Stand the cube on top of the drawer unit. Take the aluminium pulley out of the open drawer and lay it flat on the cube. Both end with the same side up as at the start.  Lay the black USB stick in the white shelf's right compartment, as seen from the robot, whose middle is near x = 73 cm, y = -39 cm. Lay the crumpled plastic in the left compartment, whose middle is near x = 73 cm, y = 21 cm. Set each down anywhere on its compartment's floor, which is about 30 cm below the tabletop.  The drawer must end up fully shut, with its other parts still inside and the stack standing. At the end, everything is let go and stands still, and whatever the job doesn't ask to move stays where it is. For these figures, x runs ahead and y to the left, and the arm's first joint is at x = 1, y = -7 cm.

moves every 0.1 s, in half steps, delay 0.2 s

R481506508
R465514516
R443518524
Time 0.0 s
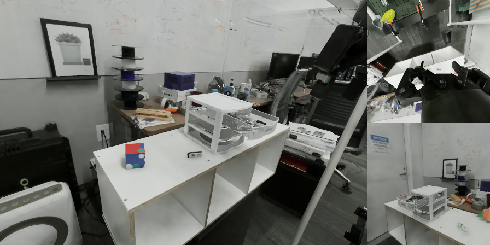C523 R566520327488598513407493464089e671437250

R430520531
R420518537498504496500
R417516542498504496500
R413514546499506494500
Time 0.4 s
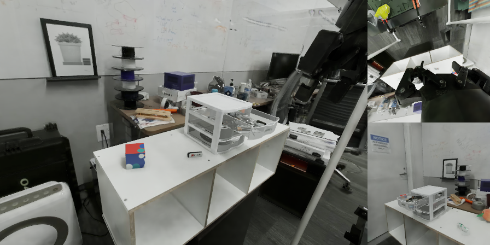C523 R560523329487598513407492463089e666434254

R413512546499504494500
R410510547499504494500
R409510545499504494500
R409508545498506496500
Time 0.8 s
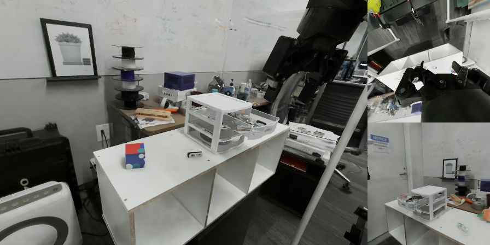C523 R549525334488599513407494464089e654430263

R409508545498506496500
R409508545498506496500
R409508545498506496500
R410510544498506496500
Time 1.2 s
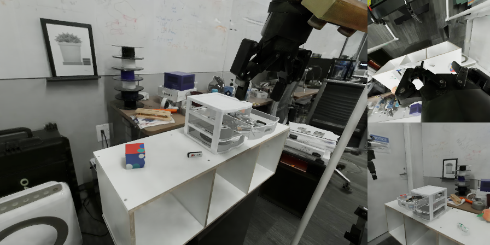C523 R537526339490599512406495465089e644428274

R410512544498504496500
R412512541498504496500
R415514540498506496500
R416516539499506494500
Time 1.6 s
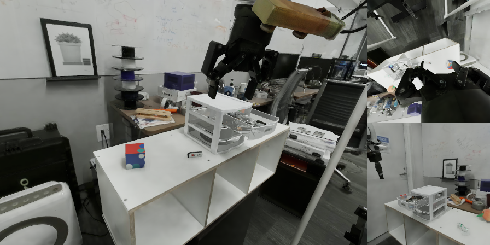C523 R525528345491599512406496467089e634428286

R419518538498506493500
R418522537498506493500
R416526536498504493500
R416532533499504494500
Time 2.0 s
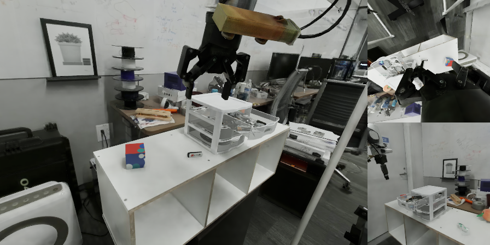C523 R513530350492599513405496468089e626432298

R416536533499504494500
R419538533499506494500
R420540534499506494500
R423542536499506494500
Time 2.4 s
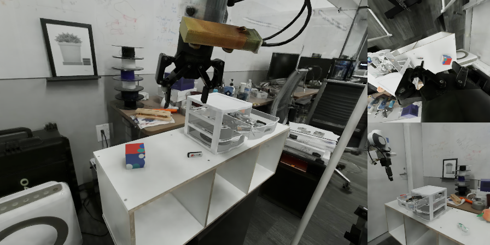C523 R502535354492599512405497469089e616438308

R426544536501506496500
R429544536502504494500
R431546533502504494500
R434544532502504494500
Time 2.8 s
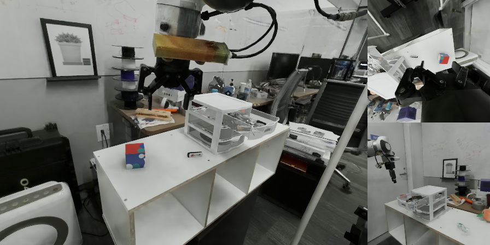C523 R490542359493599512405497470089e606447316

R435544531502506494500
R440544532502506494500
R443544531502506494500
R445544531504504495500
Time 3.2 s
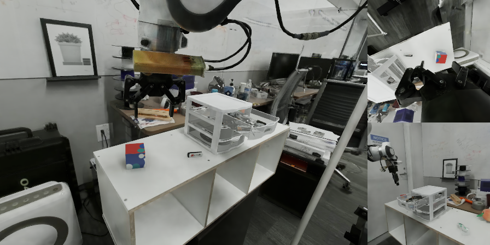C523 R481549362494599512405498470089e597456320

R448544531504504495500
R464530523504504495500
R468528521504504495500
R472524519504504495500
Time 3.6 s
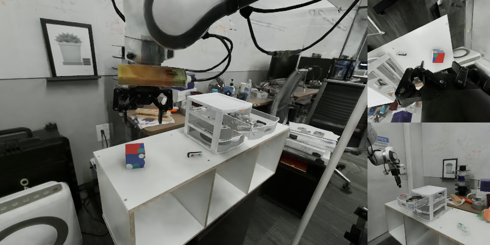C523 R474556365494599512404498471089e591465322

R475522519504504495500
R483518515504502495500
R489518514
R493516512
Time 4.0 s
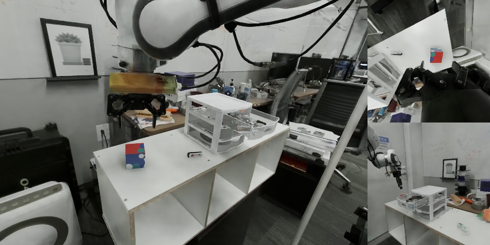C523 R470560366494599512404498472089e587471322

R495514513504502495500
R496514512504502495500
R496516512504500495500
R499516512504500495500
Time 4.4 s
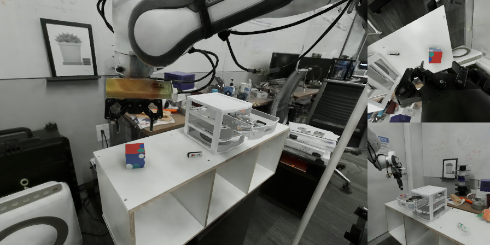C523 R468562367494599512404497473089e585475323

R500510510504500495500
R501504508504500495500
R502500507504500495500
R505498507504500495500
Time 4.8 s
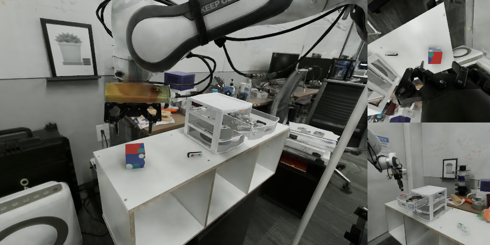C523 R468565368494599512404497473089e584477323

R505496507505500494500
R505498507505500494500
R506498505505500494500
R506498505504500495500
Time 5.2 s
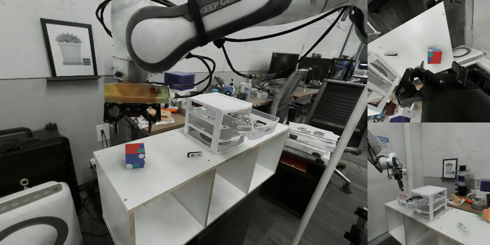C523 R467565368494599512404497473089e584478323

R508498506502500494500
R508498506502500494500
R508498506502500494500
R506498505504500495500
R506498505504498495500
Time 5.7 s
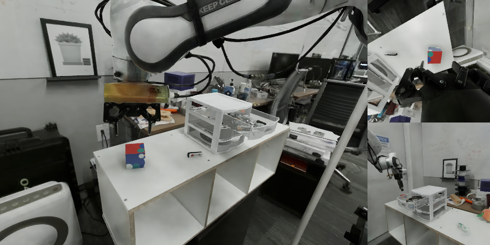C523 R467565368494599512404498473089e583478323

R505498504
R505498504
R506498505
R506498505
R505498504
R505498504
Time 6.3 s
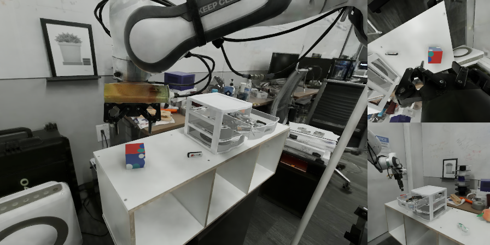C523 R467565369495599513404499473089e583479322

R503498502
R503498502
R504498501
R503500502
R503500502
R505500504
R503518505
R502536507
R498556509501500498500
R494566511
R490552510
R487546510503500502495
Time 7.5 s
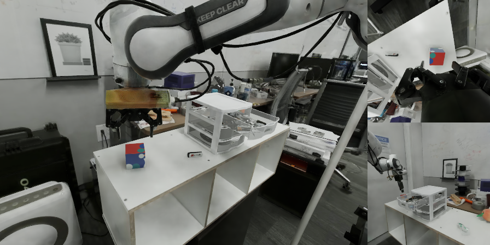C523 R469570369497599512404501473089e582480323

R487538510503502502495
R487534510
R487530510
R487526510
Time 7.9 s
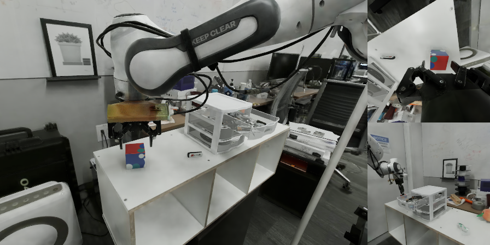C523 R469577370498599512404501474084e581485323

R487522510
R488520509
R488520509
R488520509
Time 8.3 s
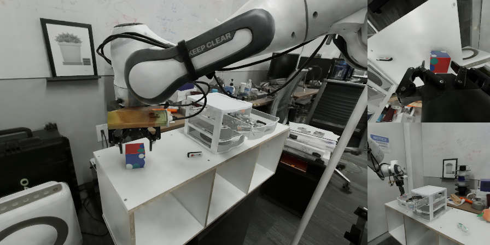C523 R468581370498599512403501474084e580488323

R489518507
R489512507
R489508507
R491502505
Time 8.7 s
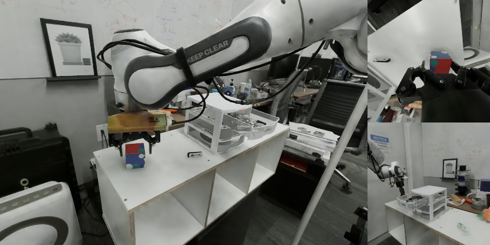C523 R468584371498599512403501474084e579490323

R491500505
R491500505
R491500505
R493502505
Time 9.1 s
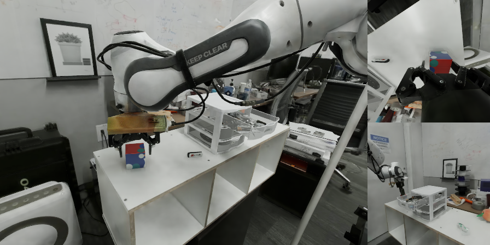C523 R468584371498599512403501474084e579490323

R493502505
R493502505
R493502505
R493502505
R493502505
R493502505
R495502503
R496502502
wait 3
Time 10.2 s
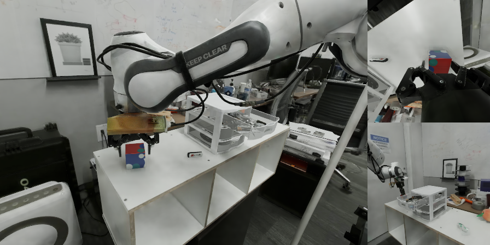C523 R467585371497599513403500474084e579491323

hold
R500500500500502500460
R500500500500502500460
R500500500500502500460
R500500500500502500460
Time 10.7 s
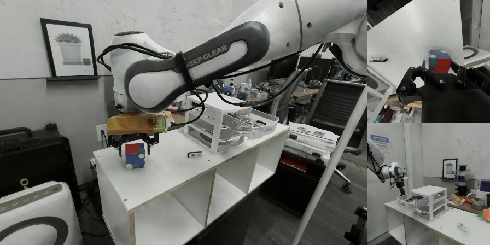C523 R467585371497599514403500474076e579491323

R500500500500502500460
R500500500500502500460
R500500500500500500460
R501500498500500500460
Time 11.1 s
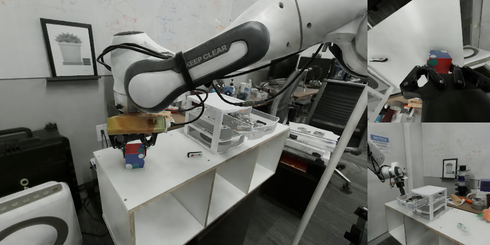C523 R467585371497599514403500474059e579491323

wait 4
R501486498
R501472498
R508440503
R515410510
R537382521
R559368528
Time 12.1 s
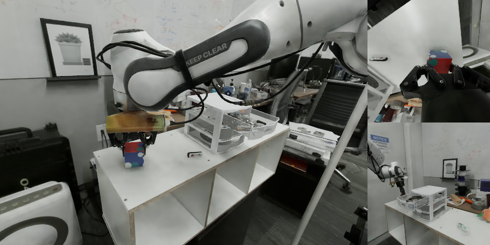C523 R466582372496599514403499475059e579489323

R584368535495498493490
R598374534492496494490
R608382531491496493490
R615388529491496493490
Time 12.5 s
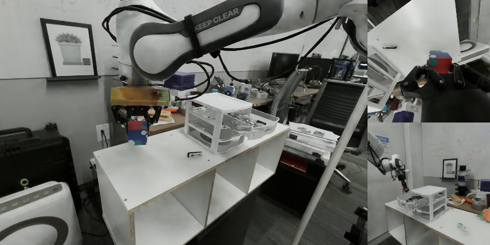C523 R470563381494598518403498477059e584479324

R617394526491494493490
R618398524491494493490
R621402524491494495490
R624406523491494495490
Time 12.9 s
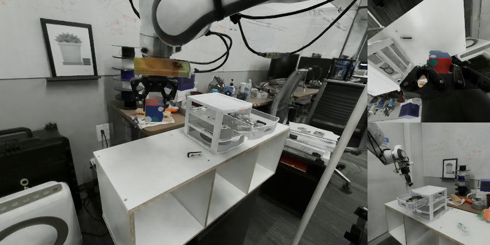C523 R481549389495598517403499477059e592468326

R620418518491494495490
R614428513491492495490
R602442503491492495490
R599452504491492495490
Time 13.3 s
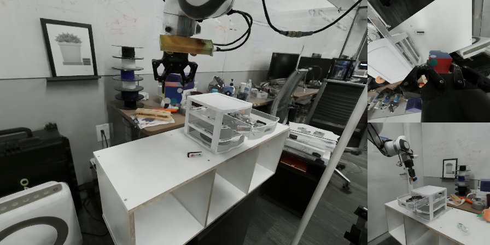C523 R495537399495598517403499478059e601458327

R600460505492494497490
R598466505492494497490
R601474510492494497490
R601482513494494498490
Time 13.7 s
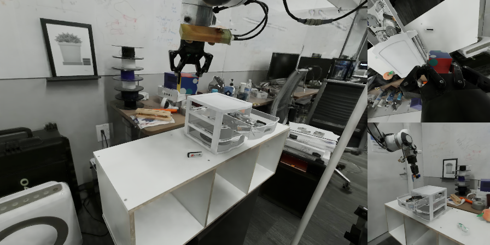C523 R506530404496599516403500477059e608452326

R596488514494494498490
R593498517494494501490
R592504521496492502490
R587508522496492502490
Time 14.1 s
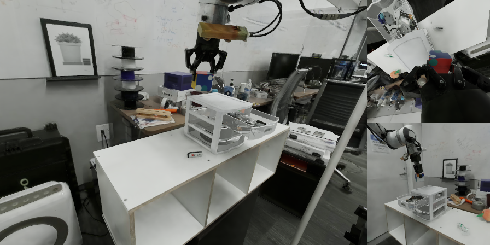C523 R521529411498599515403502478059e615448326

R579520519496494502490
R567526512498494503490
R555528505498494503490
R545524497498494503490
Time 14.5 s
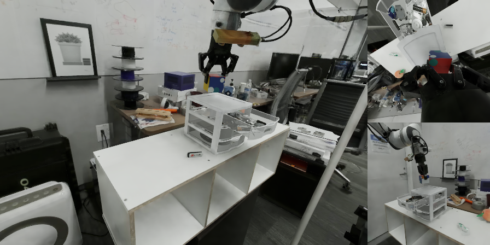C523 R532533418498599515403502477059e619446327

R536514493496494502490
R527510488498494503490
R520508485496494505490
R515508484496494505490
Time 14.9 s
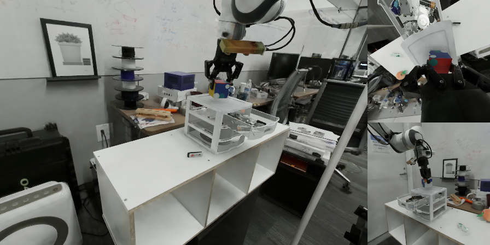C523 R537537421499599515403502477059e620446328

R515508484498494503490
R514508485498494503490
R511508486498494503490
R511506486498494503490
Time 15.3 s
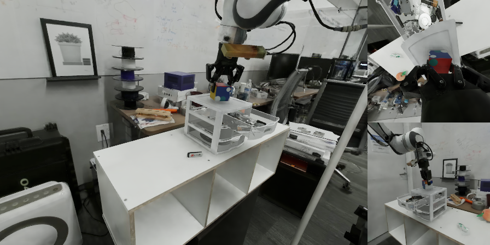C523 R538540421498599515403502477059e621446328

R510502487498494503490
R511500486496494502490
R511500486496494502490
R511500486496494502490
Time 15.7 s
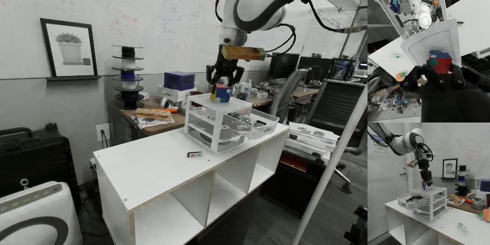C523 R538541421498599515403501477059e621446328

R511500486496494502490
R511500486496494502490
R510500485496494502490
R510500485496496502490
R508500486
R505500487
R505500487
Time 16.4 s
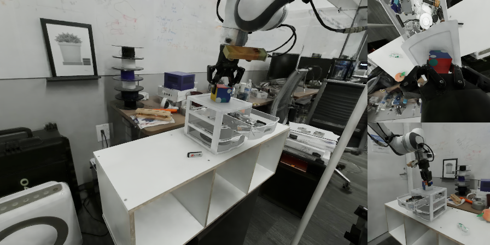C523 R539541421497599514403501476059e621446328

R504500488
R504500488
R504500488
R504500488
R504500488
R503500490
R502500491
R501500493
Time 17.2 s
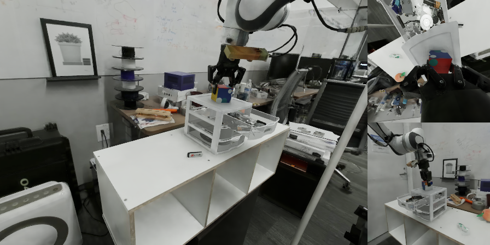C523 R539541420497599514403500475059e622445327

R498500496
hold
hold
hold
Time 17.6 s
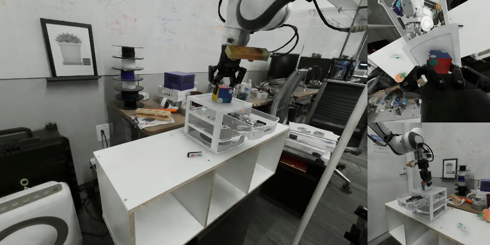C523 R540541419497599513403500475059e622445327

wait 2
R497500498500498500527
R497500498500498500527
R498500499500500500527
R499498502500500500520
R499494504502500501511
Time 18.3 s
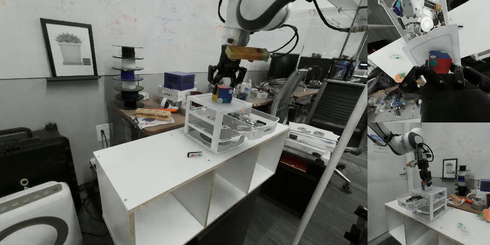C523 R540542419497599513403500474070e622445327

R498492506
R498492506
R498492506
R498492506
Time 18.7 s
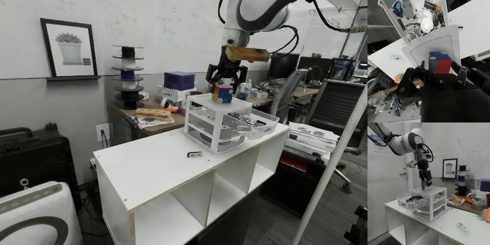C523 R540542419497599513403500475086e622445327

R498492506
R496492505
R498494503
R499496502
R500484500
R501472498
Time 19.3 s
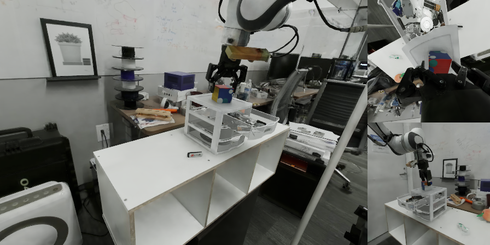C523 R539541419496599513403500474086e622444327

R506448489500498500500
R510428480500496500500
R524428463500490497500
R538436448500484497500
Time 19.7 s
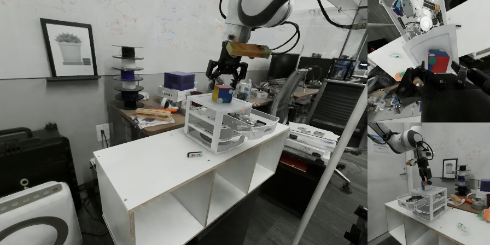C523 R539538419495599514404499474086e623443325

R547458440501480496500
R552478437501480496500
R552494437501480496500
R550504440501478498500
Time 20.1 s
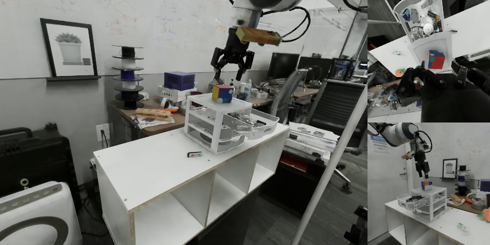C523 R543528412494599514406499465086e627437317

R550512440501478498483
R550518440501478498483
R547528443503478500461
R542534446503476500471
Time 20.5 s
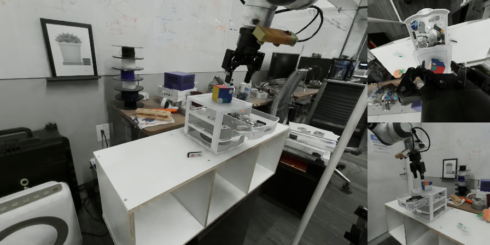C523 R549529405493599513410500456078e631433310

R535540456504478501469
R527540465504480501479
R518534474505484504488
R511524483505488504500
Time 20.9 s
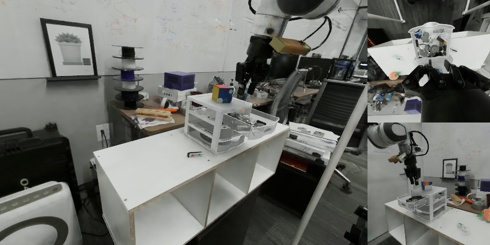C523 R555537397492599513416500445037e634431304

R505518491503492502500
R502512497503494502500
R497510500
R496510502
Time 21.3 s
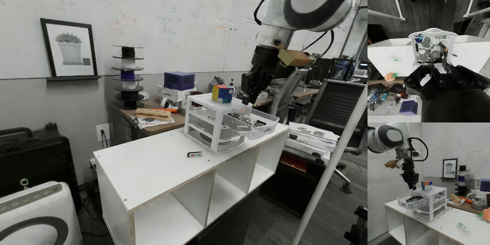C523 R557542394490599513419500441034e635430302

R495510503502496501500
R493510505
R492508507
R491504508
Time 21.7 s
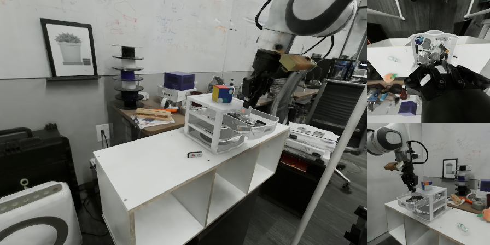C523 R558544393490599514420500440034e635430302

R488500509
R487498510
R487498510
R487498510
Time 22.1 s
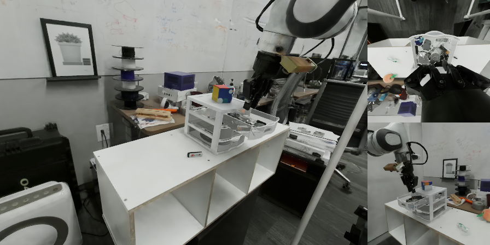C523 R558545393490598514420500440034e635430302

R487498510
R487498510
R490498510
R490500510
R491500508
R491500508
R492500507
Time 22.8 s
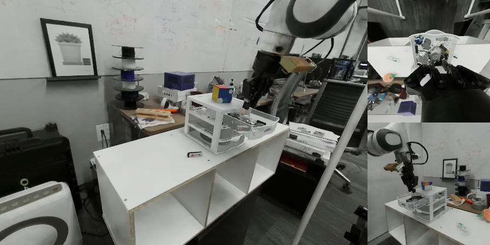C523 R557545394489598514420500440034e634430303

R492500507
R492500507
R492500507
R492500507
R493500505
R496500505
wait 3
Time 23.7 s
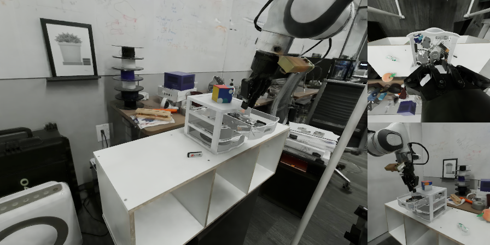C523 R556545394489598514420499439034e634431303

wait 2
R499518502
R496538505
R494552508
R490556510
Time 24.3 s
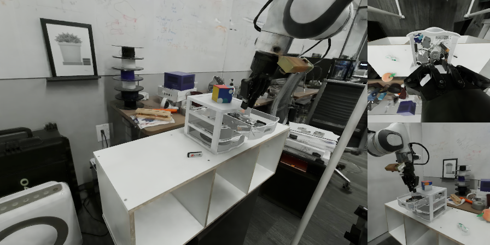C523 R556545394489598514421500439034e634431304

R490552510
R493540509
R494530508
R495522509502506501500
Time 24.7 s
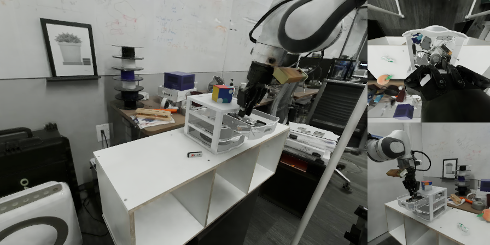C523 R555553395489599513422500437034e632433309

R497518508502506501500
R497518508503506500500
R495520506503506500500
R495520506
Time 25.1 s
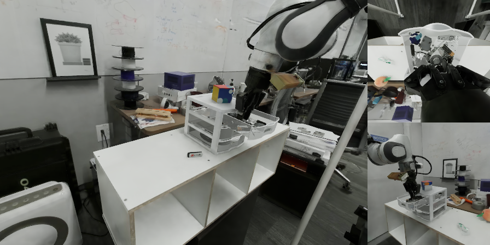C523 R555557396489599513422499437034e631434312

R495514503
R496508505
R498504503
R499500504
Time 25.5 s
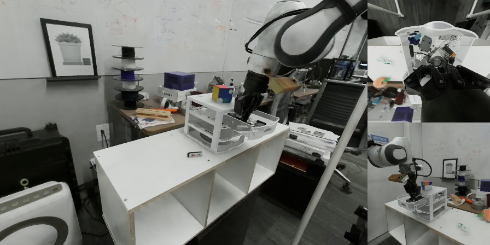C523 R554559396489599513422500438034e631435314

hold
hold
R500500503502504501466
R499502502502504501466
R500502500502504501469
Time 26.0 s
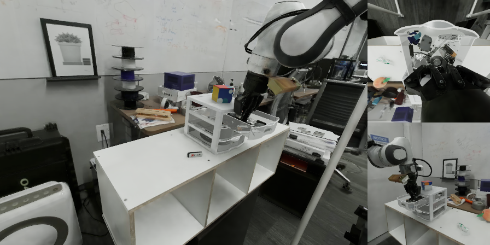C523 R554559396489598513422500438032e631435314

R500502500502504501477
R500502500502504501477
R501502498500504500477
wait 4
R505490494
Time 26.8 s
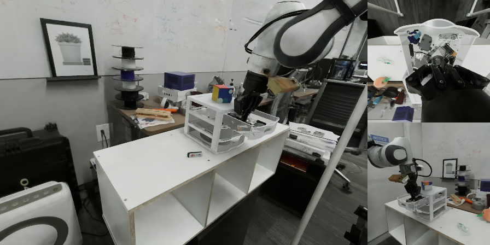C523 R554559397489598514421500438024e630435314

R507476491
R519450482
R530426475
R534392479
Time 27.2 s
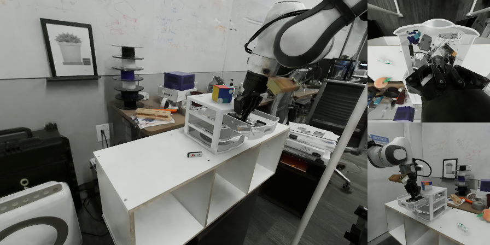C523 R554559397489598514421500439024e631435313

R538370484
R522364497
R507368511
R488384521
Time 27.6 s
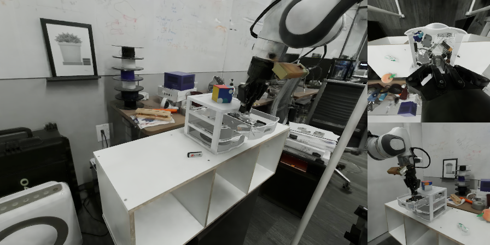C523 R556546397489598515420500441024e633432307

R477402526
R469420529494496501490
R463430532494494501490
R456448537494494501490
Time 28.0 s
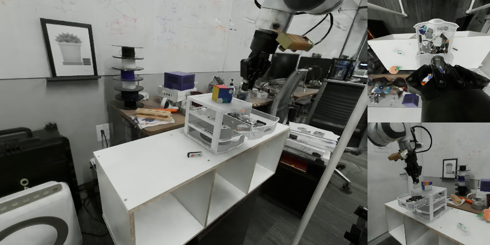C523 R554527402490598517419502441024e635430303

R452460541494494501490
R449480549493494499490
R448494556494494498490
R453514557494496498490
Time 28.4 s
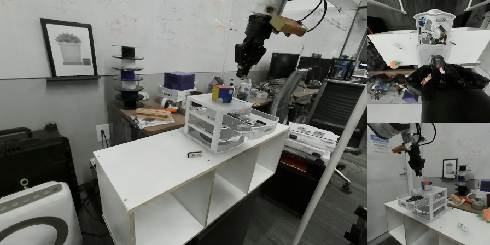C523 R550520406489598517419501441024e633432306

R458528551
R465534541
R473530532
R481518521
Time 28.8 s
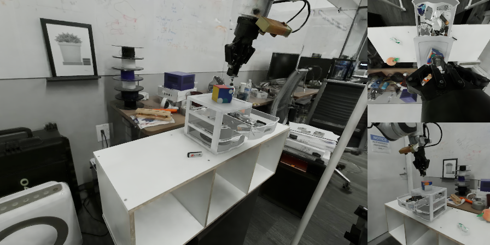C523 R543523415488598515420500440024e629436315

R489512514
R494510508
R496512505
R496514505
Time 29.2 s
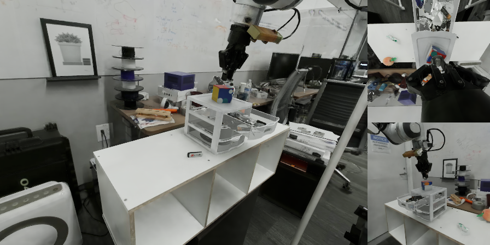C523 R541527417489598515420500440024e627439320

R496516505
R495516506
R495512506
R495506506
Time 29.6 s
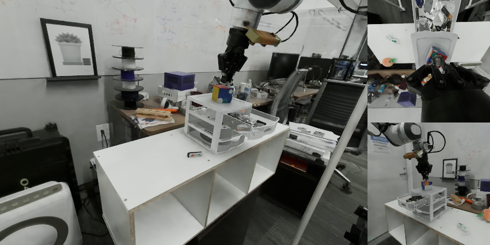C523 R541530418490599514420500440024e626440321

R495502506
R495502506
R495502506
R496502505
R496502505
R496502505
R498502503
R498502503
R498502503
R498502503
R498502503
R498502503
hold
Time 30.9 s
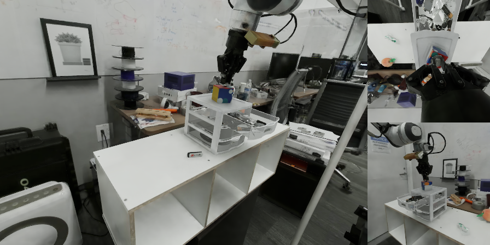C523 R540530418489598514420500440024e626440322

hold
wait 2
R500502500500500500514
R500502500500500500513
R500502500500500500513
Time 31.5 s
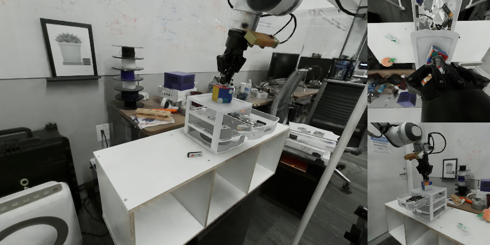C523 R540530418489598514420500440024e626440322

R500500500500500500505
hold
R501494498
R501494498
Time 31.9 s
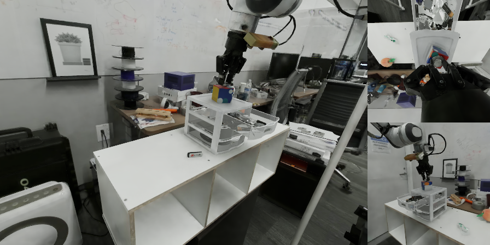C523 R540531419489598514420500439037e626440322

R501494498
R501494498
R501494498
R501494498
R501480498
R501468498
R514450483
R527436465
R545438439
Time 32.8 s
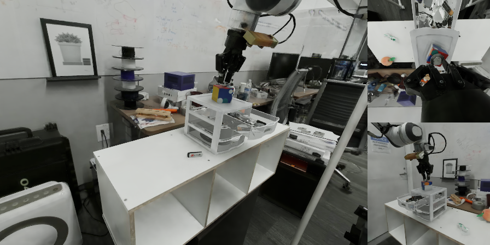C523 R539529420488598515420500439037e626440322

R557444420
R567462405494498498500
R576476400492498497500
R581490396492496497500
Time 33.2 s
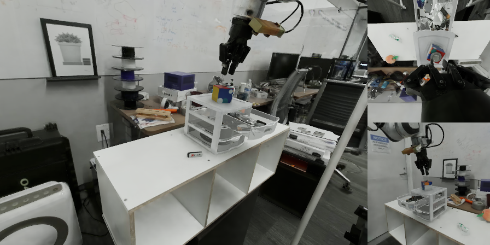C523 R542521416489598517420501440037e628437316

R583496397492496497500
R583504397494496498500
R582508399494498498500
R580516400
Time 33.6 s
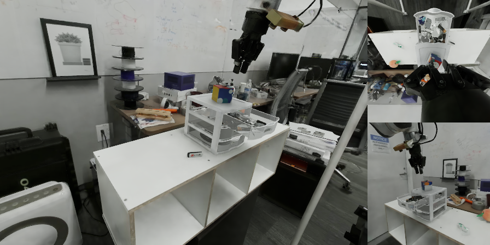C523 R551518404490598515420501440037e634431304

R577522405
R575532411497496500500
R572540414
R568550419
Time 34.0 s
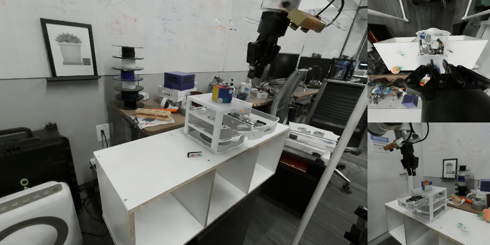C523 R558521394492599513420501440037e637428295

R566556422
R561566426498498503500
R558572429
R543554445
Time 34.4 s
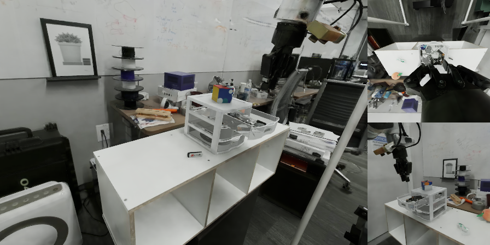C523 R567529383493599512420501440037e641427286

R538558451
R536562454
R533560457
R531570461
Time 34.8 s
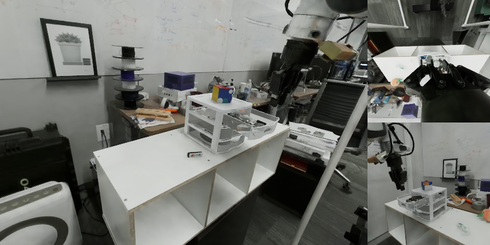C523 R572539378493599511420501440037e642427283

R526578467
R522578472
R506574492
R491568511
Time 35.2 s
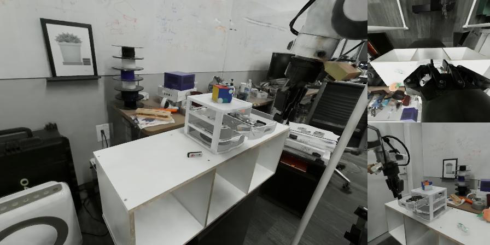C523 R576549374493599512420501440037e642427284

R477546530502496504500
R470528542506496505500
R466514550508498506500
R465504554508500506500
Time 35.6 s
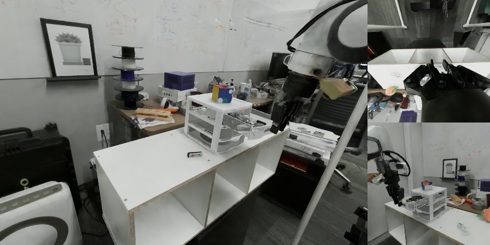C523 R575556375491599512420500439037e640427289

R465502554508500506500
R464500556508500506500
R462502554508502506500
R461502556508502506500
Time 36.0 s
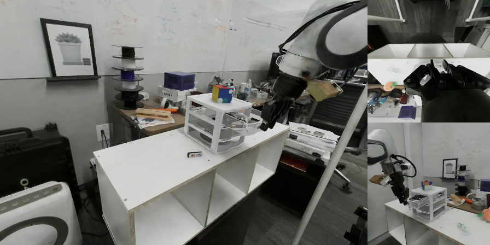C523 R569557382487598517421500438037e638428295

R461502556508502509500
R462502554508502509500
R474502543505500507500
R478502538505500504500
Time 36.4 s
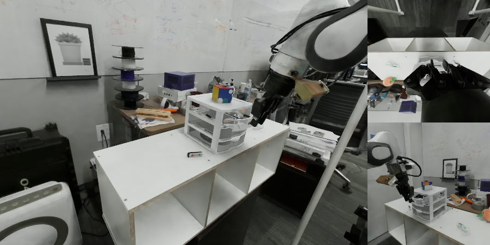C523 R564557389484596521421500439037e636430300

R480502535505500504500
R480502535505502504500
R485502529
R487502526503502502500
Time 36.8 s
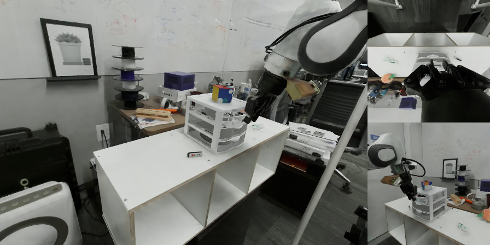C523 R560557394481595524421500438037e634431305

R489502524
R489502524503500502500
R489502524
R489502524505500504500
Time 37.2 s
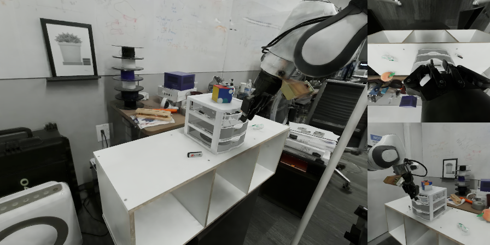C523 R558556396481595525421500439037e633432307

R492502519
R495502513
R498502509
R498500509
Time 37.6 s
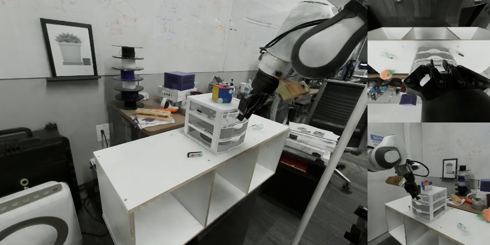C523 R556557399479594527421500438037e633432309

R498500509
R498500509
R498500509
R498498509
R498498509
R498498506
R498498506
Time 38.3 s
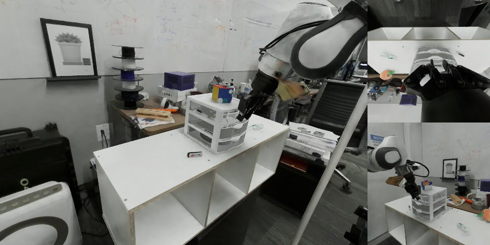C523 R556557399479594527421500439037e633433309

R509498492
R519498479
R531498463
R543496448
R537502427498502499500
R525504410
R498510405498504499500
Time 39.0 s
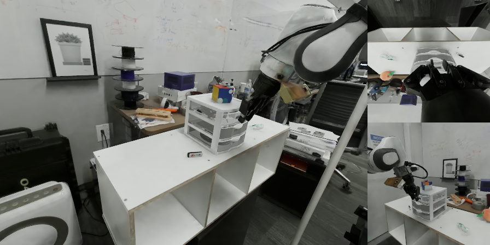C523 R558558397479594527421500439037e633432308

R479514407498506499500
R468516417500506497500
R464518426500506497500
R461520436500508497500
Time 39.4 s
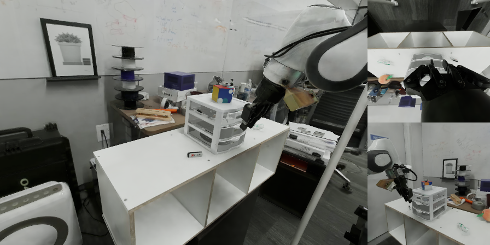C523 R555560386479594527420500440037e633431304

R459524442500508497500
R455528450498508499509
R450528456498510499509
R447528467500512497516
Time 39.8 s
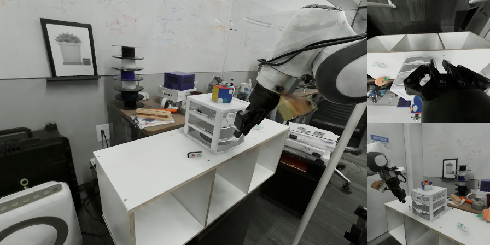C523 R548563376480594528419500442038e631431304

R445526472502512497509
R446526481502514497515
R447524487505516497507
R448522498505518497513
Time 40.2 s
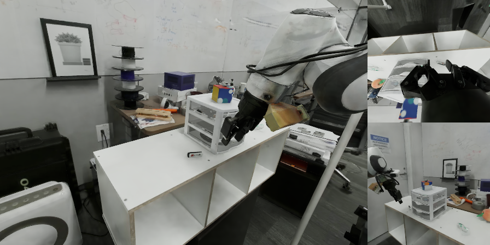C523 R539566370480594529416500445056e627433307

R448520505508520496507
R449518516511524499513
R450516525513526500508
R453516531514528501509
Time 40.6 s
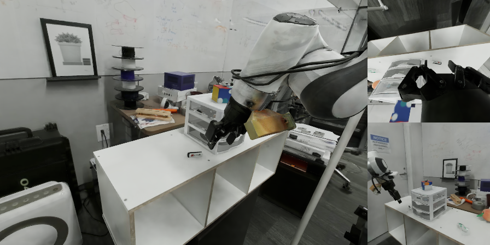C523 R530569368482592533412500452071e621436310

R456516537513528503500
R461520540515528504500
R468522541513524503500
R475524539512522501500
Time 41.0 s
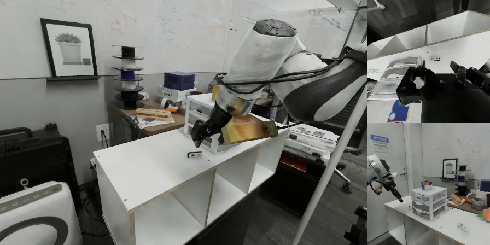C523 R522571372483590541407500463081e615440312

R485518529508516499500
R492516524507512498500
R497516520507508498500
R501516518505506497500
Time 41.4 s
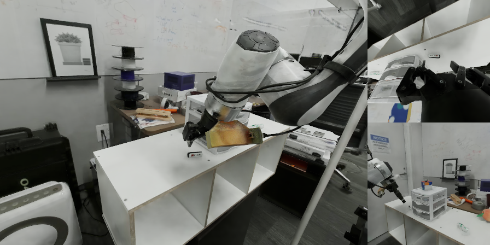C523 R518574377485587546404499471081e609444314

R502516517505506497500
R502516514504506498500
R502516514504506498500
R501514511502506497500
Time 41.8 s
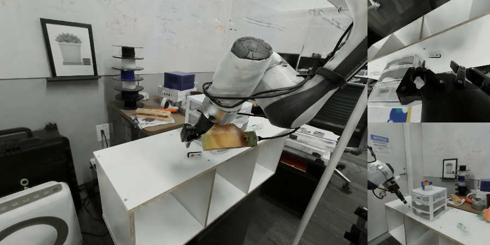C523 R517576379485586548404498473081e607446315

R502508507
R503504505
R506500502
R507500501
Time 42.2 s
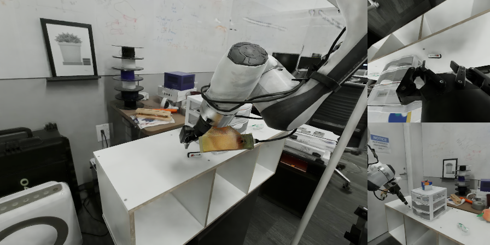C523 R516578380486586549403498475081e606447316

R508500499
R508500499
R508500499
R510500500
R508500499
R506500499
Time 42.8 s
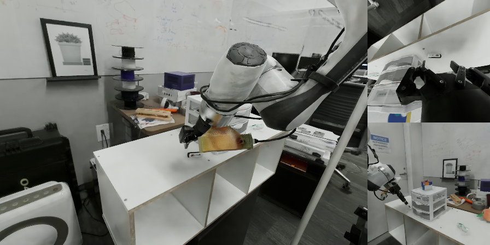C523 R516578381486586549403499475081e605447317

R506500499
R506498499
R506498499
R506498499
R506498499
R506498499
R504498498
hold
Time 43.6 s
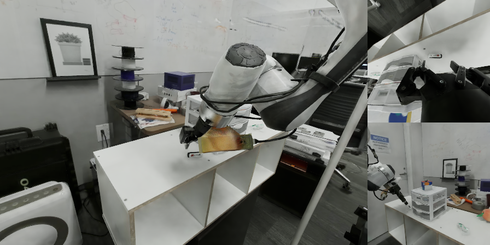C523 R517578381487586550403499476081e605447316

hold
hold
hold
hold
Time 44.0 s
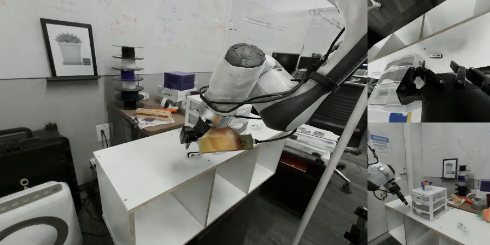C523 R517578381488586550403500476081e605447316

hold
hold
R499512507
R496528518
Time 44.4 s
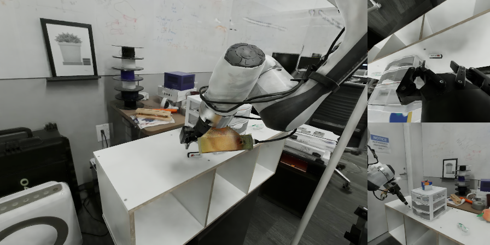C523 R517578381488586550403500477081e605447316

R494540523
R492548529
R488552529
R483546525
R481540521500496503494
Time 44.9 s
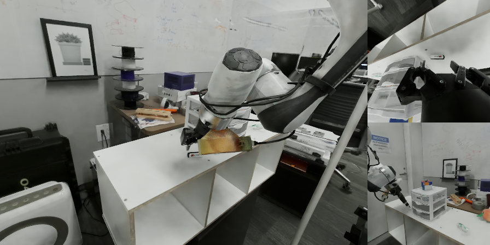C523 R518581383489586550403501478081e604449318

R481534518502496504494
R481532518502496504495
R484532518502496504500
R482532516500494503500
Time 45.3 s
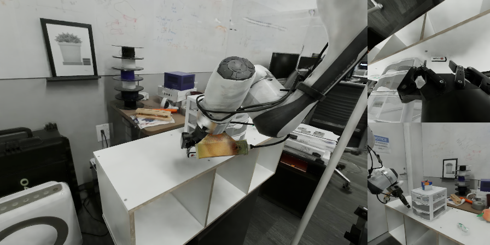C523 R518585385491586550402502478074e602452320

R485530513499494504500
R484524510499494504500
R485520509499494504500
R487516507501494506500
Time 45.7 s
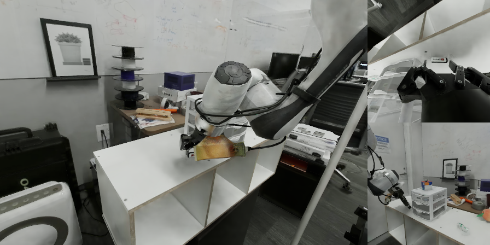C523 R517587387491586550402502479074e600454321

R488516506501494506500
R489516504499494504500
R489516504499494504500
R488516503499494504500
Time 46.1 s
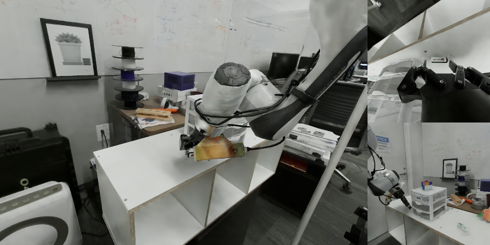C523 R517588387490586550402502478074e600454321

R488516503499494504500
R488516503499494504500
R488516503499496504500
R488516503499496504500
R492514504
R492512504
R493510502
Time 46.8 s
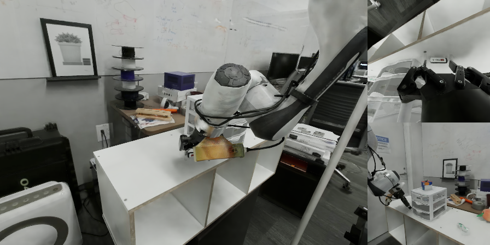C523 R516588387490586550402501478074e600455321

R493510502
R493510502
R493510502
R493510502
R493508502
R496506502
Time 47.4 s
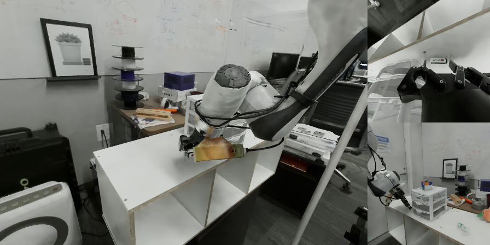C523 R516589387489586550403501477074e600455321

R497502500
hold
hold
hold
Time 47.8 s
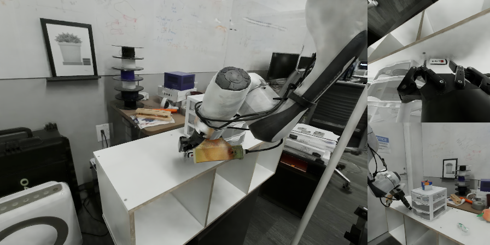C523 R516590387488586550403500477074e599456322

R500498500500498500460
R500498500500498500460
R500500500500500500460
R500500500500500500460
R500500500500500500460
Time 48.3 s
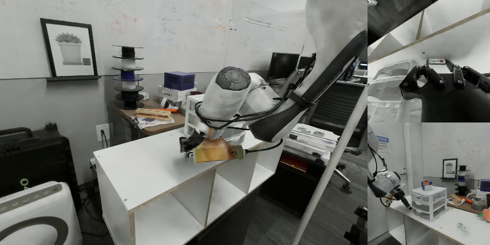C523 R515590387488586550403500476057e599456322

R502500501501500498460
R502500501501500498460
hold
hold
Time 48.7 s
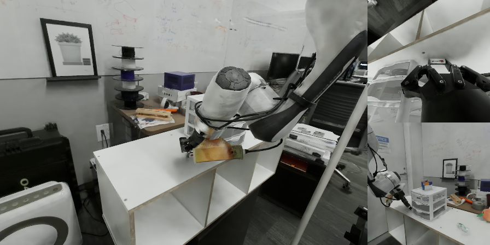C523 R515590388488586550403500476052e599456322

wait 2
R503486500
R505472497
R511450483497500500490
R520428468494498501490
R536422444490496500490
R554426425483492499490
R574444418480492500490
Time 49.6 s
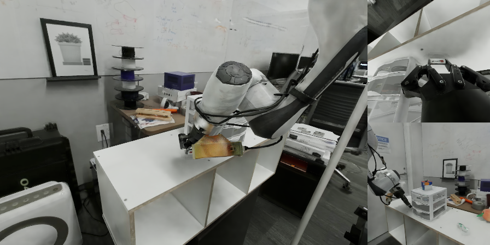C523 R514584386486586550403498476052e602453320

R587460418477490500490
R599476428476488502490
R606486436476488504490
R614494452478488506490
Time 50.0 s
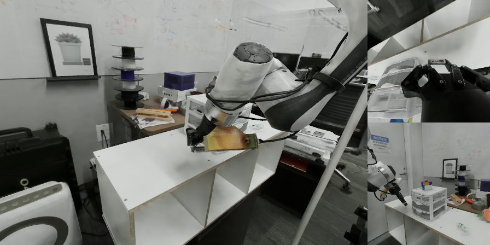C523 R521579377483589542404495472052e609445317

R617498464479490507490
R597496474483492505490
R595498486486492505490
R592500493488492506490
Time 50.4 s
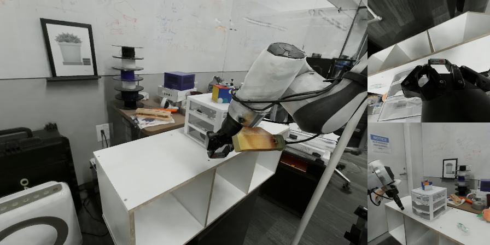C523 R534581373479592533405490469052e616442317

R578498495491492505490
R580502502491494505490
R582504508492494504490
R586508514493494505490
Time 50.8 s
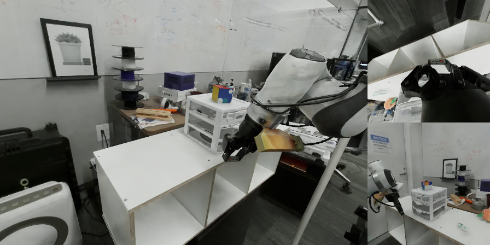C523 R547584374476594526407486467052e622440320

R588510518493494505490
R584516520494494508490
R580520524494494508490
R577528528494494508490
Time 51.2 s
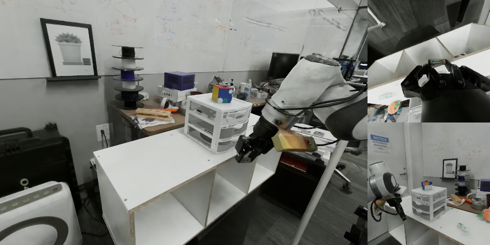C523 R557586377475594523408484465052e626441323

R575532531494494508490
R550524521495494506490
R548526523497494508490
R549528528499494507490
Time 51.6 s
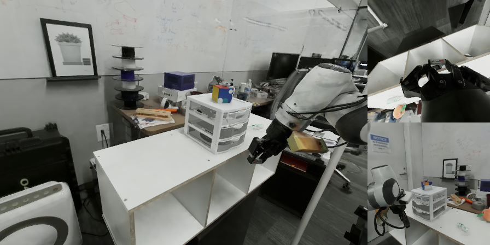C523 R571591383472594519408480465052e633443330

R547526531499494507490
R552534541501494506490
R556540549501494508490
R553540549501494508490
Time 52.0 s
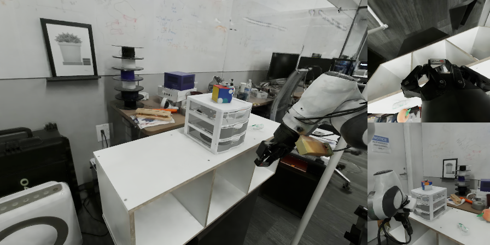C523 R578595386471594518409479464052e638446335

R555546553503494510490
R554550555504494508490
R545548553504496508490
R544552555505496507490
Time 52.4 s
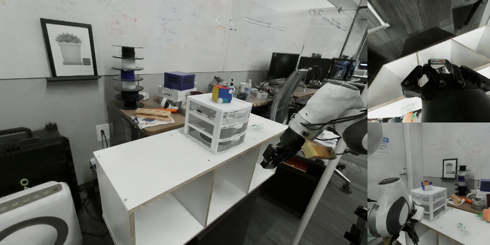C523 R588602392469593517410477464052e644452342

R544554557507496508490
R541550555507496508490
R541554558507496508490
R542556560509496507490
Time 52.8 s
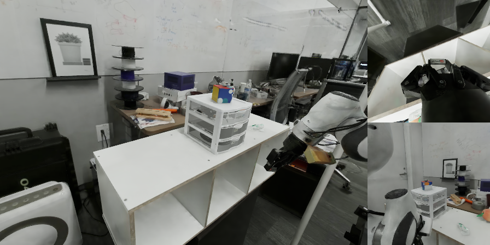C523 R595610399468593518410476463052e648460349

R535550556509496507490
R536554558511498506490
R533556561511498506490
R528548558509498505490e533564529
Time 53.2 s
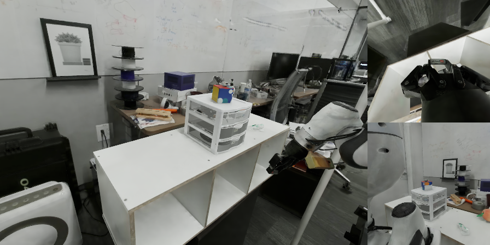C523 R602618406466592520411475462052e651469354

R528554562511500506490e535570527
R528556568511500506490
R520546559511502506490
R519550563512502504490e522570520
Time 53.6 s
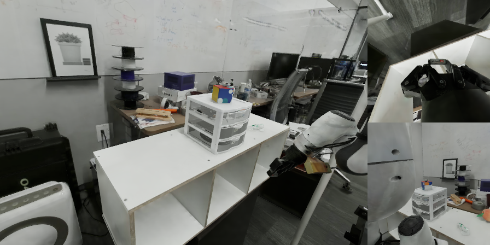C523 R608627412466591523411477461052e653478358

R520554569513504505490
R513540558512502504490
R516544564513504503490
R519550570514504501490
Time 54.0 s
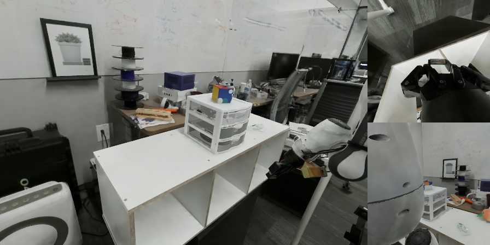C523 R611635419466590527411478461052e656487361

R517556582518506499490
R513560587520506498490
R503562591519506495490e457588512
R494560595521508493490
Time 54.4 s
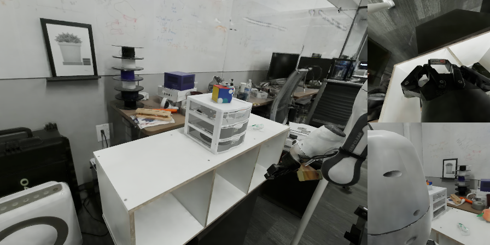C523 R615642427467589532410480462052e655496363

R488556597523508490490
R483552596521510489490
R475548590521508489490e424584494
R473542580519508489490
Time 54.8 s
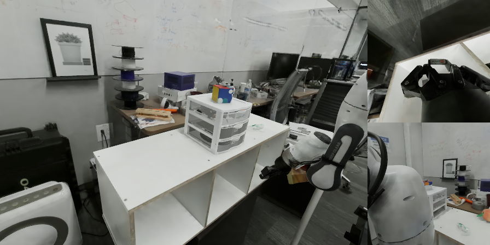C523 R614651438473588540407487465052e647507364

R483532563516506492490
R491530551513504493490
R500528543509504495490
R504526541508504493490
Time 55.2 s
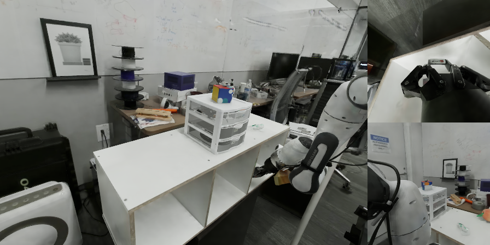C523 R608657448478585547406494468052e636518363

R506524535507504495490
R506522528504504495490
R506522522504504495490
R507520521501504496490
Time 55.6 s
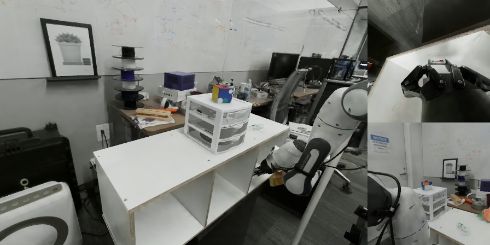C523 R607660451480584550405496468052e634523362

R507522521501504496490
R507520521501504496490
R508516519
R509512515
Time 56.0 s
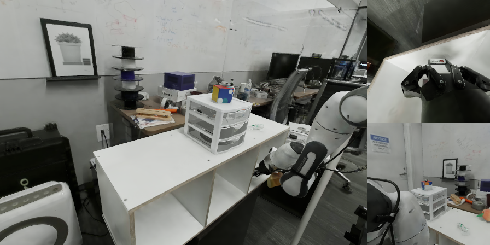C523 R606663453481584550405497468052e633527361

R511508511
R513506510
R514504508
R514504508
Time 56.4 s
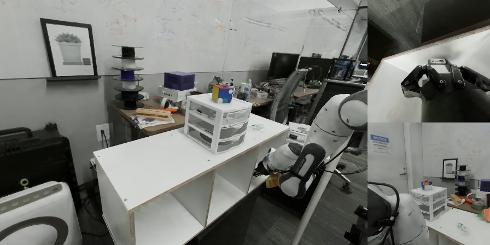C523 R606664454481584551405497468052e633529361

R514502508
R514502508
R515502507
R515504507
R515504507
R515504507
R515502507
R515502507
R511502506
R509502505
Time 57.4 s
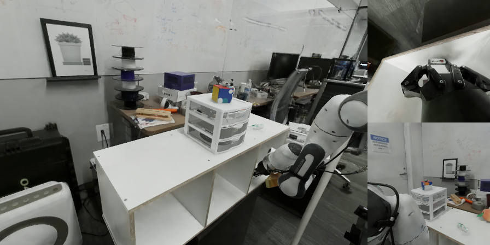C523 R606664454481584551405498469052e633529361

R509502505
R508502503
R508502503
R506502502
R504502501
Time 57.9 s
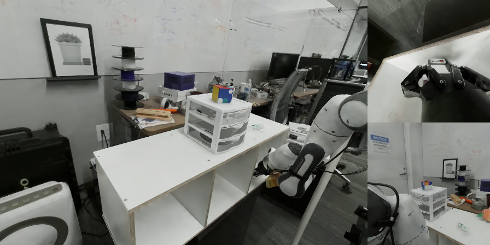C523 R607664455482584551405498469052e633529361

R503502502
hold
hold
hold
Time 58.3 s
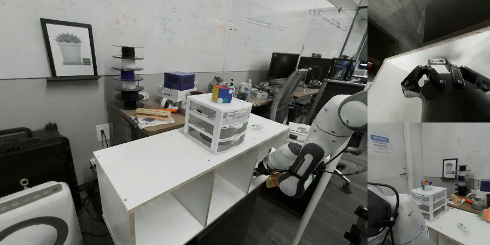C523 R607665455483584551405499470052e633529361

R500500500500500500534
R500500500500500500534
R502500501500500500534
R500500500500500500526
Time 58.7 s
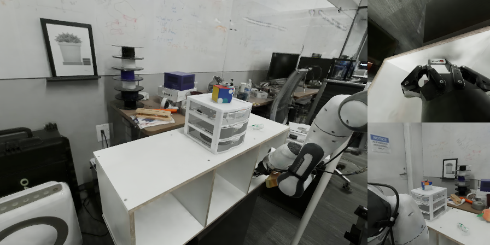C523 R607665455483584551405499470056e633529361

R500500500500500500517
R500500500500500500508
hold
hold
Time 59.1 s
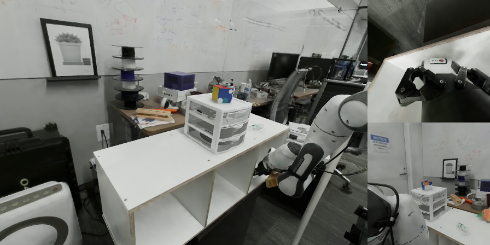C523 R607665455483584551405499470086e633529361

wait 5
R503488492
R507476485
R514466475
R523456464500500497500
R539452457496498492500
R549448450494498488500
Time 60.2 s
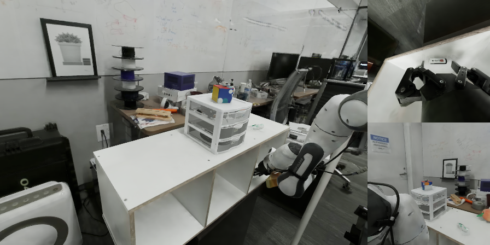C523 R608664454483584552405499470086e632527361

R564446444494498482500
R572444440492496478500
R579442435490494474500e469396501
R583438433488492473500
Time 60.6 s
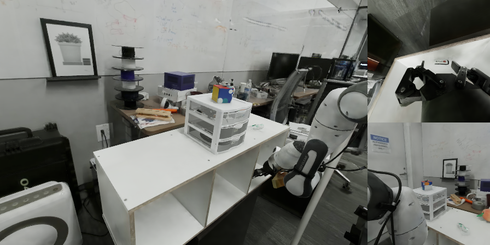C523 R614661450487586550405504469086e630521362

R584430431487490472500
R588422429485490468500
R583408433482488465500
R575396434480486464500
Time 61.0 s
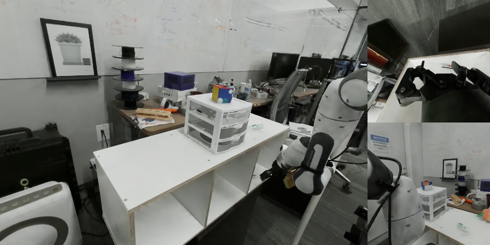C523 R626656444496589546408515464086e627511362

R558386442479484466495
R546380445479484468495
R535378449480484474494
R529378454480484477500
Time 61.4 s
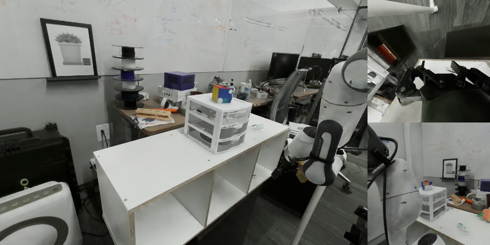C523 R636646439509591540415528455082e623498360

R522380456482484478500
R518380461482484481500
R512380466484484482500
R507378468485484483500
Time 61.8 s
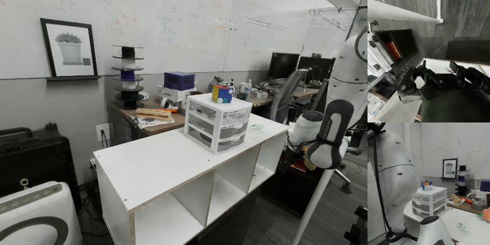C523 R639631436518593532424534445078e622481355

R501376470485484486495
R495374471485484486495
R490370474484482488494
R487366477486480489500
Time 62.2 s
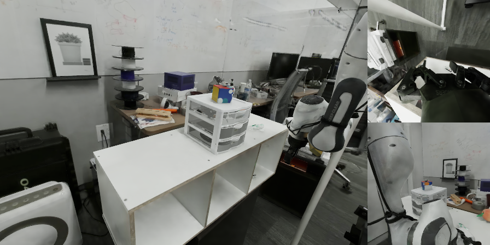C523 R640618435524593529431537438075e624470351

R484358485486478492500
R483352489487476495500
R477352494488474499495
R474354497489472504495
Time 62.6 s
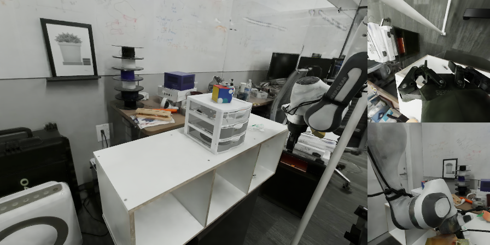C523 R636602436527593524440536428070e628458344

R469370501491474511495
R468384503493474515500
R467408507495476519500
R469424511497478520500
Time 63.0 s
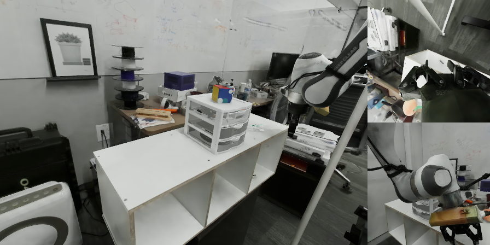C523 R630583438522595523451531418065e635448336

R470442515497478523500
R471452518499480524500
R474460520497480526500
R474464523499482527500
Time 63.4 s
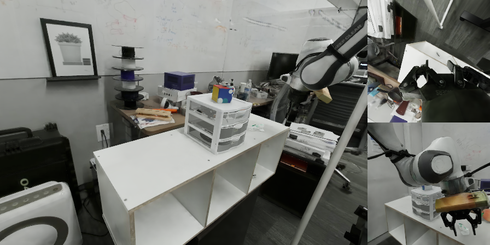C523 R624573441508597522459523412064e640444333

R475470526498482529500
R473478527498482529500
R473488532498480532500
R469496537497480533500
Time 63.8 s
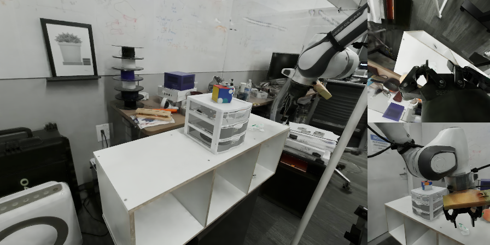C523 R618569443491597520466516407064e645444333

R468506541494478536500
R465510544495478539500
R467516545494480536500
R472518542495484532500
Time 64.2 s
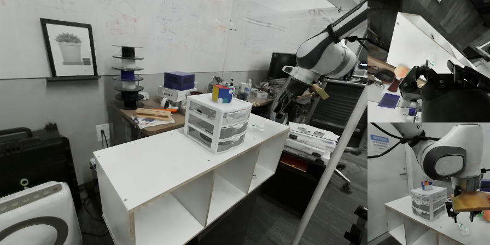C523 R611568446472595515475508403064e651447337

R478520538497488526500
R487514530498492519500
R493512525497496513500
R497510520498498509500
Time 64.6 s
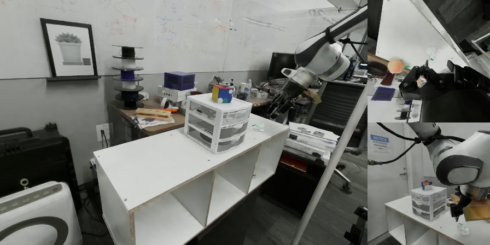C523 R606571450456589509484502401064e657454343

R498510519499498507500
R498512516499500507500
R499514514499500507500
R503512512498500506500
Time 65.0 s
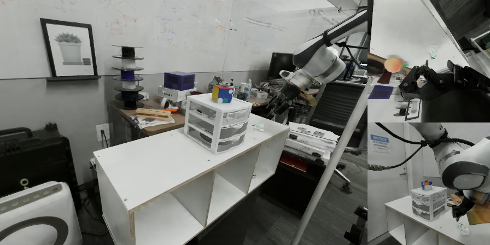C523 R603573451451587507488501401064e659458346

R509508512
R511504511
R514502511
R514500508
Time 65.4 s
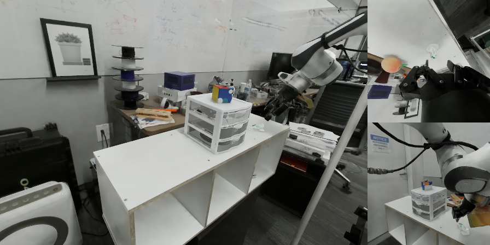C523 R601574452449586505489500401064e660460348

R515500507
R516500505
R516500505
R516500505
R516500505
R516500505
R515500504
R510502503
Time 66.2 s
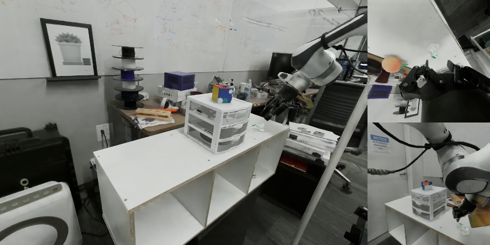C523 R602574453448586506489500401064e660461348

R504502501
hold
hold
hold
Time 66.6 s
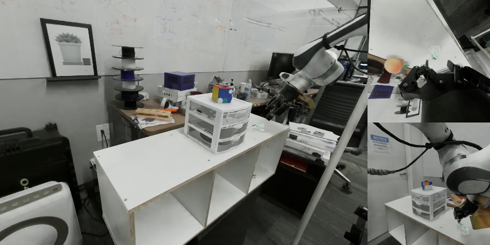C523 R603574453448585506488500401064e661461348

R492520501500504500500
R486538502500510500500
R478550503501510498495
R474554507501510498495
R472550506501508498500
R478538508502506497500
R485530513502506497500
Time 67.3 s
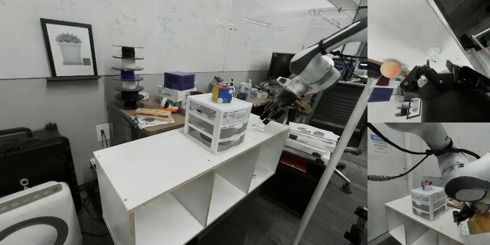C523 R601580452448585506487499401059e661464350

R489522514504506495500
R490522515504506495500
R492522514504506495500
R492524514502506494500
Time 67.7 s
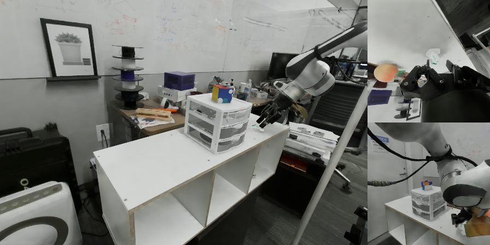C523 R598584452447585506486498401059e660467352

R493524512502506494500
R496520515502504494500
R500516513502504494500
R503510512503504492500
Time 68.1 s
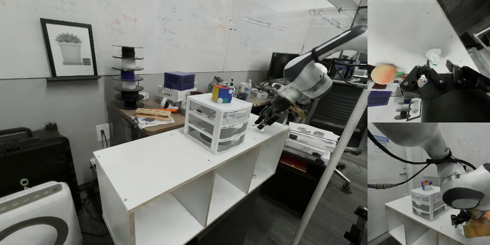C523 R596587452447584506486498401059e659468353

R504508511503504492500
R504508511503504492500
R505508509503504492500
R505508509503504492500
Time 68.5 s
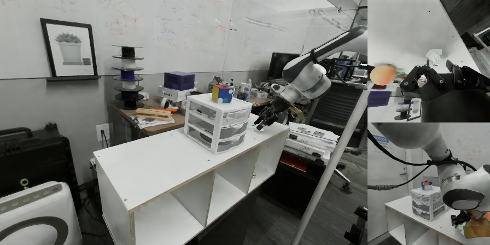C523 R596587453447584506486498401059e659469354

R505508509503504492500
R505508509503504492500
R505508509503504492500
R505508507502504494500
R502504504
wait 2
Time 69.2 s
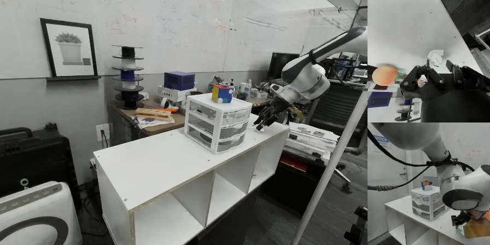C523 R596588454448585508484499401059e658469354

R504500501
R506500499
R503500500
hold
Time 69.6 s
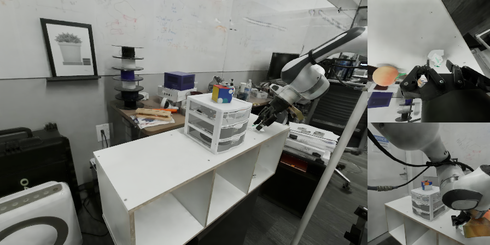C523 R596588454449586508484500401059e658469354

hold
hold
R501500498500500500460
R501500498500500500460
R501500498500500500460
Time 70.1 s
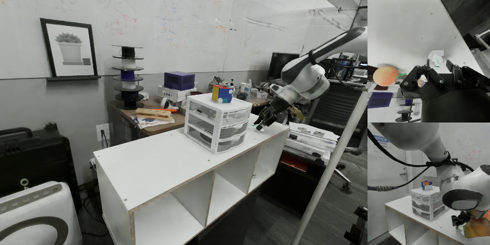C523 R596588454449586508484500401057e658469354

R501500498500500500460
R501500498500500500464
R501500498500500500473
R501500498500500500480
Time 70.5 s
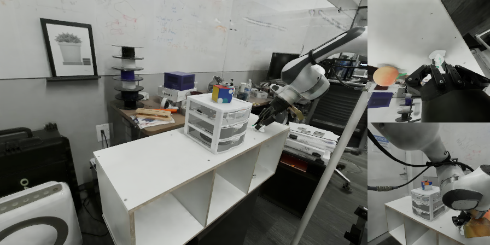C523 R596588454449586508484500401024e658469354

R500500497500500500481
R500500497500500500481
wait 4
R501484496
R503468492
R504450478501504498490
R504434462501508496490
R503434444501514493490
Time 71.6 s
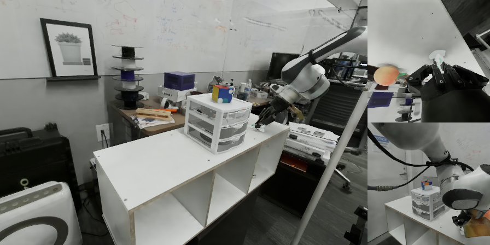C523 R596587455449586509483500401020e658468353

R504440430502518491490
R503450418502520491490
R503458411500522490490
R504464407500524490490
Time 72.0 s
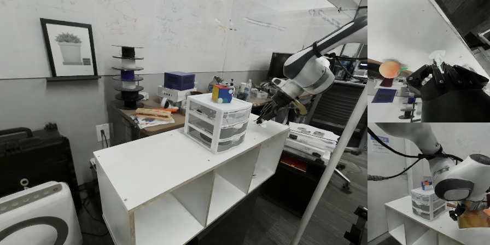C523 R596580451453587513477503403020e657461349

R504466407500526490490
R501468402499528489490
R500470399500528487490
R500472393498528486490
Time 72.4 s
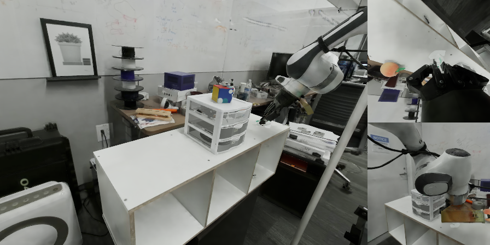C523 R595577441459589519466505406020e653451341

R502476390500530484490
R503478388498530486490
R505480387498530486490
R505482390498526486490
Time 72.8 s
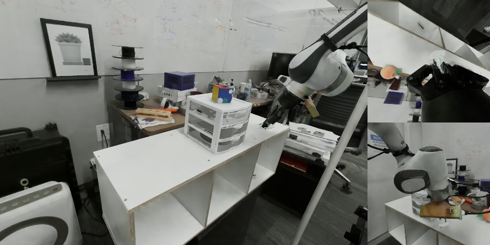C523 R593576428467591524455507411020e647444332

R505486392497524488490
R503490393496520489490
R500496393496518489490
R503494421498512493490
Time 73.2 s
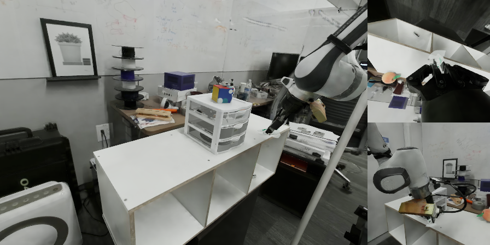C523 R591576413476593526444508418020e640438323

R498502422497510495490
R496510421497508498490
R494518417495508496490
R485528412497506498490
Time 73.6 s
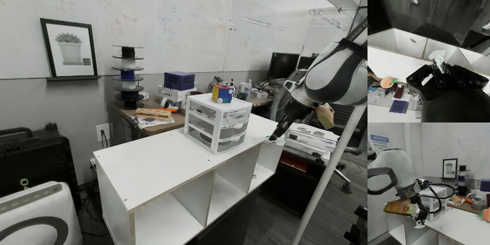C523 R590577401481595525439509421020e636435317

R478534414496504499490
R474538416
R483528441
R479538448
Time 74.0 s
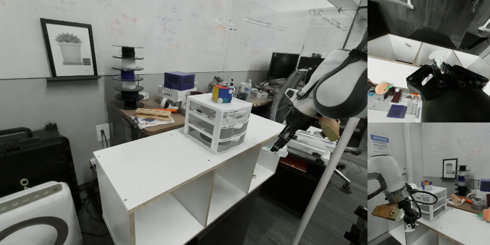C523 R587582388482595524437507423020e633435315

R474548452
R468562447
R460572444
R456576445
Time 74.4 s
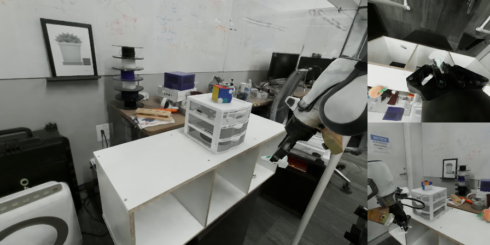C523 R583588378482595524437507423020e628437316

R462572455
R460572461501506498490
R457574464503506500490
R461564475504506498490
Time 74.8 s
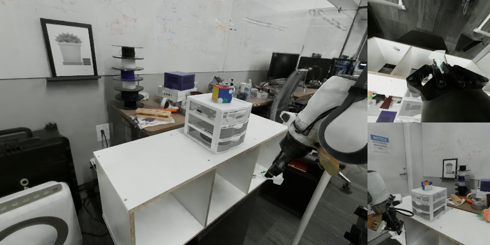C523 R577597370481595523438507422020e620441319

R457570474504506498490
R453574476504506498490
R458564482502506497490
R455570480502506497490
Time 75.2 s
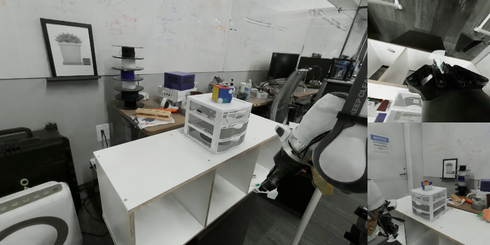C523 R570606363481595525436508423020e608449322

R452574480505508497490
R458566485504506498490
R454572481507508498490
R450576479507508498490
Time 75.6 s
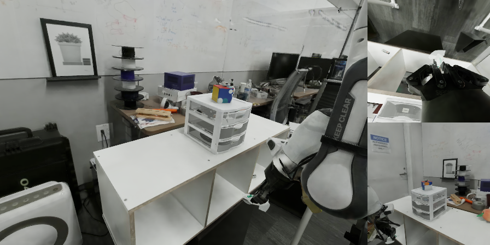C523 R565613359482595527435509425020e599456322

R455568485507508498490
R448574482507506498490
R447576484507508498490
R452570490506508499490
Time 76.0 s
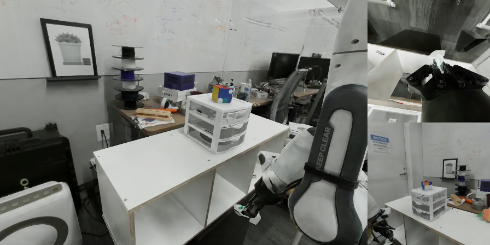C523 R558621354483594529433511426020e589465319

R446574488507508501490
R443576488507508501490e433586440
R454564494506508499490e443572443
R449568493507506501490
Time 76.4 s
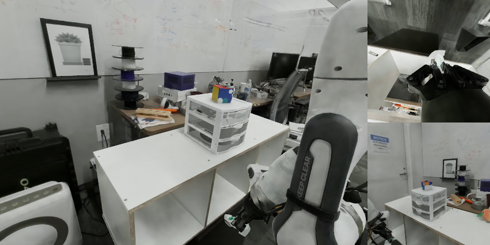C523 R550629351483593532432512428020e581474314

R442572490506506499490
R435576495506508502490
R431578497506508502490
R426578500505508504490
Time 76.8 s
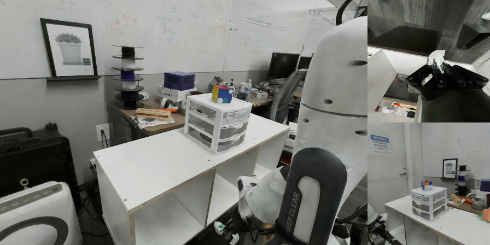C523 R540638349481591536430514430019e573484305

R427576506503508505490
R422570515504506508490
R422566522503506510490e482590465
R419562533503504512490e487588477
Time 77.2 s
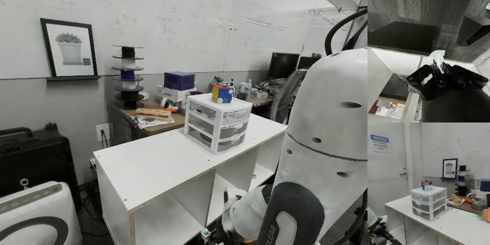C523 R529645348478589540428513432019e569495299

R416558539503502512490
R415556543502498514490
R416554549500498516490
R440546537500498510490
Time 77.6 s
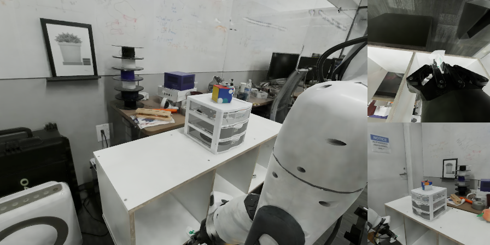C523 R517650353471586543426509433019e568505297

R445544544500498513490
R448540543501498511490
R456536540500498510490e512560524
R460538538500498510490
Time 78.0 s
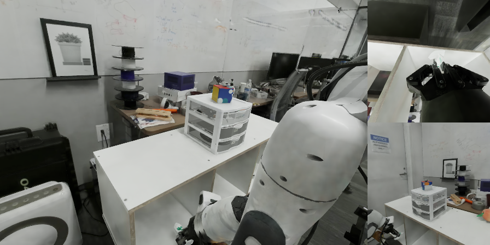C523 R508653358465583543427505432019e568512299

R469538534499498507490
R474540530499498507490
R477536526
R483536522
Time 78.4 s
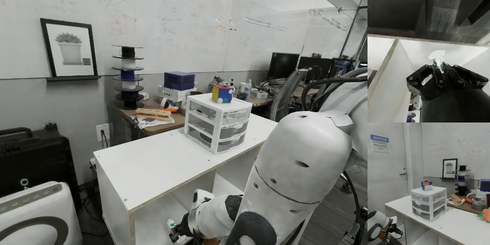C523 R502656363460581544428502431019e569519302

R486536517
R490536515497500500490
R492538514
R495538513496500499490
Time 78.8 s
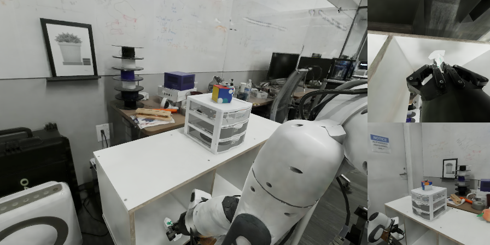C523 R499657366458579544428500431019e570523304

R496538515
R499532512
R501528508
R503526505
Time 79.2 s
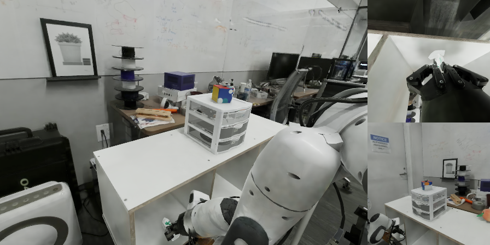C523 R498660367456578544428499430019e571527304

R506524502
R506524502
R506522502497500495490
R506522502497500495490
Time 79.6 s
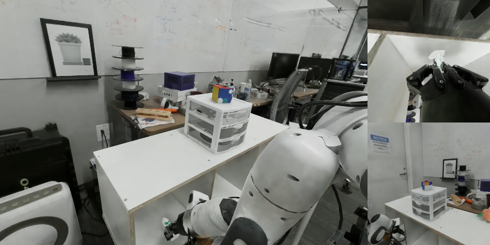C523 R497660368456578544428499430019e572528305

R509522502497500495490
R509522502497500495490
R509522502497500495490
R507522501497500495490
R507522501497500495490
R507522501497500495490
R507522501497500495490
R507522501497500495490
R506518502
R504512501
R502506501
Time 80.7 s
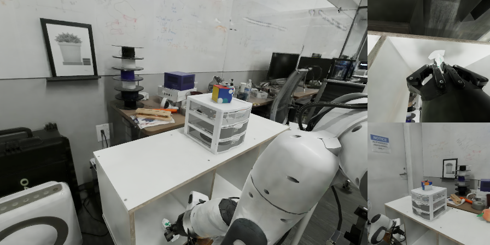C523 R498662368457579544428500430019e572529305

R503506500
R504506501
R504506501
R504506501
R504506501
R504506501
R504506501498500499534
R504506501498500499534
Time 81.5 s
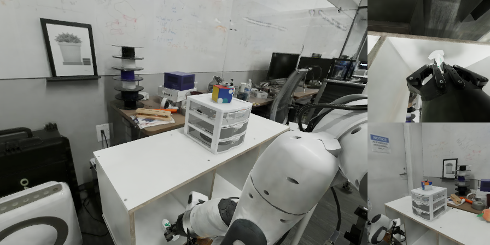C523 R497662368457579544428500430019e572529305

R506506499498500499533
R500502500500500500524
R497498500499500502515
R496494499499500502506
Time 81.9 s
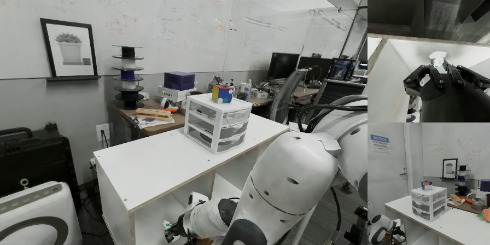C523 R499664368458580543428500430046e572530305

R496494499
R496494499
R494494498
R494494498
R496494499
R496494499
R497494498
R502484491
R508474486
R516462477
R522448469499502502500
R530442452494508498500
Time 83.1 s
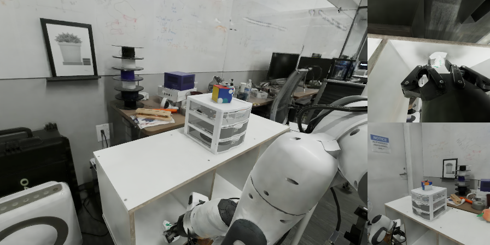C523 R499664368458580543428500430052e572529305

R536440437489514494500
R542440424486520492500
R544442418485522490500e474394436
R538452428486518492500
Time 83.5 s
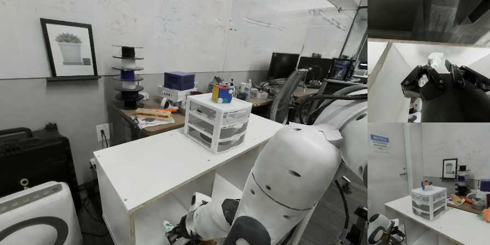C523 R501660363460581543425498433052e570523303

R544444443490514490500
R551432461493510489500
R556428465496508489500
R556426460496508489500
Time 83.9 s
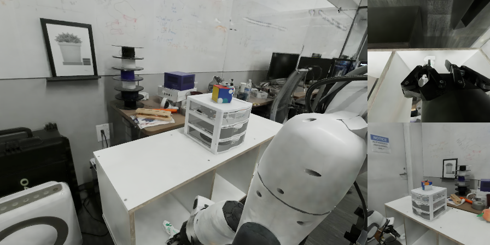C523 R503656354464584540422497437052e568515297

R546440465496506492500
R536452470498506493500
R529464479498504496500
R524472486
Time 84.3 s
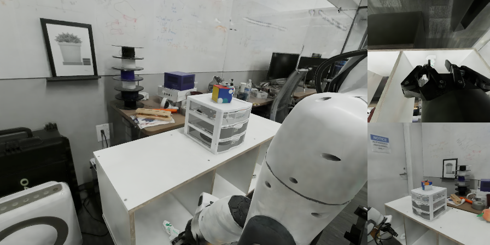C523 R508650351468586540421499439052e567507295

R520474490
R515474491
R512474491
R512474491
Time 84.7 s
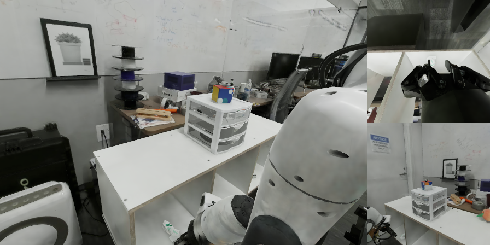C523 R509650350469586540421499439052e567505294

R512474491
R512474491
R512474491
R512474491
R509474492
R507480491
R505488491
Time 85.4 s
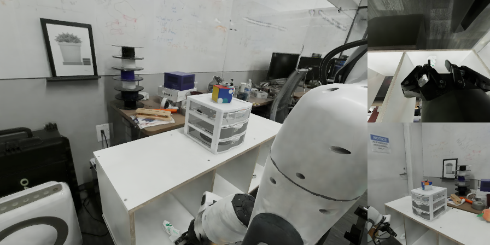C523 R510648350469586540420499440052e567504294

R505496494
R504502495
R502502497
hold
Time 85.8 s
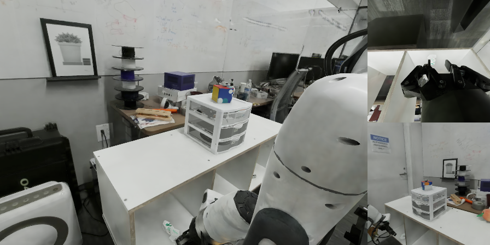C523 R511646349470586540420499440052e567501293

hold
hold
hold
hold
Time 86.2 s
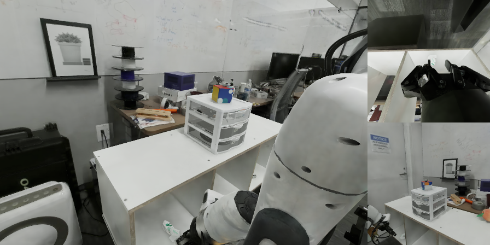C523 R511646349470587540420500440052e567501293

hold
hold
hold
hold
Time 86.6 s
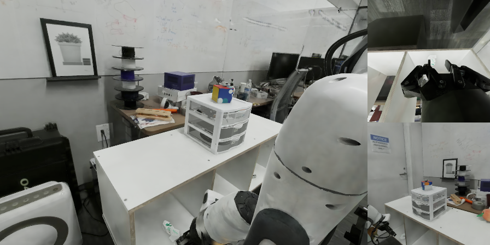C523 R511646349470587540420499441052e567501293

hold
hold
hold
hold
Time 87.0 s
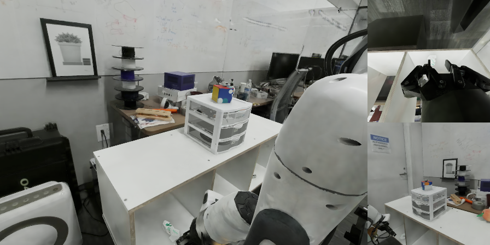C523 R511646349470587540420499441052e567501293

done
